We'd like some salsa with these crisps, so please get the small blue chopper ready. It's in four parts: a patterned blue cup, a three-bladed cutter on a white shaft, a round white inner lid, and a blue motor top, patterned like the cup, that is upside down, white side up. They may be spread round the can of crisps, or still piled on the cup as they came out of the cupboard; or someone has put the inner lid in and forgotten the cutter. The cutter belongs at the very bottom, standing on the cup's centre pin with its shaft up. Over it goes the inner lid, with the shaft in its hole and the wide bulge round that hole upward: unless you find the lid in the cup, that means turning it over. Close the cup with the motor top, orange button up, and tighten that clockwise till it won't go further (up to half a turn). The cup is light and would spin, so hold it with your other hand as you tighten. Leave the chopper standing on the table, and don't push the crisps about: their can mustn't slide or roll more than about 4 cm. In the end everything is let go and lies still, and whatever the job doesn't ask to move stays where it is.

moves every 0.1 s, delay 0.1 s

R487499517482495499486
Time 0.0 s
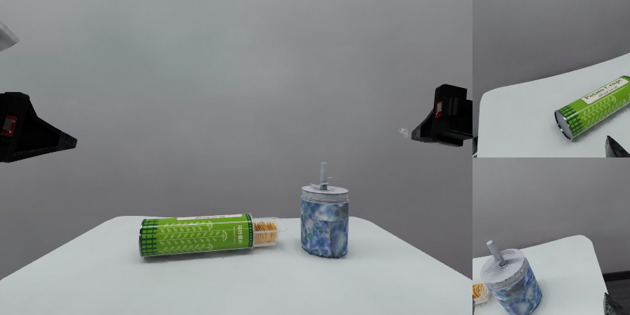C502 R569498322494519598597522501088 L441496316530521593594510468088

R474498534464491498486
R468485545461491497478
R469487545459493495484
R469497539454494492476
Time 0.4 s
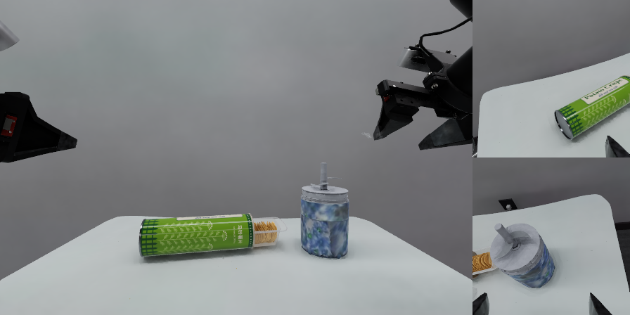C502 R559497334486561578598519503064 L441496316530521593594510468088

R469499536452494489483
R471499532452495487477
R474498528453496485484
R488499510470498489492
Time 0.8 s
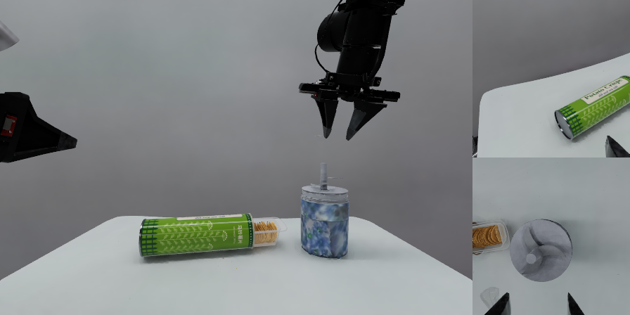C502 R545495353493596528600506504035 L441496316530521593594510468088

R501500492486499494500
R505494491497500498500
R503495498
R502495499
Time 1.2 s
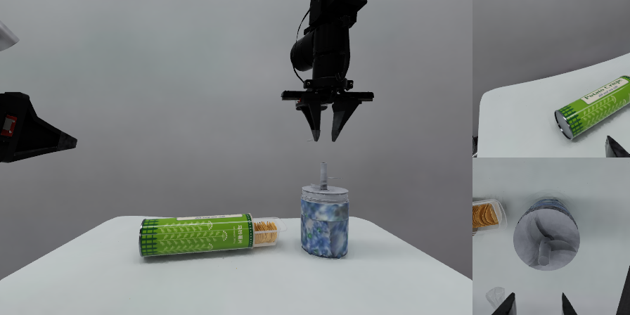C502 R542496353500600509600500506030 L441496316530521593594510468088

R502494501
R502495500
R501497499
hold
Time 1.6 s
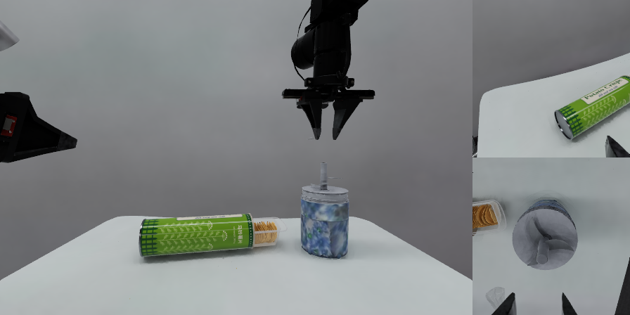C502 R542495353500600510600500505030 L441496316530521593594510468088

hold
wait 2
R499517502499501499500
R498534504
R498539505
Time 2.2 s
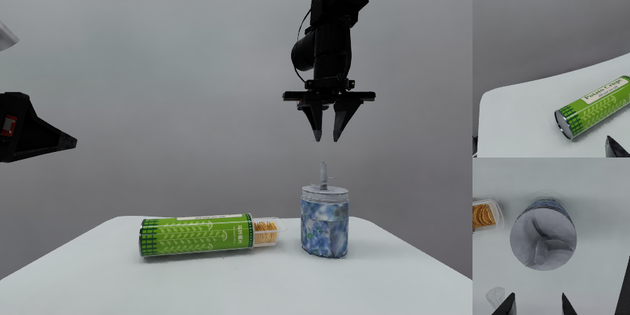C502 R543498353501600509600499505030 L441496316530521593594510468088

R498535507
R499523506
R499515504
R499508502
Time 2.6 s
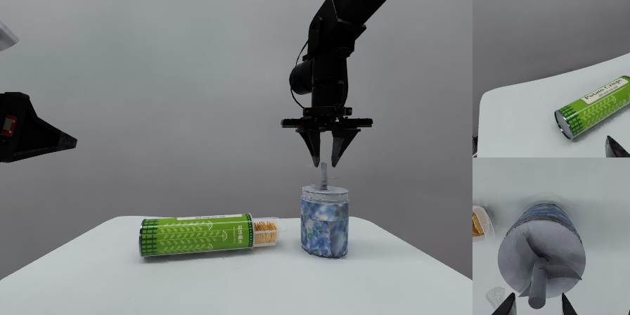C502 R542509354501600509600499504030 L441496316530521593594510468088

R499506501
R500505501499500499470
R500505501499500499470
R500504500499500500484
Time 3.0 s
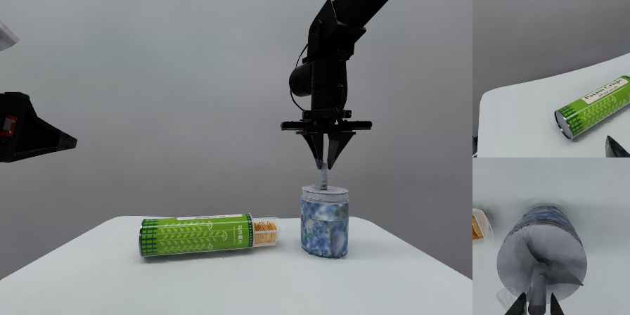C502 R542510355501600509600498504013 L441496316530521593594510468088

R500503500499500500490
R500503499499500500490
R500503499499500500490
R500503499
R500503500
R500502500
R499502499
R499502499
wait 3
R499487495500499500490
R497472491500498500490
R489475465500491500490
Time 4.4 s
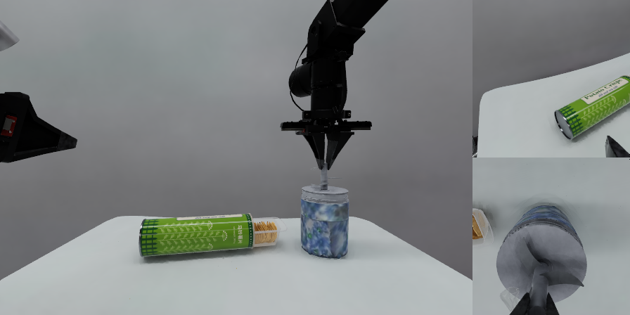C502 R542509354502600508600498505011 L441496316530521593594510468088

R480482443502485501490
R477497436502481501490
R477508442503480502490
R483522459503485502490
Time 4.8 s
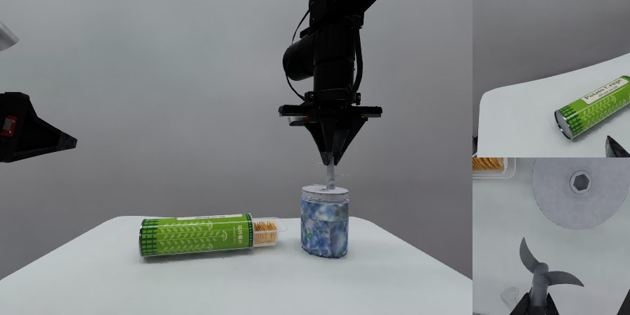C502 R537507332501600506597498524011 L441496316530521593594510468088

R486531474503489503490
R489543484504492503490
R489549487504492503490
R489548493504494503490
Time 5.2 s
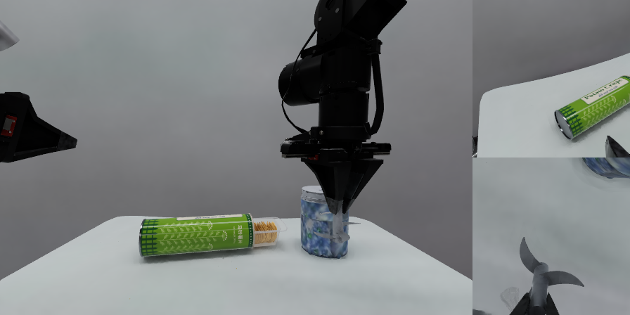C502 R534523318499600505593498537011 L441496316530521593594510468088

R490545498504495503490
R492529503504497503490
R493515505504498503490
R494503507504499502490
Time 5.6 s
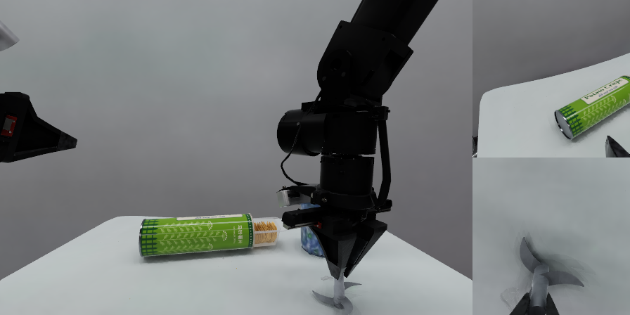C502 R532539315498600507591499542011 L441496316530521593594510468088

R496501505
R498501503501500501518
R498501502501500501518
R498500501501500501513
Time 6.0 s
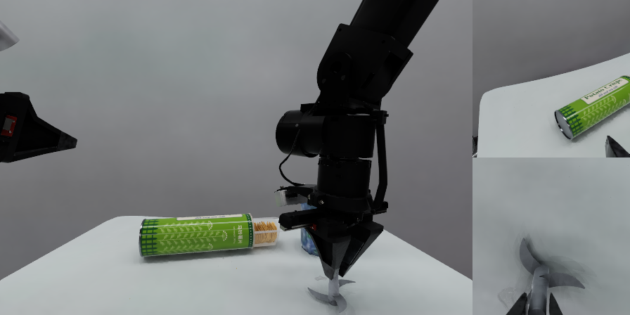C502 R532541316497600508591499542020 L441496316530521593594510468088

R497496504
R498497503
R499497502
R499498501
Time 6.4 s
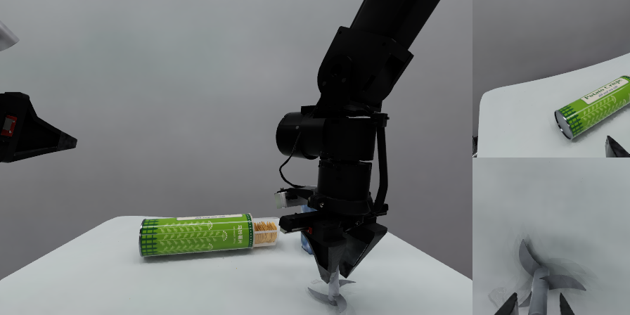C502 R532541316497600509591499542027 L441496316530521593594510468088

hold
hold
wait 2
R500481502
R501463504
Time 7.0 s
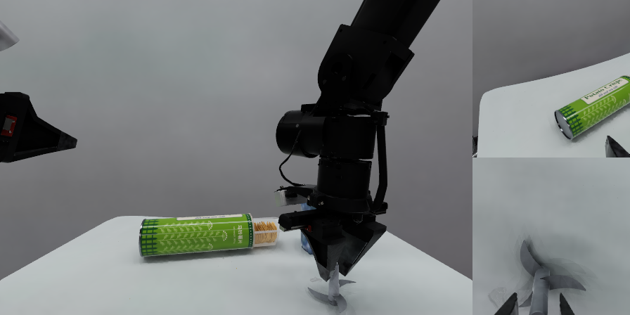C502 R531539316496600509591500542027 L441496316530521593594510468088

R509455520500508499518
R518457534498514498518
R523458543498518498527
R523459544498517498519
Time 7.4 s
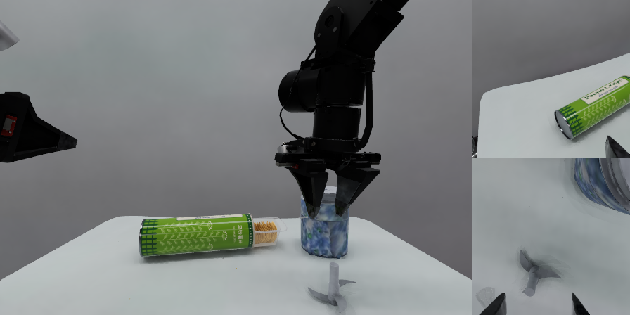C502 R533521328496599512595500531048 L441496316530521593594510468088

R523460543498516498526
R522460543498515498518
R518482535498512498518
R514504527498509498510
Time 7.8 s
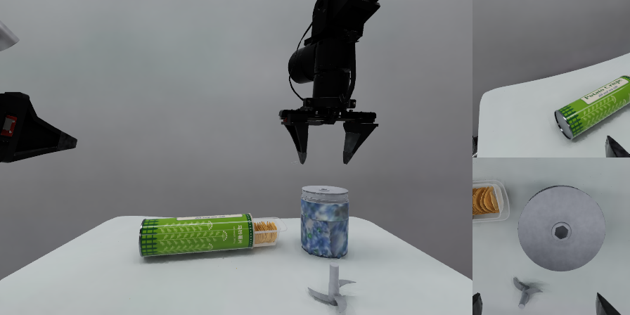C502 R540505348498599514599501510080 L441496316530521593594510468088

R508510513497504498505
R504504504
hold
hold
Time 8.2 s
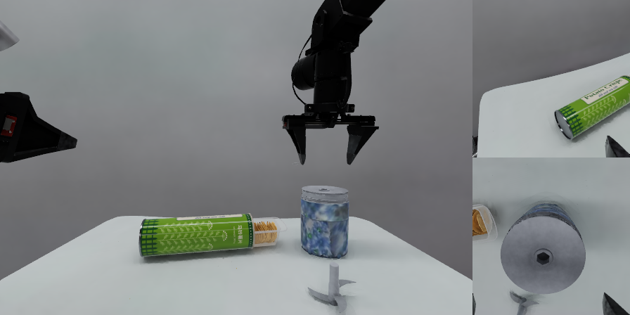C502 R542507353500599512600500505087 L441496316530521593594510468088

hold
R501515501
R501529502
R500533504
R500528506
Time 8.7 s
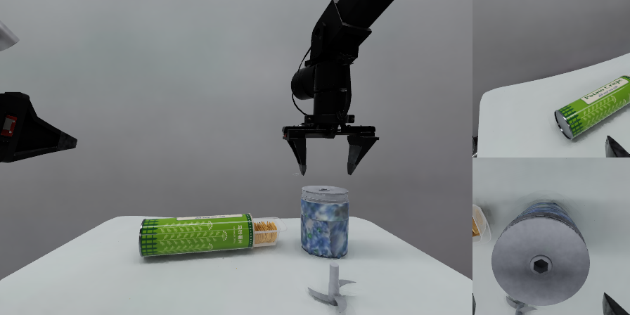C502 R543514352500599510600499505087 L441496316530521593594510468088

R500519506
R500515504
R501508502
R501504501
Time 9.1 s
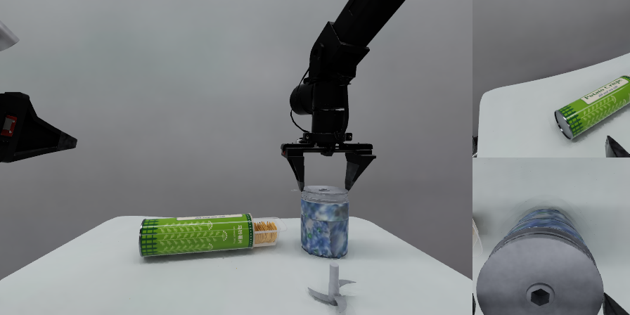C502 R542520354500599511600499505087 L441496316530521593594510468088

R501502501500500499488
R501502501500500499488
R501501501500500499493
R501501500500500499494
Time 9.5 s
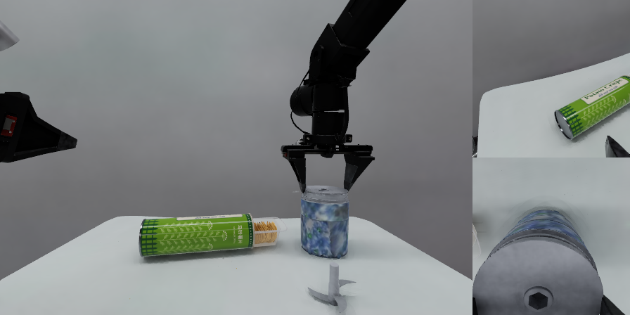C502 R542521354500599511600499505082 L441496316530521593594510468088

R501501500500500499494
R501501500500500499504
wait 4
R500492500 L524493503501514496490
R500483500 L548486505502527491490
R499471498500501501500 L564479505505537488484
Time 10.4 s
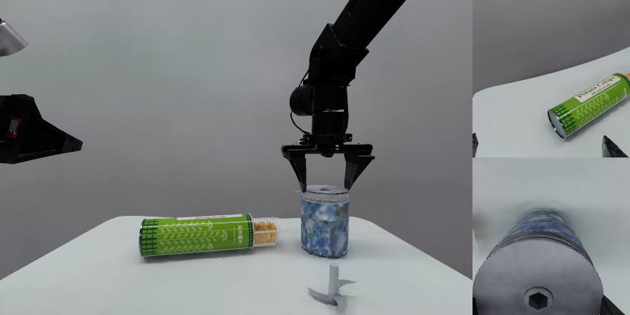C502 R543520354502599511600498505082 L446497317539524589591507459081

R498464497501501503500 L565476505508538486488
R482467488509507521500 L564480504509540487484
R467476479517514538500 L563484503510541487489
R455479479520513548500 L562492501510544488484
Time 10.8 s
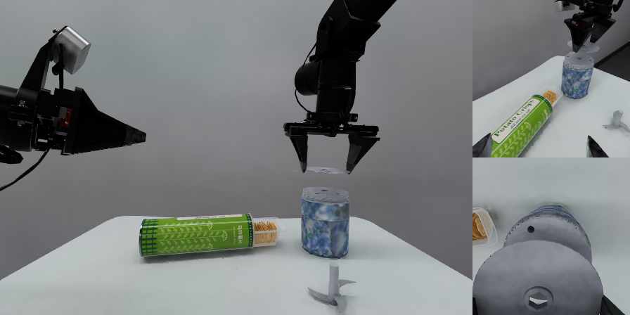C502 R540511350490598517599510499082 L470496320579515560561495421060

R453478485521510550500 L561499499510546490488
R452476484519503551500 L536499495507530494494
R451473482518497551500 L512498492504512497500
R452471481516489548500 L501498495501503499500
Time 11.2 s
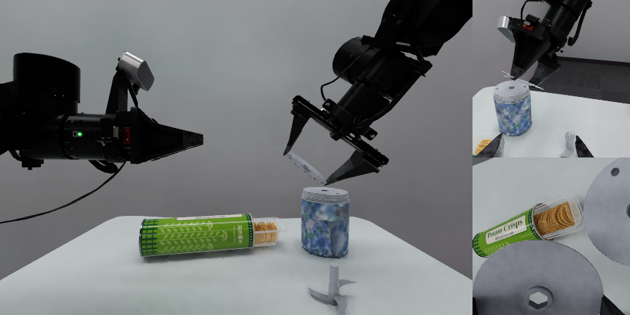C502 R526508340442571539576565495082 L489496322598502520520498402046

R455469479515483545500 L500499497
R456468475514475540500 L500500497
R456469471514469536500 L500501498
R458470468514464530500 L500501498
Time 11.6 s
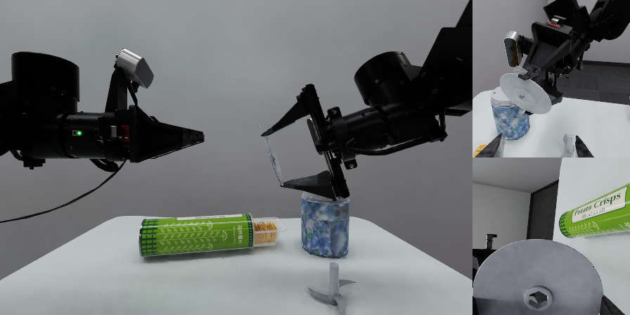C502 R510503332408526530532594514082 L489495321598501519519499402046

R462472465514460524500
R478478476511473514500
R493487485506488506500
R500493493503496502500
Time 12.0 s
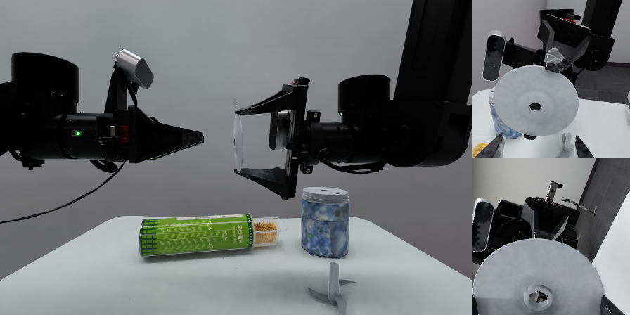C502 R499497323400499495498595530082 L489495321598501519519499402046

R500496496502497501500
R500497496502497501500
R500496496502498501500
R500497497
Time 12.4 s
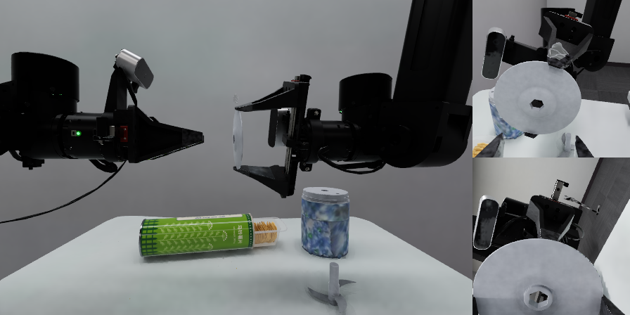C502 R498496322400498494497595531082 L489495321598501519519499402046

R500498498
R501498499
hold
hold
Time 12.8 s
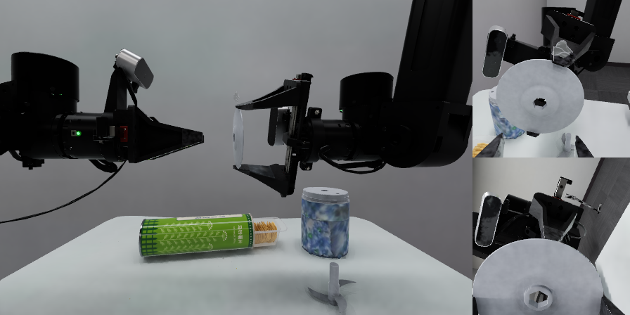C502 R499495322400498493496595532082 L489495321598501519519499402046

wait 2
L520499504500500499500
L539498508500500498500
L533499509
L517501508500497500500
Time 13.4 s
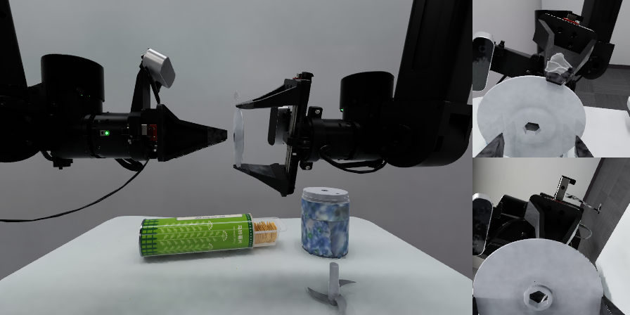C502 R499495321400498493496595532082 L498495322599500516516499401046

L506501506
L502501504
L500501503500498500475
L500501503500499500475
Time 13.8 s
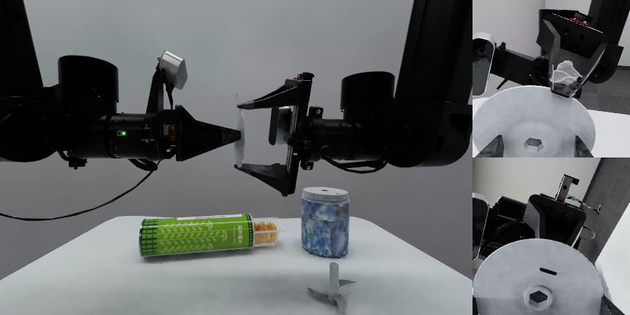C502 R499495322400498493496595532082 L501495323598500518518498402040

L500501502501499500487
L500501500500500500493
L500500500500500500493
L500501500500500500493
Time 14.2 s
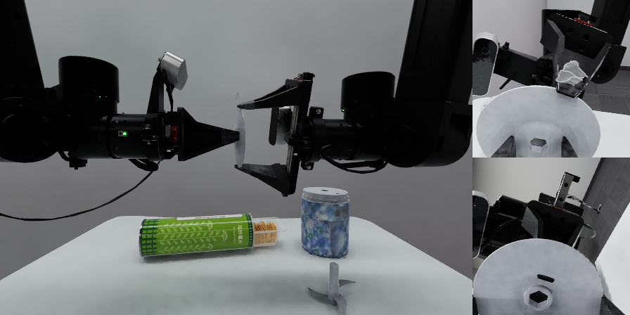C502 R499495322400498493496595532082 L501495324598500519519498402029

L500501500
hold
hold
hold
R499500500500500500514
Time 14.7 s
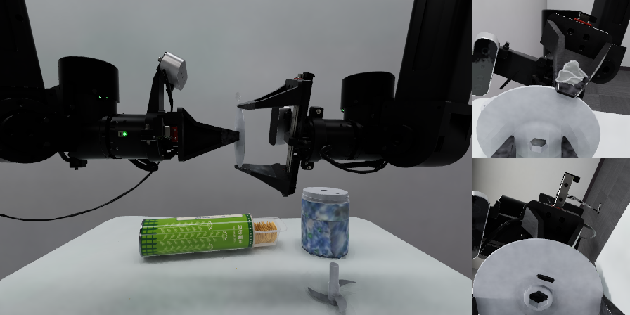C502 R499495322400498493496595532082 L501495324598500519519498402029

R499500500500500500506
hold
hold
hold
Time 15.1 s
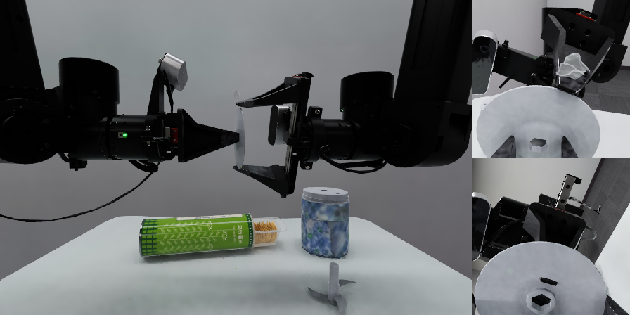C502 R499495322400498493496595532086 L501495324598500519519498402029

hold
R519500503499506500500 L494499499
R537500507499512499500 L489500499500499500490
R539501515489521496500 L473502497489490508490
R532504519479525493500 L461504495478482514490
R528510524468529488500 L454512496470475522490
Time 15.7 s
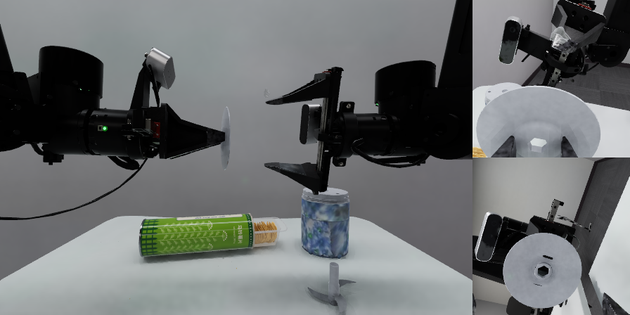C502 R510494326401501513504597525087 L494495322596507525526491404029

R527514527462531485500 L450522496465473527490
R527518526460530481500 L447526493464474530490
R528521524460528478500 L445527491464475532490
R530522521460524474500 L444524488465478534490
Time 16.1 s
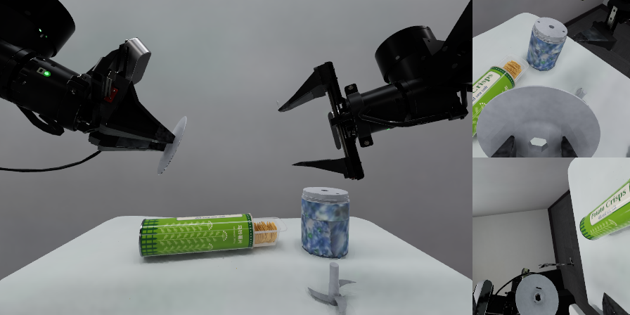C502 R520495337415532543525594479087 L476499320576549543561471426029

R532522519460522471500 L443522486466480536490
R532522516461518467500 L444519484468483537490
R532522512462515465500 L444517484470486537490
R532519510464511463500 L443515484471489538490
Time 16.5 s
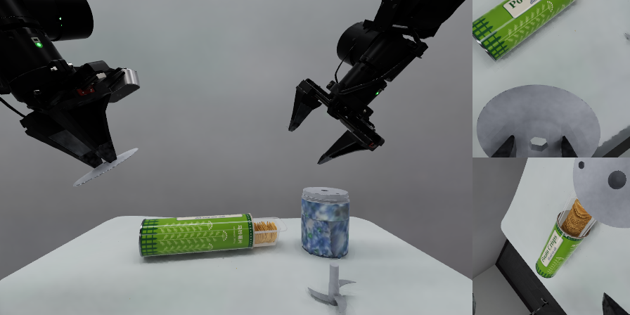C502 R530499348449578537544560433087 L456505315535590527587480454029

R533517509466507462500 L442513483470492538490
R529527503472504467500 L462507487481495524490
R525536498477501473500 L482501491492498511490
R515524495486500485500 L495497496498499503490
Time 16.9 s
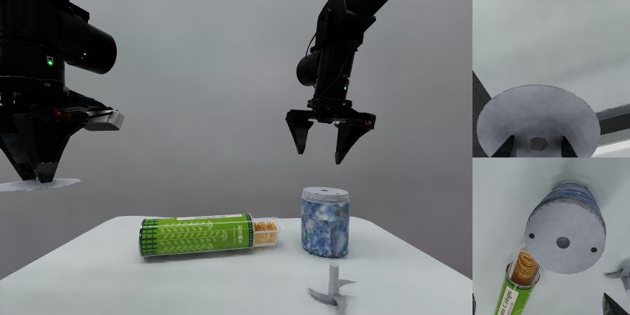C502 R539507356491599508554512416087 L440509311498600499594501465029

R508508494494500493500 L498498499
R504499495498500497500 L498499499
R503500496 L498499499
R502499496 L498499499
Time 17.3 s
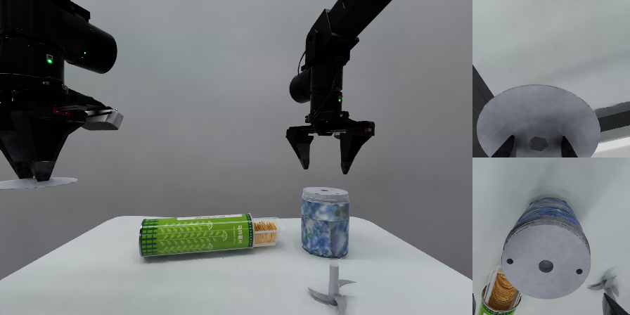C502 R542511355499600501554501416087 L440508310497600498594502465029

R502500496
R502500497
R502500498
hold
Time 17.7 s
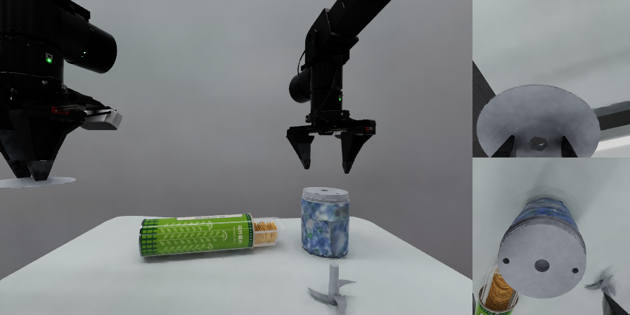C502 R542511354500600500554499416087 L439508310496600498594503465029

hold
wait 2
R499509500
R498518501
R498522502
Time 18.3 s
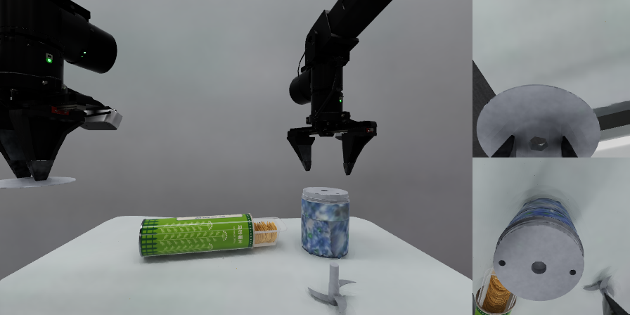C502 R542512354501600499554499416087 L439508310496600498594503465029

R498522502
R498520502
R498519502
R499512502
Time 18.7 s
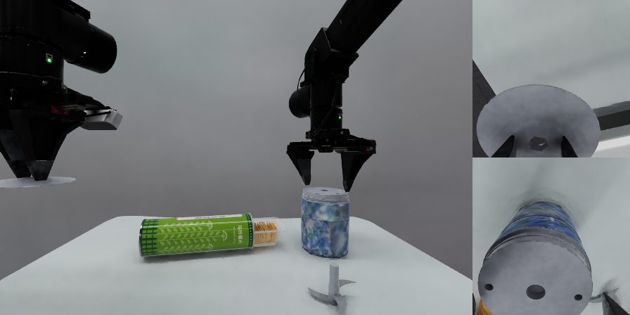C502 R542520354501600499554498416087 L439508310496600498594503465029

R499505502
R499502501500501501473
R499502501500501501473
R499502500500500500482
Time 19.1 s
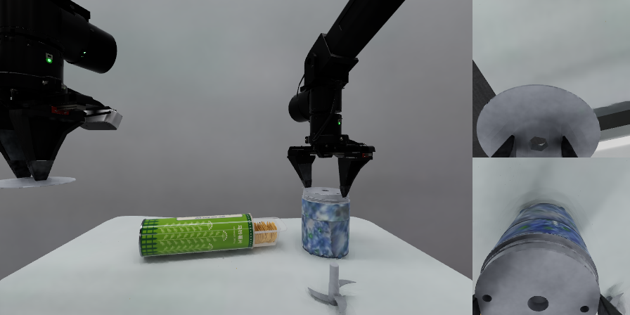C502 R542521354501600499554499416079 L439508310496600498594503465029

R499502500500500500481
R499502500500500500481
R499502500
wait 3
R500492500
R500483500
R501471498
R502463497
R515470473500501501490
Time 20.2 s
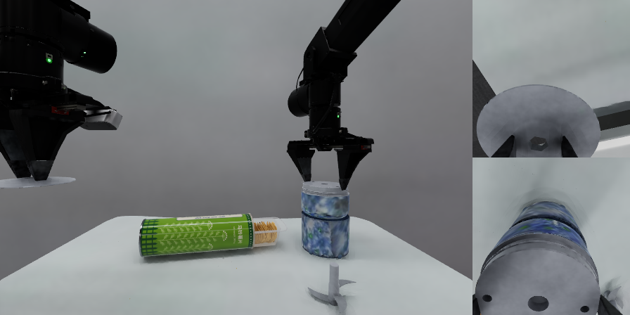C502 R542517355501600499554499416079 L439508310496600498594503465029

R528482450500502501490
R533491444499503500490
R530495452501504500490
R526507459502504501490
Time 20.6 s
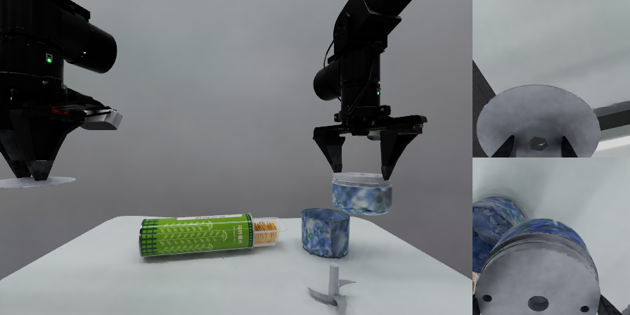C502 R552512337501600497550497413079 L439508310496600498594503465029

R524517461502504501490
R519530470502503501490
R515537477502503501490
R509539488
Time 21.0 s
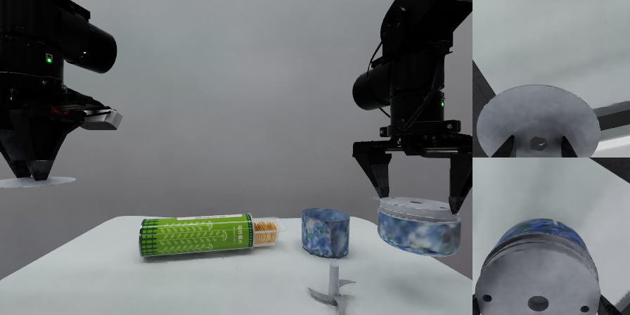C502 R561522321501600496545496411079 L439508310496600498594503465029

R505537496
R501525503503500501490
R500513504
R499503504
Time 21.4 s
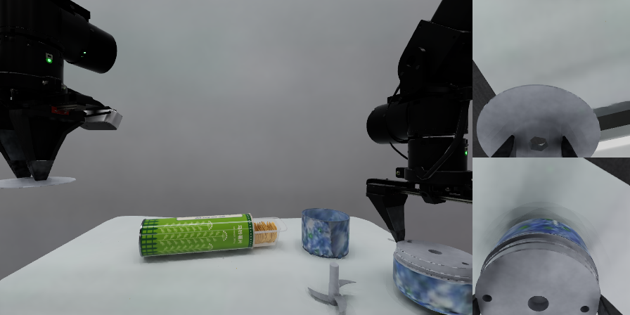C502 R563535318500600498543498410079 L439508310496600498594503465029

hold
R500500501500500500514
R500500501500499500509
R500499501500499500507
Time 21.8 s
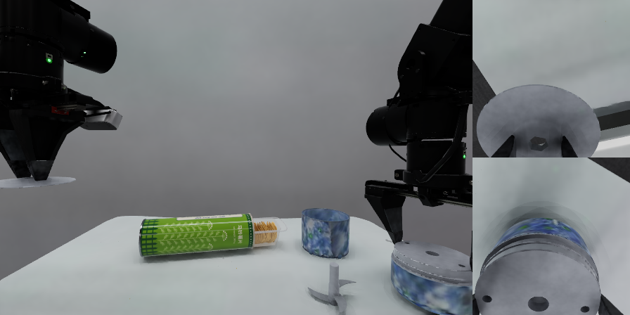C502 R563535318500600499543499410083 L439508310496600498594503465029

hold
hold
hold
hold
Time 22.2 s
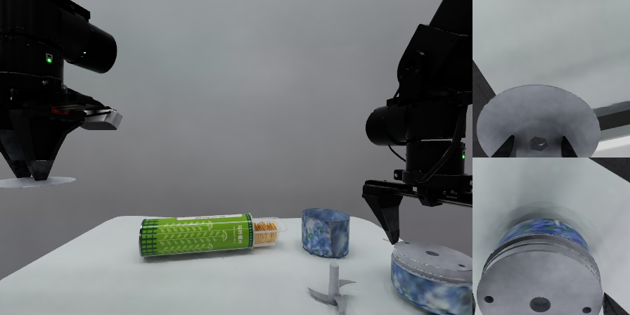C502 R563535319500600499544499410087 L439508310496600498594503465029

hold
hold
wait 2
R498481504
R496462508
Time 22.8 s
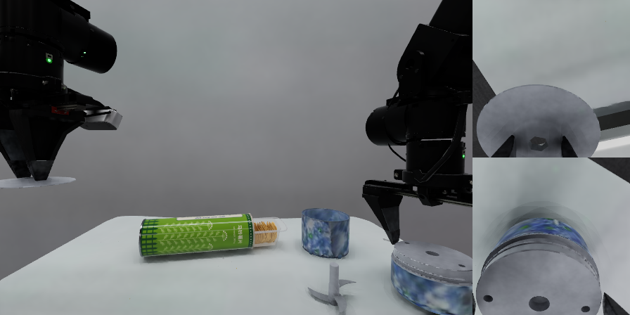C502 R563534319500600498544498410087 L439508310496600498594503465029

R483465530500496500468
R471478547499492500468
R466486557499492500460
R466486558499494500467
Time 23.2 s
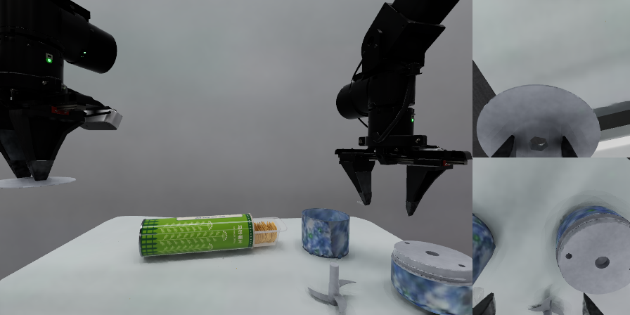C502 R555522334500600500550500414052 L439508310496600498594503465029

R480492533498497499480
R494499507498499499494
R501501495
hold
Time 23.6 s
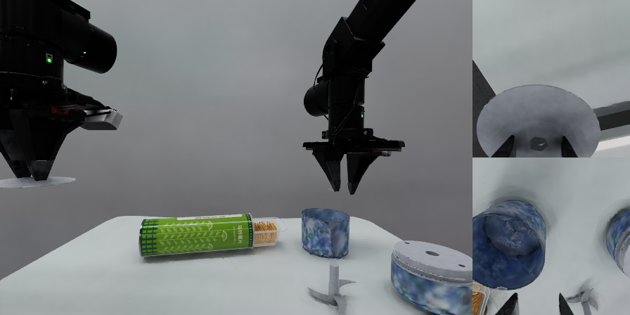C502 R547519345500600499555499416027 L439508310496600498594503465029

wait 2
R502525500
R502550500500501499500
R501545502
R499526506503501501500
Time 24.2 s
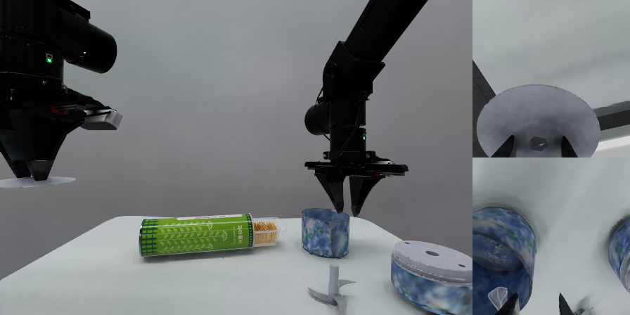C502 R548531343501600496554496416027 L439508310496600498594503465029

R499509507503501501500
R500504504
R500501502501500500473
R499500502501500500473
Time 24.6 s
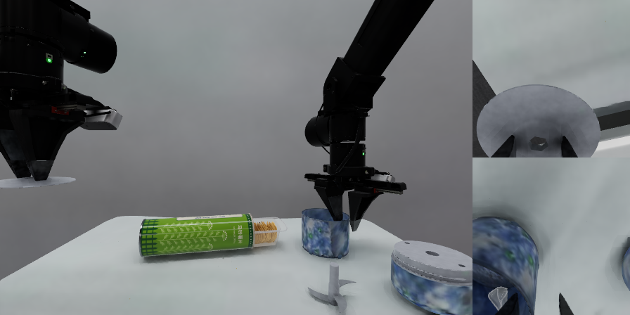C502 R548535345501600498554498416020 L439508310496600498594503465029

R499500501501500500488
hold
hold
hold
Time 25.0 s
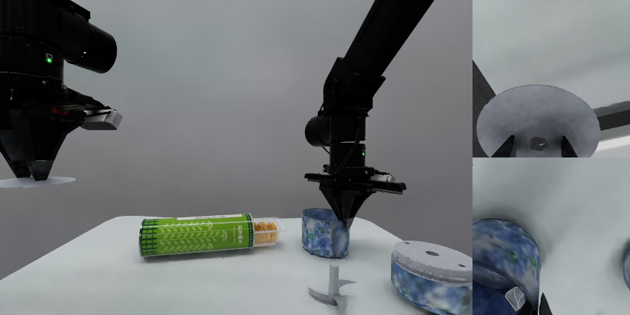C502 R548535345501600498554498416003 L439508310496600498594503465029

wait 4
R500482501
R499465501
R496444498500498500497
R493435494499497500497
R487455488498495500497
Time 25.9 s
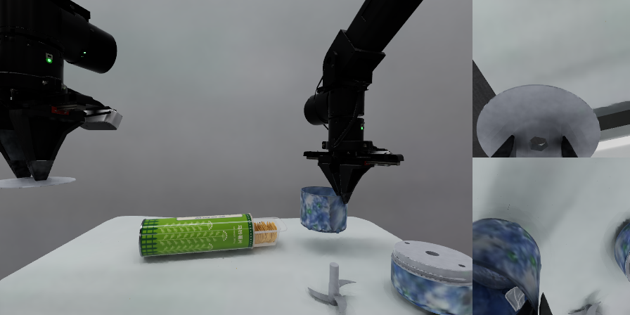C502 R547521346501600501554500416003 L439508310496600498594503465029

R483480486497493500497
R489495489497495500497
R495497495
R499498498
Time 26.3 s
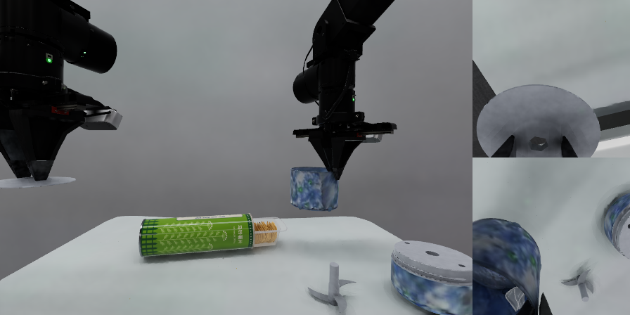C502 R542513343501600500559499419003 L439508310496600498594503465029

R499497498
R499498498
R500498498
R500498499
R499498499
R499498500
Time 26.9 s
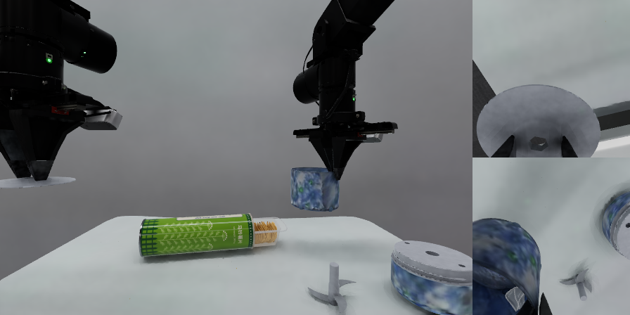C502 R542513343501600499559498420003 L439508310496600498594503465029

hold
hold
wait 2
R478493487500486500497
R456485473500472500497
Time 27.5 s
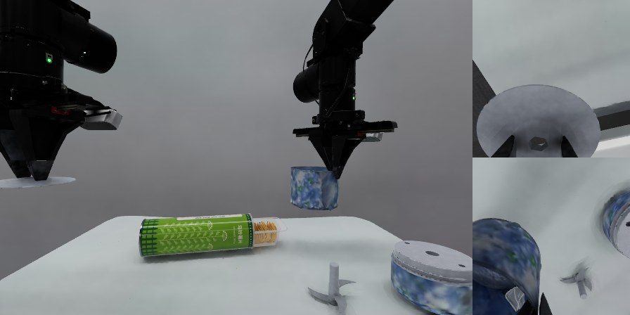C502 R541512342501600499561499421003 L439508310496600498594503465029

R445492466500465500497
R450504468499466500497
R458521474499471499497
R462532478500474500497
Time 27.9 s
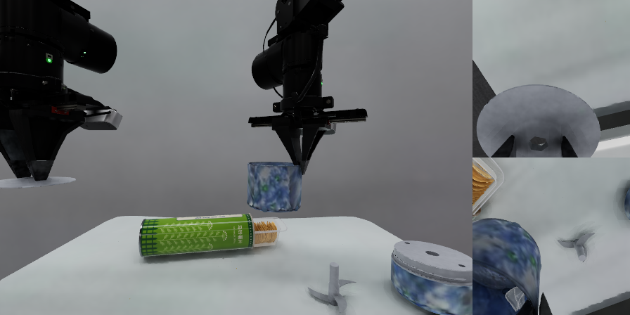C502 R523510330500600499588499453003 L439508310496600498594503465029

R464541480500476500497
R464543481501477500497
R473544487501483500497
R482544493501489500497
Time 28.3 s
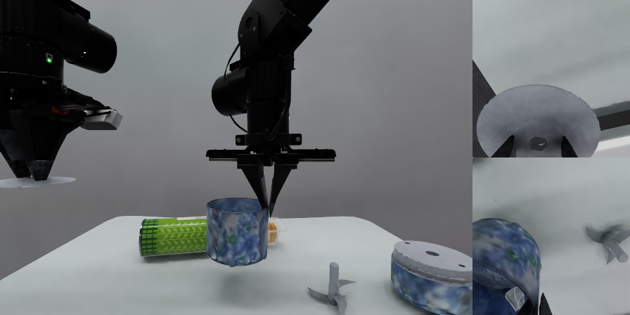C502 R510524320501600498598499482003 L439508310496600498594503465029

R492531499501495500497
R497519502
R499509502501500500521
R501506500501500499521
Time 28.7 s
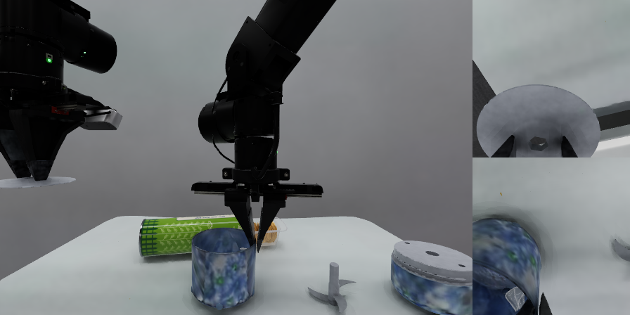C502 R506534320500600499599500489006 L439508310496600498594503465029

R502505499500500499515
R502504499
R501504500
R501504500
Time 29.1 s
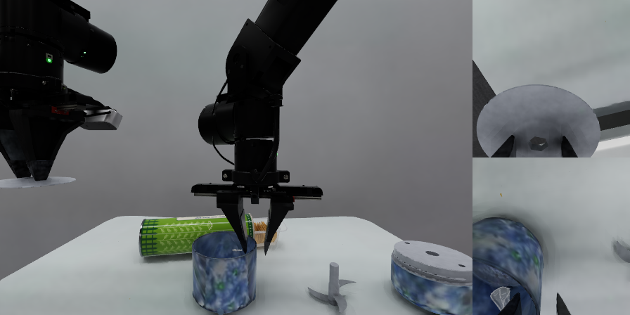C502 R506534320500600499599500489023 L439508310496600498594503465029

R501503500
R501502500
hold
hold
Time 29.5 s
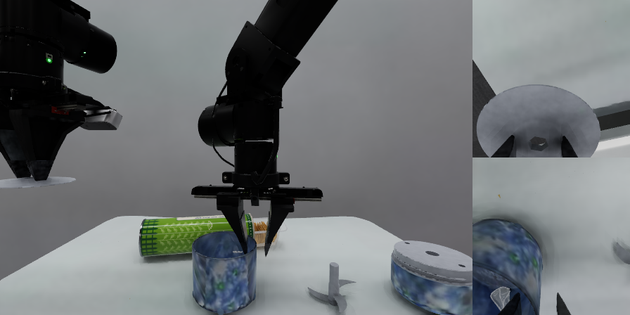C502 R507535320501600499599499489023 L439508310496600498594503465029

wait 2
R502482499
R504464499500501500500
R524466496501509500500
R545481492500516500500
R560493489499522499506
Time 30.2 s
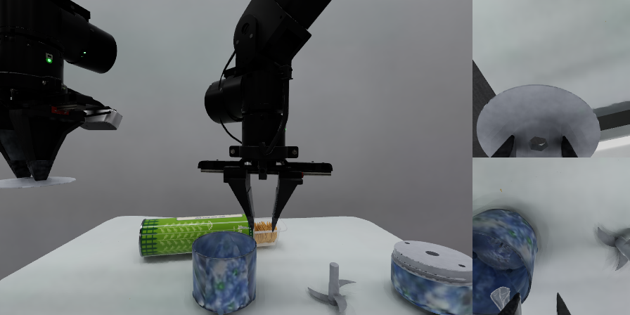C502 R512526318500600500599500483023 L439508310496600498594503465029

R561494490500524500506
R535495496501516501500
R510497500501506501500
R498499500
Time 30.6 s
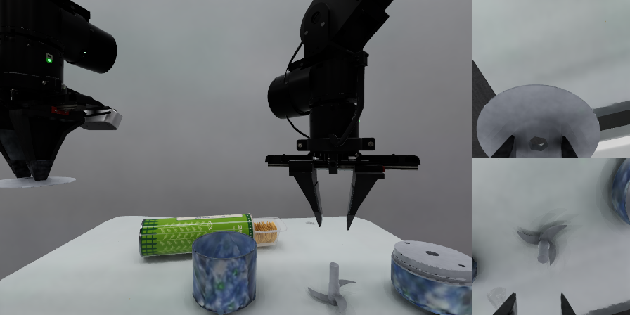C502 R531524316502600499592498460029 L439508310496600498594503465029

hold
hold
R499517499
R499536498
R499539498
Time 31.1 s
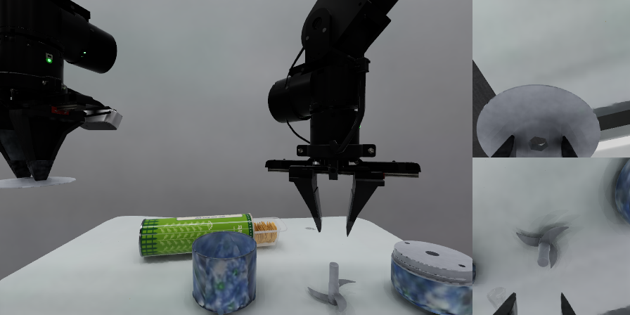C502 R531528315501600499592498460029 L439508310496600498594503465029

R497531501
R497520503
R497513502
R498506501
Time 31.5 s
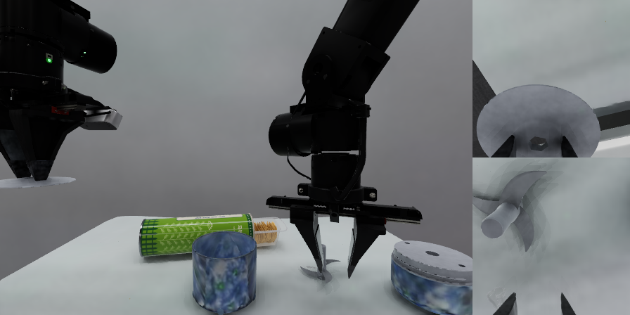C502 R531539315501600499592499460029 L439508310496600498594503465029

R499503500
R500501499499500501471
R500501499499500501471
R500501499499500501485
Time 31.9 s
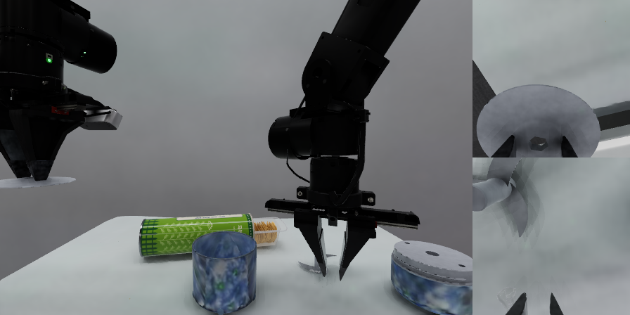C502 R530540315500600500592499460008 L439508310496600498594503465029

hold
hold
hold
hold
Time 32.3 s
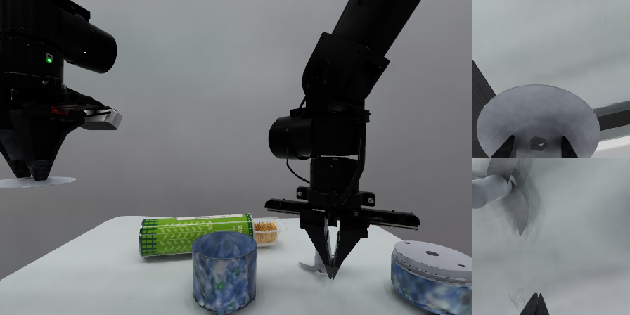C502 R530540315500600499592500460000 L439508310496600498594503465029

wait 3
R500487500500500500514
R500474501500501500514
R503468517500504500519
R506470531500508499511
R509473542500510499512
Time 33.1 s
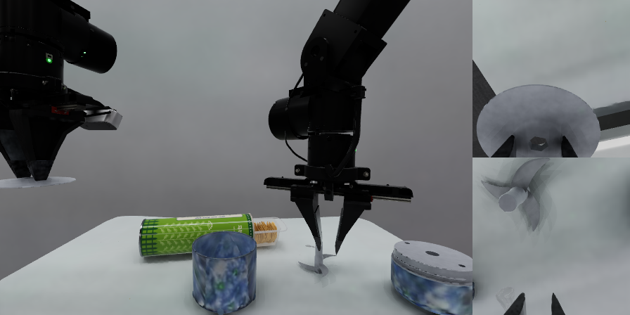C502 R530531320499600500590501457019 L439508310496600498594503465029

R510475545499511499508
R507485527499507499500
R504495506498502499500
R501499496
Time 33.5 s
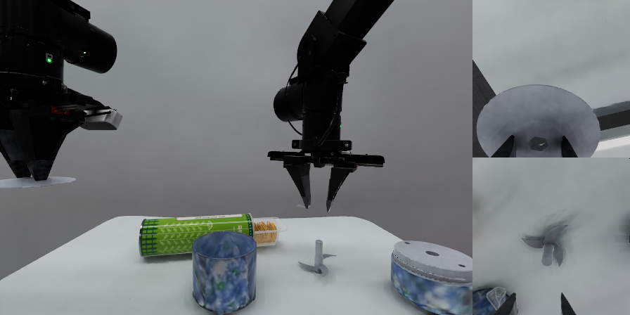C502 R532524334499600500584501446029 L439508310496600498594503465029

hold
R499498500
hold
hold
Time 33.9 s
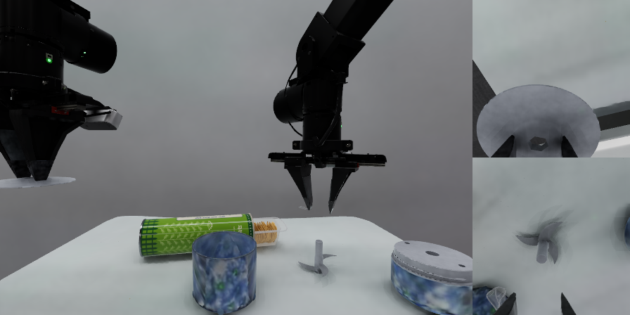C502 R533524333500600499585500447029 L439508310496600498594503465029

hold
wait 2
R499518500
R498537499500500499500
R497541500
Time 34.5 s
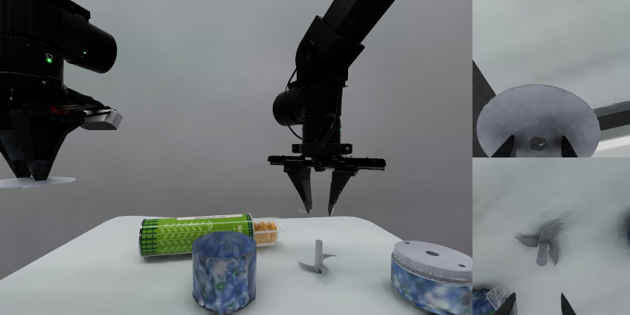C502 R532528333500600498585499447029 L439508310496600498594503465029

R498532502
R499520504
R500514503
R501507502
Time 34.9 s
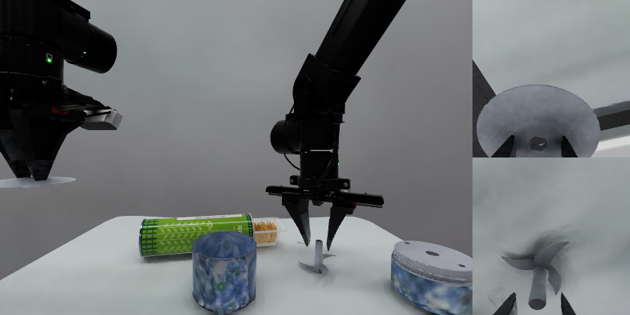C502 R532539333500600498585499448029 L439508310496600498594503465029

R501503501
R502501501501501499471
R502501501501501499471
R502501501501501499485
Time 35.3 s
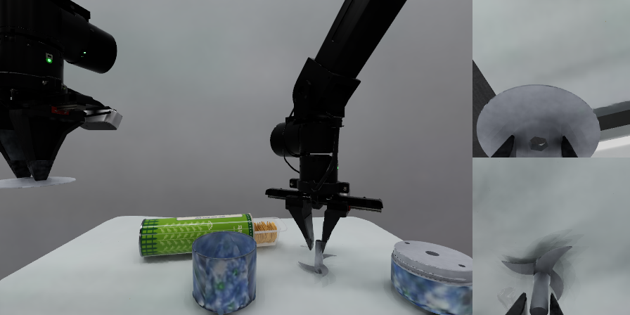C502 R531540333500600498585499447013 L439508310496600498594503465029

R501501501501500499490
R501501501501500499490
R501501501501500499490
hold
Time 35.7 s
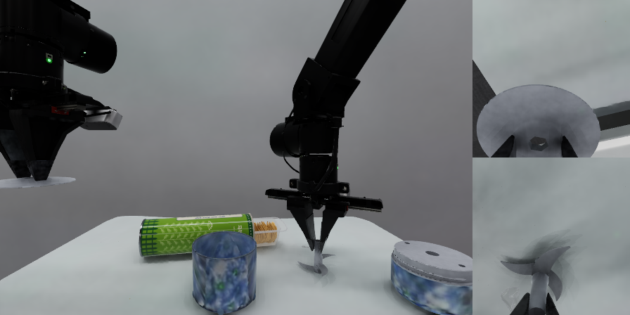C502 R532540333500600499585499447011 L439508310496600498594503465029

hold
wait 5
R500486500
R499472499
R484457493499493501490
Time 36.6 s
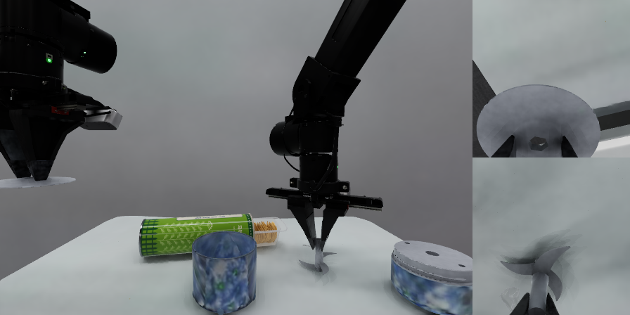C502 R532538333502600500585499447011 L439508310496600498594503465029

R468450486498487502490
R460452480497483501490
R460455478496482501490
R457467477496481500490
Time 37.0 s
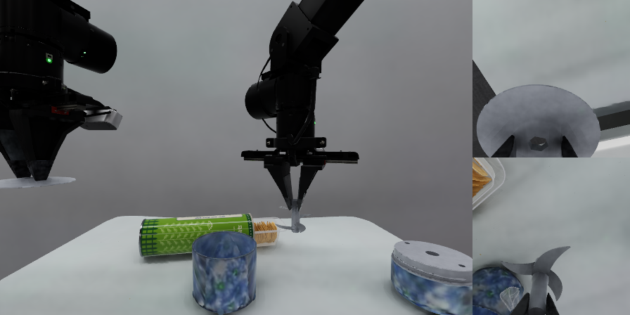C502 R520521331501600502592500461011 L439508310496600498594503465029

R454479476497481500490
R449499474496480500490
R446510474497479500490
R467508482497486500490
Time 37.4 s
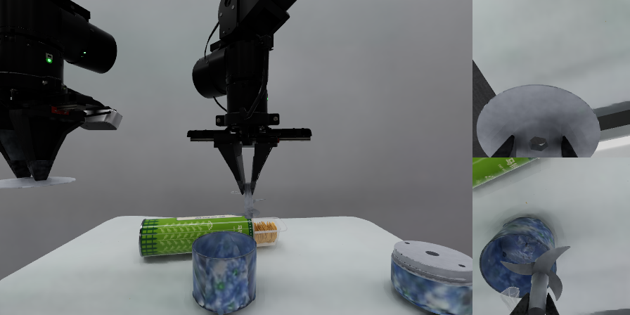C502 R501517323501600501599499485011 L439508310496600498594503465029

R488500491498494501490
R500495499
R500496498
R499496497
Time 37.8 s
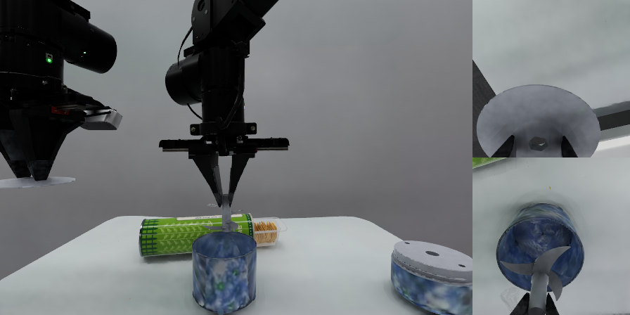C502 R496519321502600501600498493011 L439508310496600498594503465029

R498495496
R498496496
R498497497
R499498498
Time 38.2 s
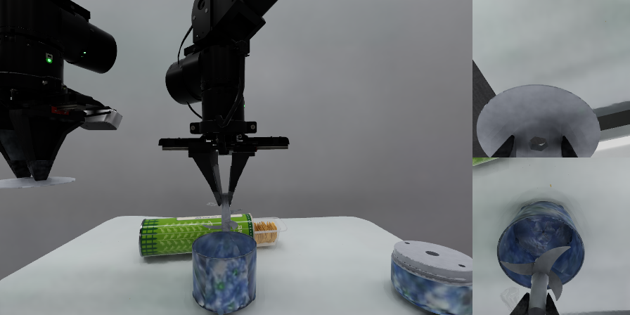C502 R496518320501600500600499494011 L439508310496600498594503465029

hold
hold
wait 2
R499513499
R498525499
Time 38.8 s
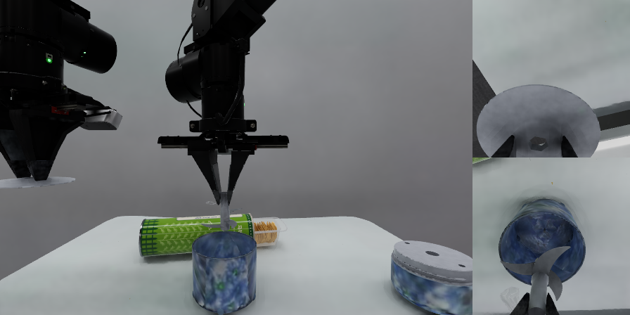C502 R496518320501600499600499494011 L439508310496600498594503465029

R498538500
R498546501
R498537502
R498526503
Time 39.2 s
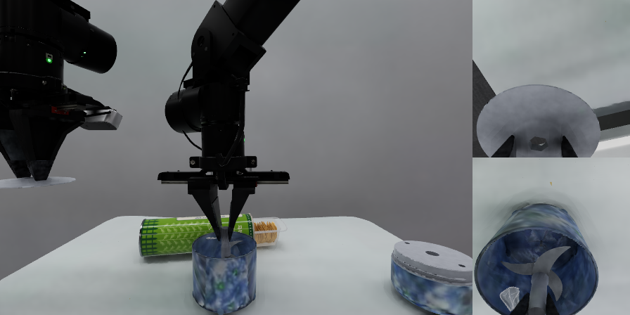C502 R496531319502600499600498494011 L439508310496600498594503465029

R498519503
R500519502
R501513501
R501507501
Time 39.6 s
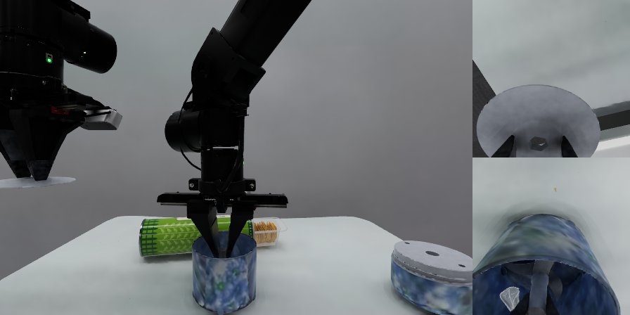C502 R496538319501600499600499494011 L439508310496600498594503465029

R500504501
R501504500
R501504500
R501503500
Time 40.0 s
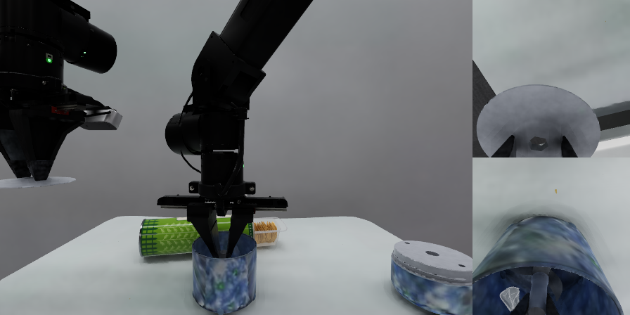C502 R495538319500600500600500494011 L439508310496600498594503465029

R501502500
hold
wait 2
R500500500500500499514
R500500500500500500514
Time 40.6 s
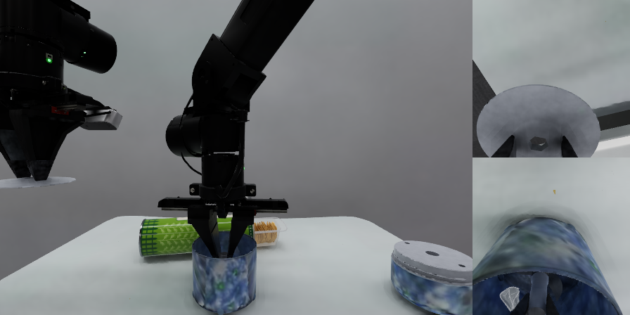C502 R496539319501600499600499494012 L439508310496600498594503465029

R500499500500500500510
hold
hold
hold
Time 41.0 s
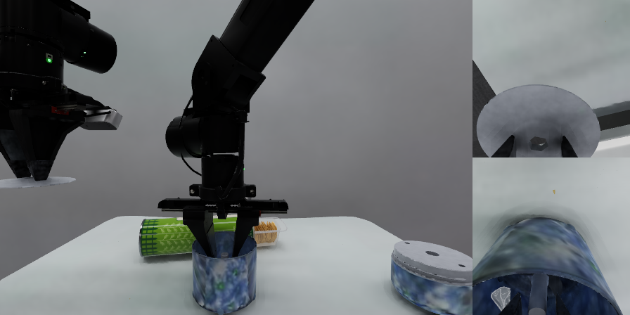C502 R496539319501600499600499494023 L439508310496600498594503465029

hold
R500477500
R500455500
R507447500501502500500
R515454498500504499500
R542474496500510498518 L528509504500510499490
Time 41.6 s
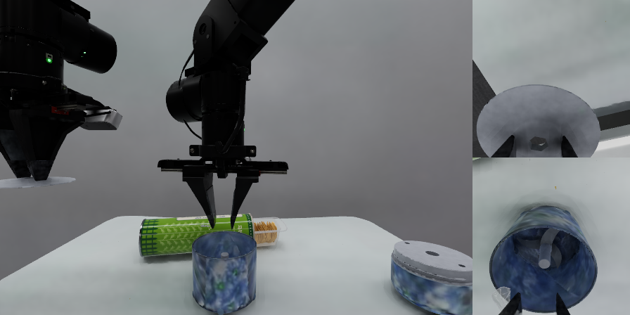C502 R496524320500600500600500493023 L439508310496600498594503465029

R563489496502516498518 L556518508500520498490
R572497499503521498522 L572523512501521497490
R569498501505522499515 L572522513501518497490
R568497500505524499521 L571521513501515498490
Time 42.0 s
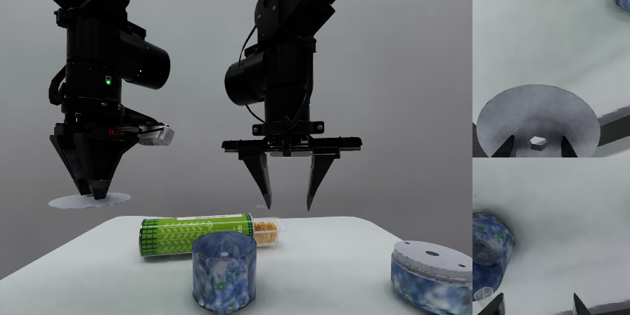C502 R520519318503600501596498472049 L459515314496600498583502444029

R569497500505526499515 L571521512501514498490
R569497499504529498521 L571522511501511498490
R570498499504531497515 L570522511501509498490
R559511500503527497515 L542513506500505499490
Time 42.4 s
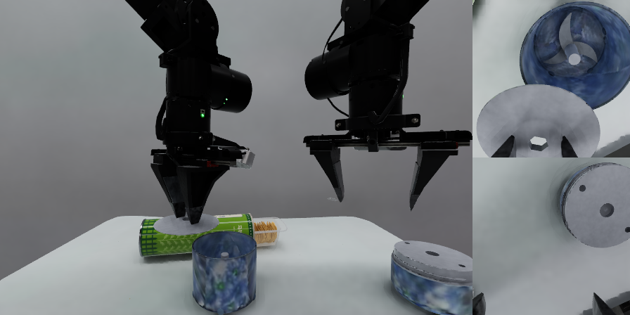C502 R547517317505600504580499440076 L487524320497600499571501430029

R548525500502522498508 L514504501
R524519502502512499500 L500498500
R507507504502504499500
R500501504
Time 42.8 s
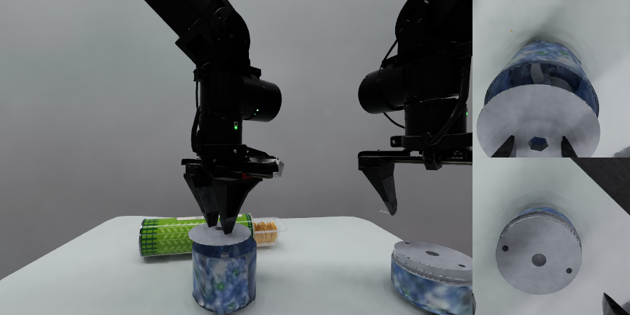C502 R563523317508600504563498422086 L494527320498600499569500427029

R501501501
hold
hold
hold
hold
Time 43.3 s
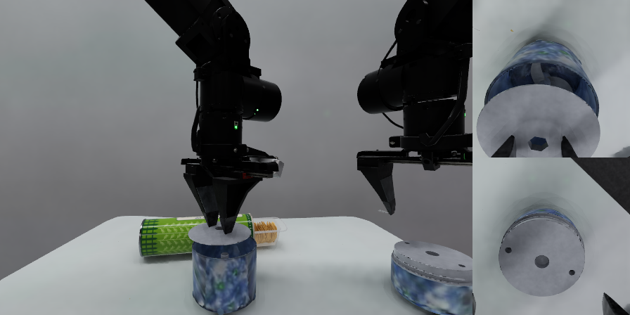C502 R563523317509600505562499422086 L494527320498600499569500428029

hold
hold
R500511500 L503501503
R500522500 L507503505499500501490
R501524501 L505507503
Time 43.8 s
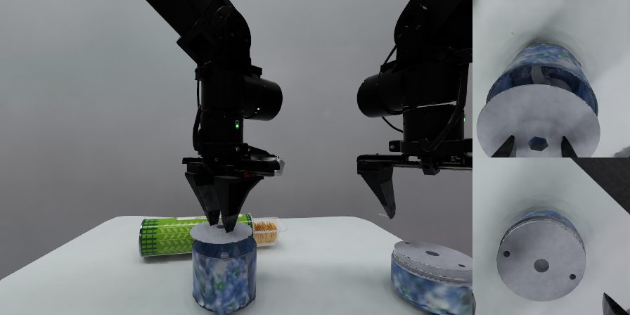C502 R563526317509599505562498422086 L495526321498600499569500428029

R501520503 L500509499
R501517504 L499508499
R501516503 L500510499
R501510502 L500510500
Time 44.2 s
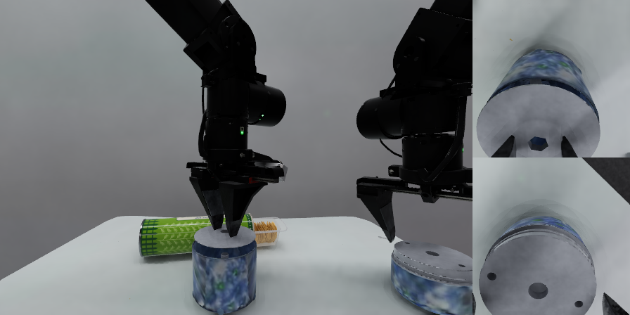C502 R563534318509599505562498422086 L495529322497600498569500428029

R501504501 L500510500
R501500501501500501473 L500513500
R500500500501500501473 L500517500
R500500499500499501480 L500513500
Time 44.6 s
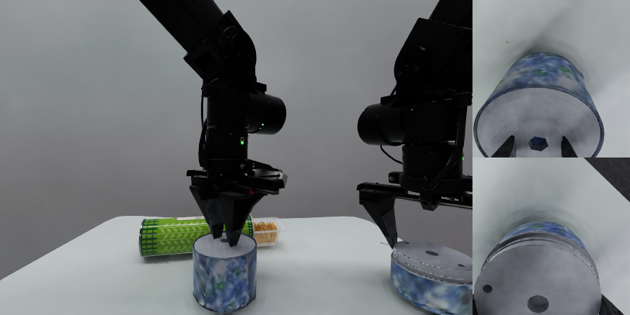C502 R563536318509599506562499421081 L495532322497600498569500428029

R500500499500499500480 L500507500
R499500500500499500480 L500503500
L500502500
L500502500
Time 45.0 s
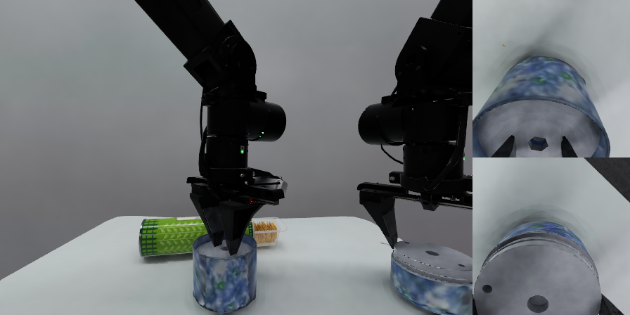C502 R563536318509599506562499422081 L496534322497600498569500428029

L500502500
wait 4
L499500500500500500514
L499500500500500500514
L500500500500500500509
hold
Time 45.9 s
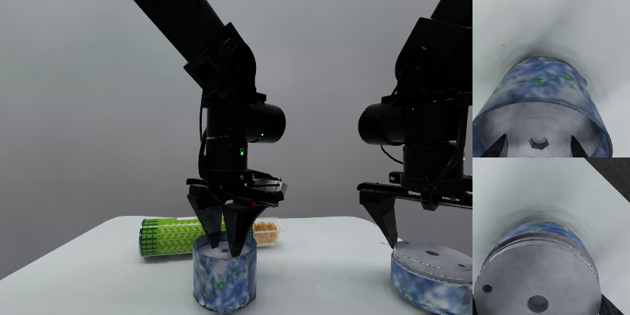C502 R563536318509599506562499422081 L495535322497600498569500428041

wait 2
L500481499500498499500
L499463499500496497500
L496461499500480487505
L494470499498465478505
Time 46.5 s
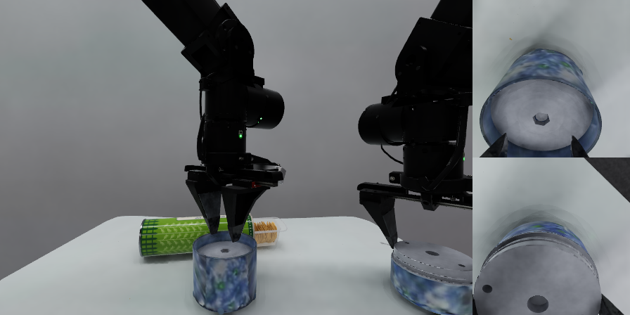C502 R563536318509599506562499422081 L495527321501600498573498431042

L493480500495454471508
L496481501493451466506
R498484500501501502490 L499480502490453464508
R495469500503501504490 L500479503489456463506
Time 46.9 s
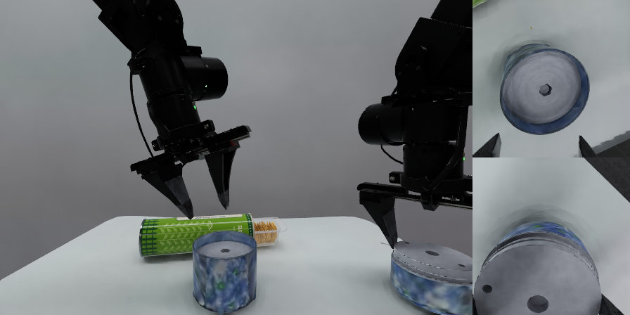C502 R563535318509599506562499422081 L490520320535594504592467481052

R475464503513501518490 L498478502486460462508
R456469504521501532490 L498475503484463461506
R443471506525498540490 L497474504483469461508
R438468511527494543490 L497474503482474461506
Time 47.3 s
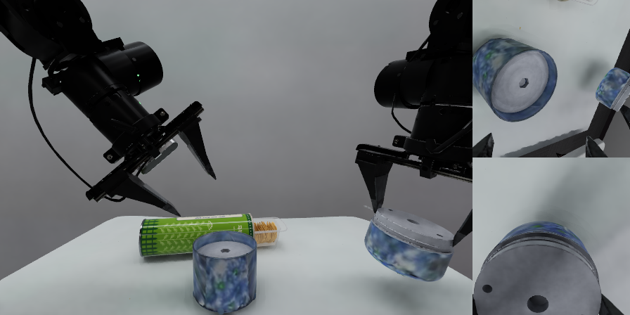C502 R553524318483596524558529424081 L487514319568572517564431534063

R438465513527488542490 L496474502482480462508
R438462512528484541490 L495473501482484463506
R438459511528478539490 L494472500482490465508
R437455510529473538490 L493471500482494466506
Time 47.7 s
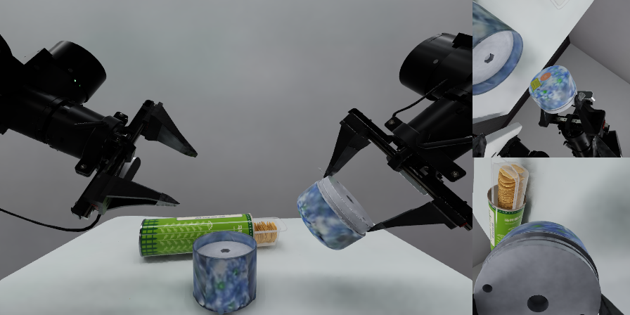C502 R532516319436565542540574446081 L484508319587541527516424563073

R438453509529468535490 L492473498483499470508
R440452505530464533490 L491473497484502473506
R442452502531460529490 L490474496484506476508
R443451499532457526490 L490475495484509479506
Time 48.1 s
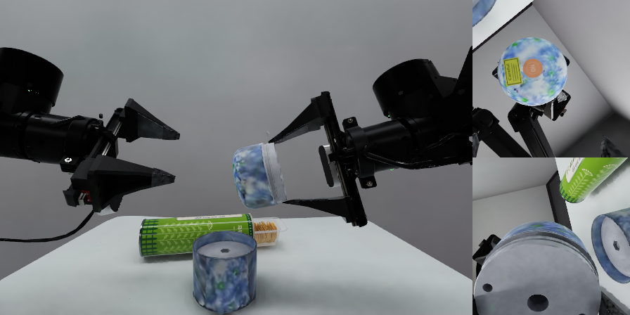C502 R510505323405521522517597481081 L480500319596513525487441580083

R466466495522471516490 L494482494490507487500
R489483492511487507490 L498489495497504495500
R500494495504496502490 L500496498
R500496499503499501490
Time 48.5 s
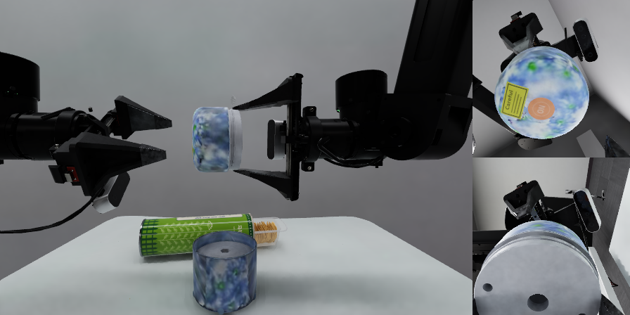C502 R498496322400501494500600505081 L478495318598501519484452586087

R500496500503499501490
R500496500503499501490
R500496500
R500497499
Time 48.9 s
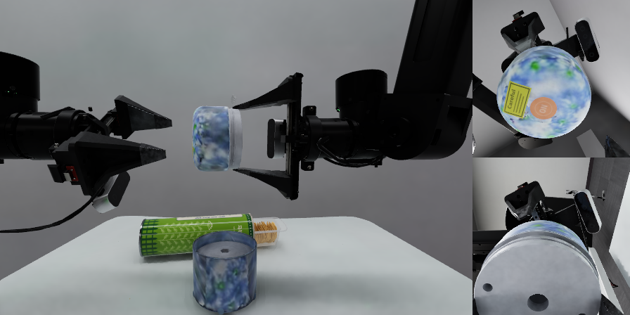C502 R498495322400500494500600506081 L478494318598500518484452586087

R500498499
hold
hold
L510501503500501499500
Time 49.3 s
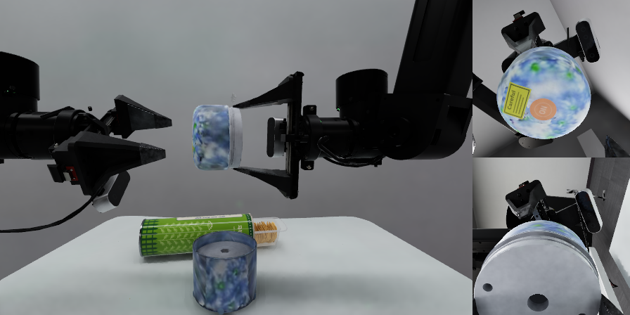C502 R498495322400500493500600507081 L478494318598500518484452586087

L521502507500503498500
L523501507
L519499505
L516499504
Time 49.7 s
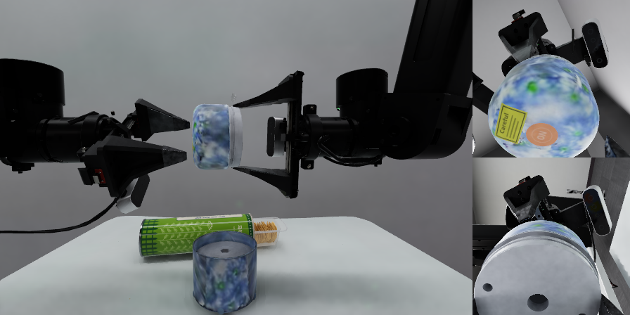C502 R498495322400500493500600507081 L485495320599499514487452587087

L514501504
L514502504
L514502503
L509501502
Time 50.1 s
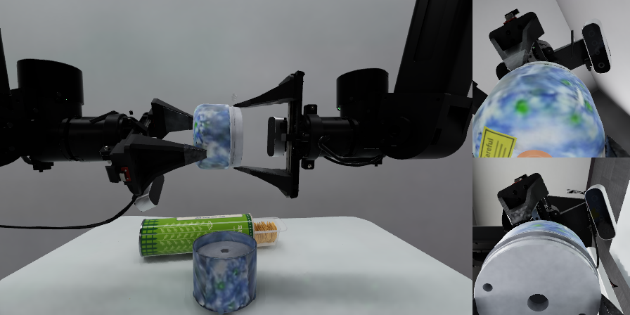C502 R498495322400500493500600507081 L490494321599498515486452587088

L504501501
L501502500500499501472
L501501500500499501472
L501501501500499500473
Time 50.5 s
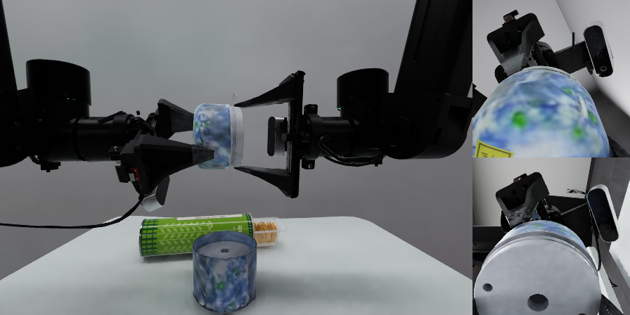C502 R498495322400500493499600508081 L492495321599499515486453587088

L501501501500499500473
L501501500500499500473
hold
hold
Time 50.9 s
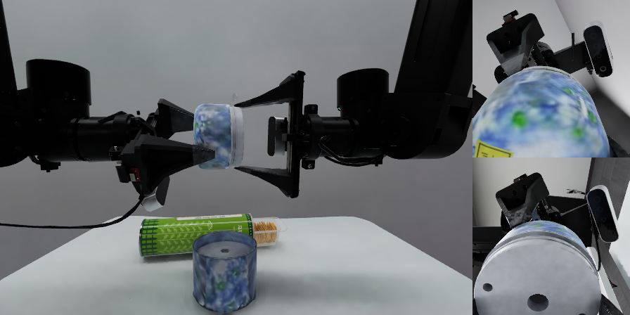C502 R498495322400500493499600508081 L492495322599499516486452587088

hold
hold
R499500500499500500514
R499500500499500500508
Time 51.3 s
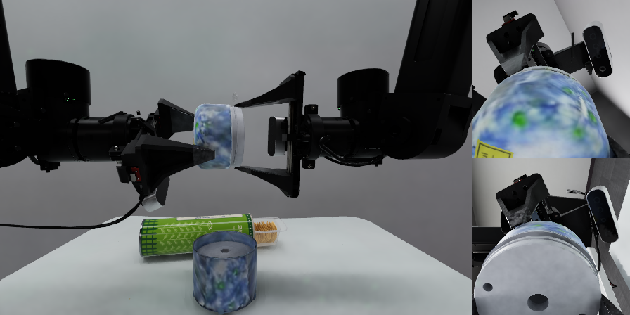C502 R498495322400500493500600508081 L492495322599499516485452587088

R500500499500500500506
hold
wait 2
R520500503500506500500 L495499499
R539500506500513500500 L490499498499500500490
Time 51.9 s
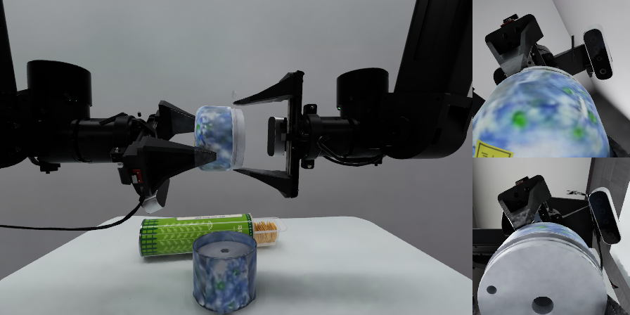C502 R499495322400500495500600507087 L492495322599499516485453587088

R553500500484523499500 L494505500487495506490
R558502491466530500500 L501509501476490512490
R539504491460525502500 L506518503468486520490
R519507495459519504500 L506525503464485525490
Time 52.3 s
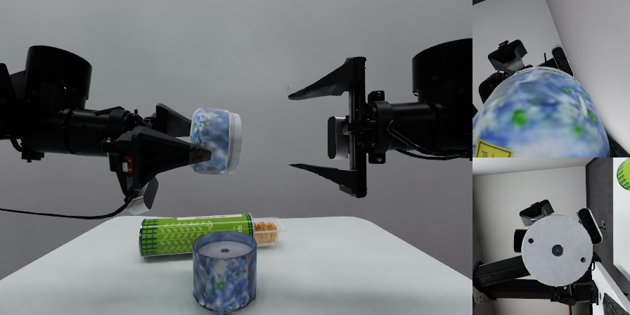C502 R518493320403503523499599486087 L491497321597513523482468593088

R509508495457516505500 L506527503466486531490
R507509493454516506500 L505527501468487535490
R507512492450517507500 L503526499472489539490
R506515491448518507500 L502526497475491541490
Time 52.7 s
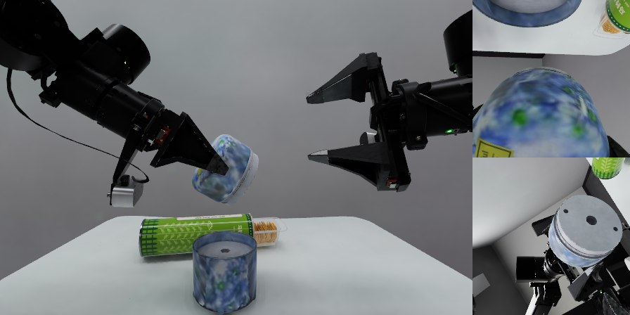C502 R522492318409513540486581443087 L495506323578558523472499596088

R505518492451518506500 L500526496480495544490
R504518493456517504500 L498524495483497545490
R500525493459516503500 L497522495487501547490
R498530492460516503500 L495520495490503549490
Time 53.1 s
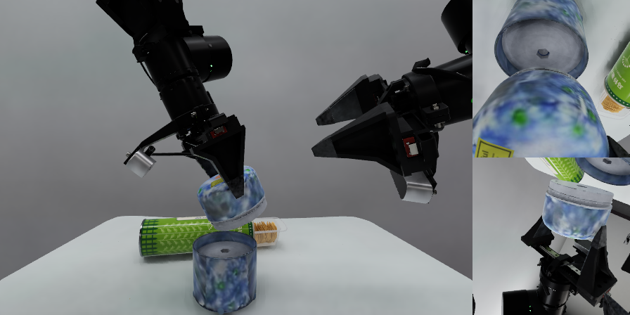C502 R523495315417531547467540414087 L498514323534594507467505594088

R489548495466511502500 L491512494494502532490
R481562499473506501500 L487503493497500515490
R480562502484503500500 L490496498499499504490
R482551506493502501500 L496496501
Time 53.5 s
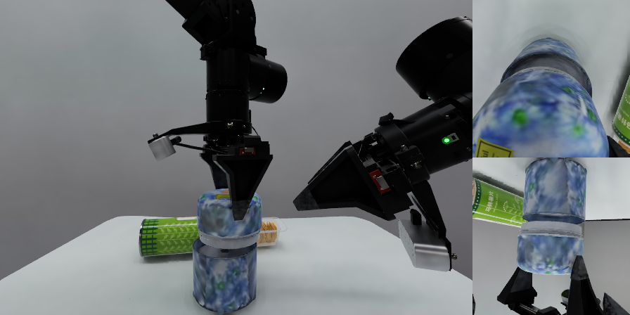C502 R518515312422550538458504409087 L498519321501600499470501595088

R487543508 L497496501
R490539507 L496496500
R495521505 L497496500
R498505504 L498497500
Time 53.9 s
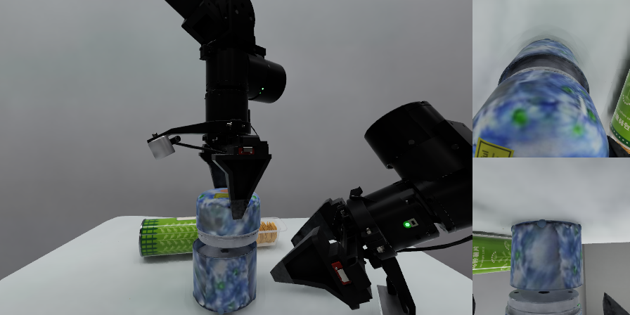C502 R513532314422551537457500410087 L497519322500600499470501595088

L499498500
R502505498
R502505497497501499500
R502505497497501499500
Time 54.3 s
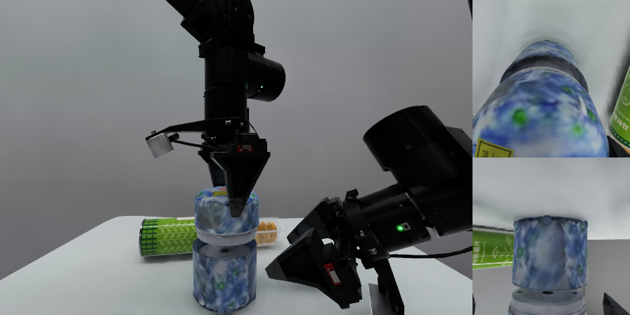C502 R512531315422549538457502410087 L497519322500600499469501595088

R502505498
R502504498
R501502499
hold
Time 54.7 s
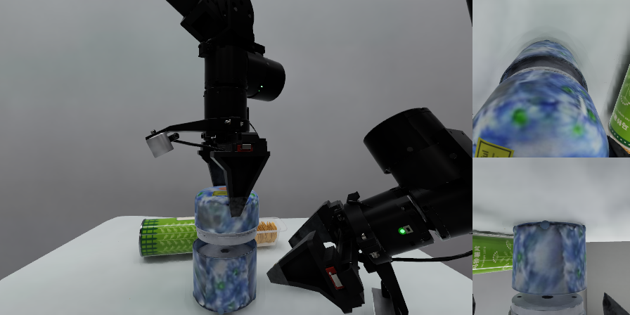C502 R513533314422550538457501410087 L497519322500600499469501595088

hold
hold
hold
L499506500500500502490
L499511499500500503490
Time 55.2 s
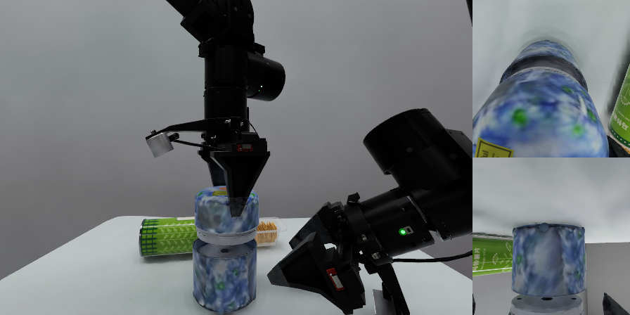C502 R513533314422550538457500410087 L497519322500600499469501595088

L499513499
L500514498
L500513499
L500513499
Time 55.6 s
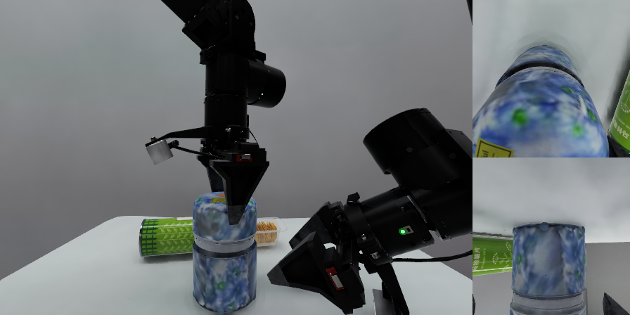C502 R513533314422550538457500410087 L496521322498600499469500595088

L500513499
L500513499
L500510499
L500507499
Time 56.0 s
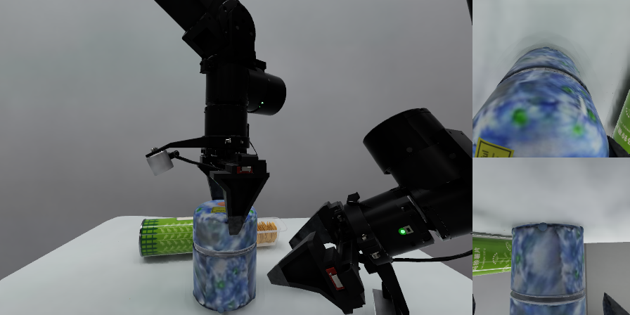C502 R513533314422550538457500410087 L496524322498600499469500595088

L500505499
L500505499
L500504499
L500502499
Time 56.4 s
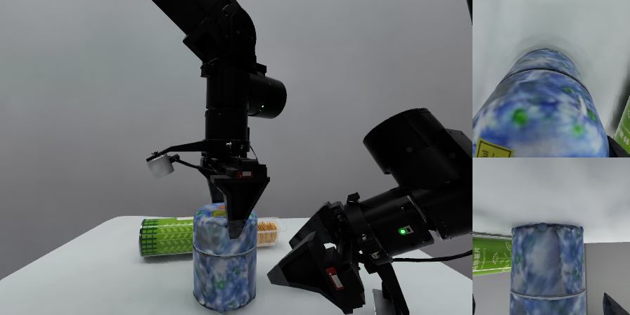C502 R513533314422550538457500410087 L496525322498600499469500595088

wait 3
R488500505
R475500510
R469501513
R470503513
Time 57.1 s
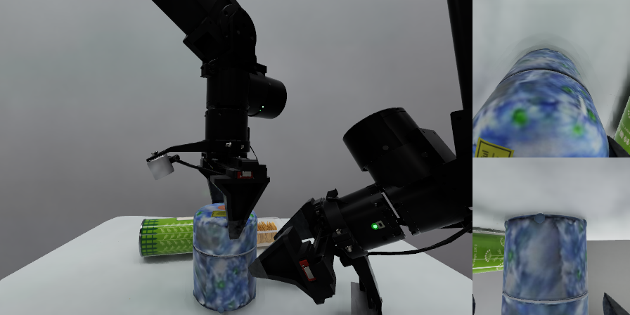C502 R506532317422549538457501410087 L496525322498600499469500595088

R480503509
R488503506
R496503503
R499503501
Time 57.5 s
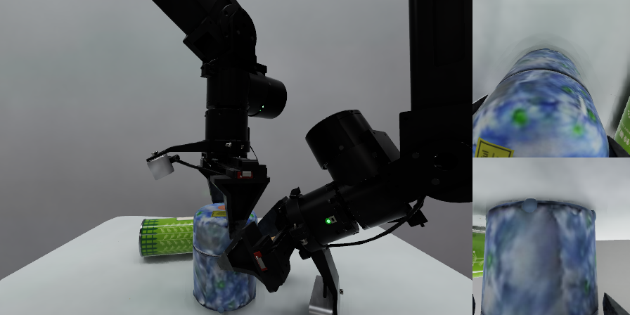C502 R499532320422550538457501410087 L496525322498600499469500595088

R500502500500501500491
R500501500500501500491
R500500500500500500493
R500501500500500500493
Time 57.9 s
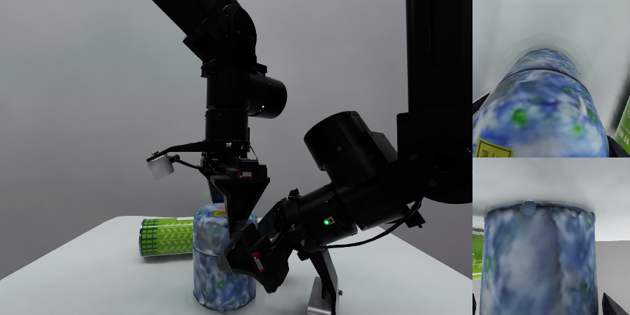C502 R498533320422550538457500410086 L496525322498600499469500595088

R500501500500500500493
hold
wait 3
L500501500500518500490
L500501499500537500490
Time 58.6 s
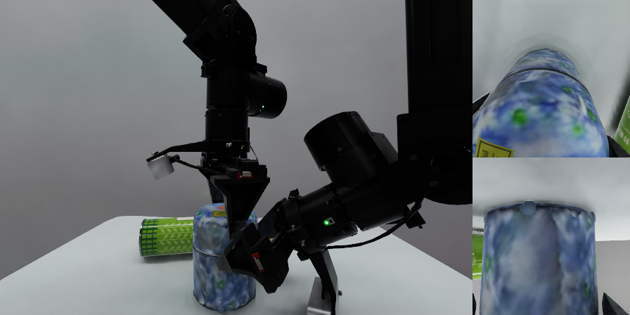C502 R498533320422550538457500410086 L496525322498600499472500596088

L500501499500550500490
L500501499500554500490
L500501498500554500490
L500501498500553500490
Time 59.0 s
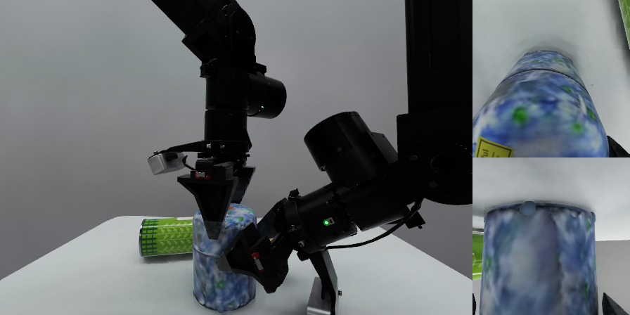C502 R498533320422550538457500410086 L496525322497600500529501596088

L500501498500552500490
L500501498499550501490
L500501498499543501490
L500501497499536500490
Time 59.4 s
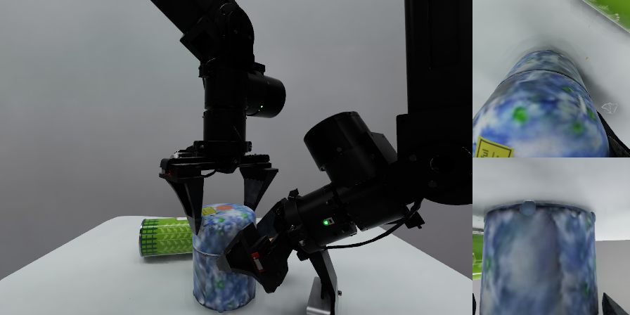C502 R498533320422550538456500410086 L496525322498600501579501562088

L500501497499521500490
L500501497499510500490
L500501496498507500490
L501501496498506500490
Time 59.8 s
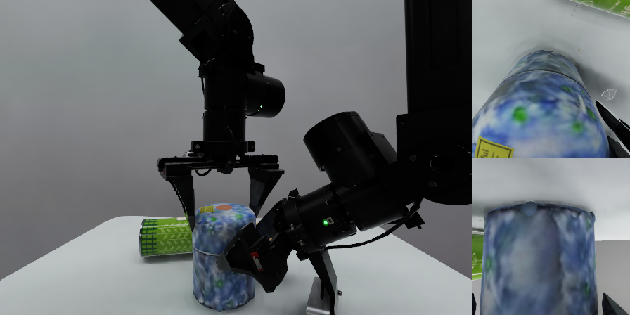C502 R498533321422550538456500410086 L495525322498600502589501545088

L501501496498506500490
L500501496498506500490
L501501496498505500490
L501501496498504500490
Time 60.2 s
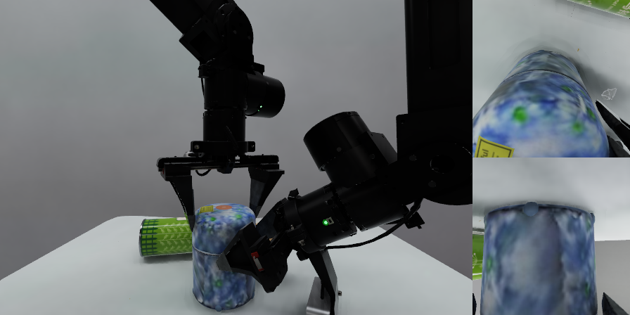C502 R498533321422550538456500410086 L495525322498600502590501544088

R500500499500500500504 L501501495498504500490
L501501495498503499490
L501501495498503499490
L501501495
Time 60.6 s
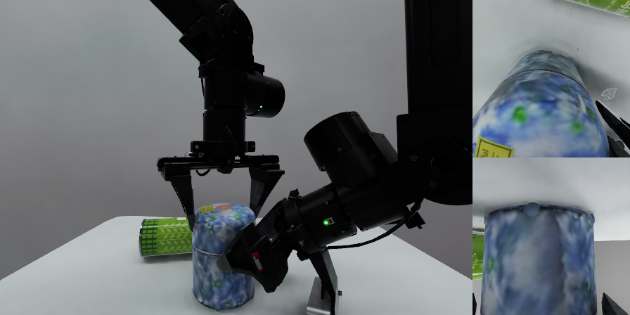C502 R498533321422550538456500410086 L495525322498600502591501542088

L501501496
R499500500500500500514 L501501495498505500490
L501501495498507500490
R504500498 L501500496498507500490
R508497497 L500501497498505500490
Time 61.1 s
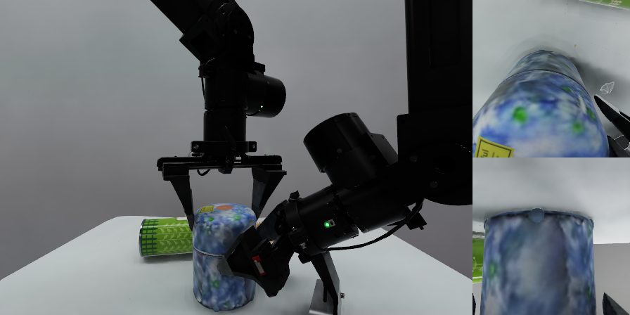C502 R499534320423552537456500410087 L496525322498600502594501535088

R516496493 L500501497
R522493491 L500501497
R526493490503500502500 L499501497
R527493490503500502500 L499501497
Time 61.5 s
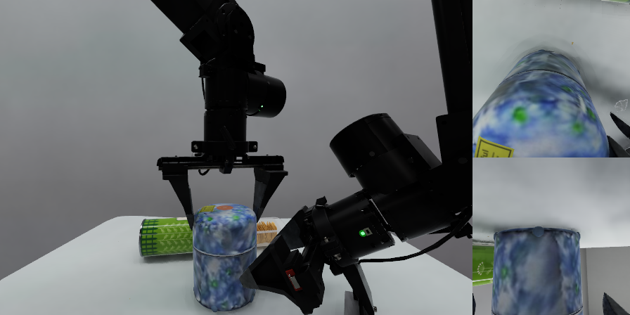C502 R507535315423553536457499410087 L496525322498600502595501530088

R515493496503500502500 L499501497499498500514
R503493501503500502500 L500500497
R498493504503500502500 L500500498
R499494504 L500496502
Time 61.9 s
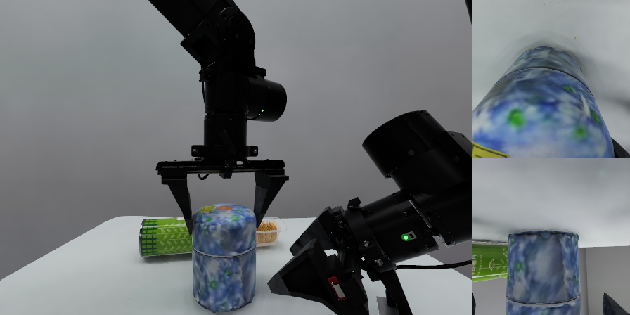C502 R513534313423552537457499410087 L496527320498600500595502530088

R499495504 L500495504
R499496503 L500495504
R499496503 L500496504
R499498502 L500488504
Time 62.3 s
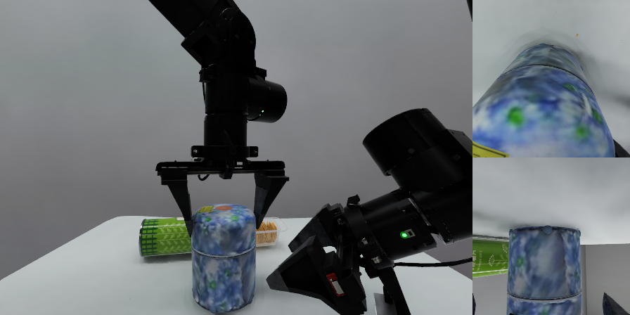C502 R512533313422551537457500410087 L496527320498600499595503531088

L499481503
L499463501
L499449500
L499464500
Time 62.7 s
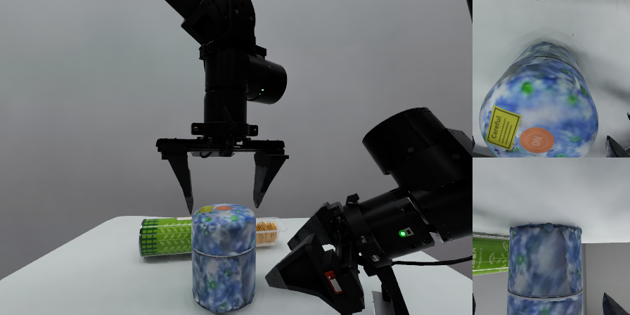C502 R512533313422550538457501410087 L496517321498600500595502531088

L497488499
L498502499
L500503500
L500503500
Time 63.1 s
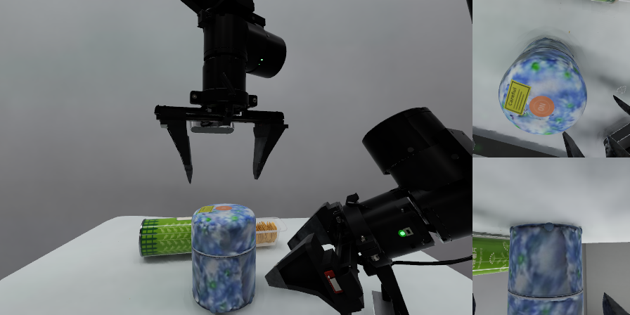C502 R512533313422550538457501410087 L496510321498600500595502531088

L500502500
hold
hold
hold
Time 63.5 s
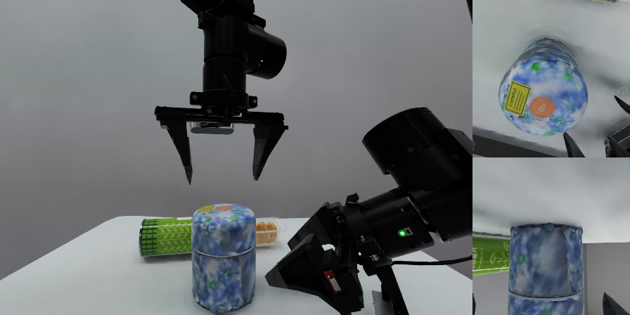C502 R512533314422550538456501410087 L496510321498600500595502531088

hold
hold
hold
hold
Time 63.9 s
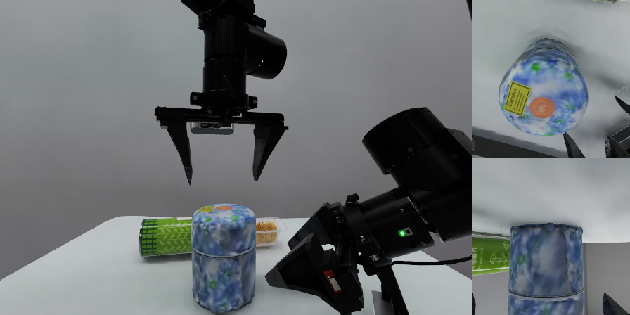C502 R512533314422550538456501410087 L496510321498600500595502531088

hold
hold
hold
hold
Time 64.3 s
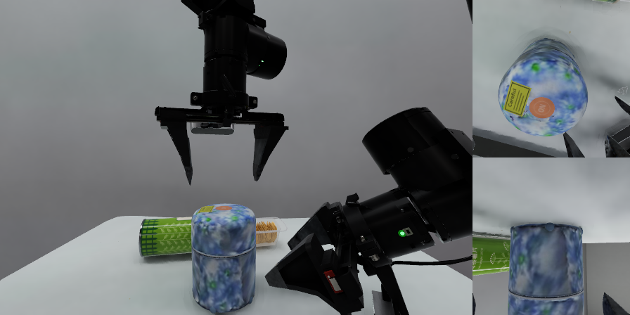C502 R512533314422550538456501410087 L496510321498600500595502531088

done
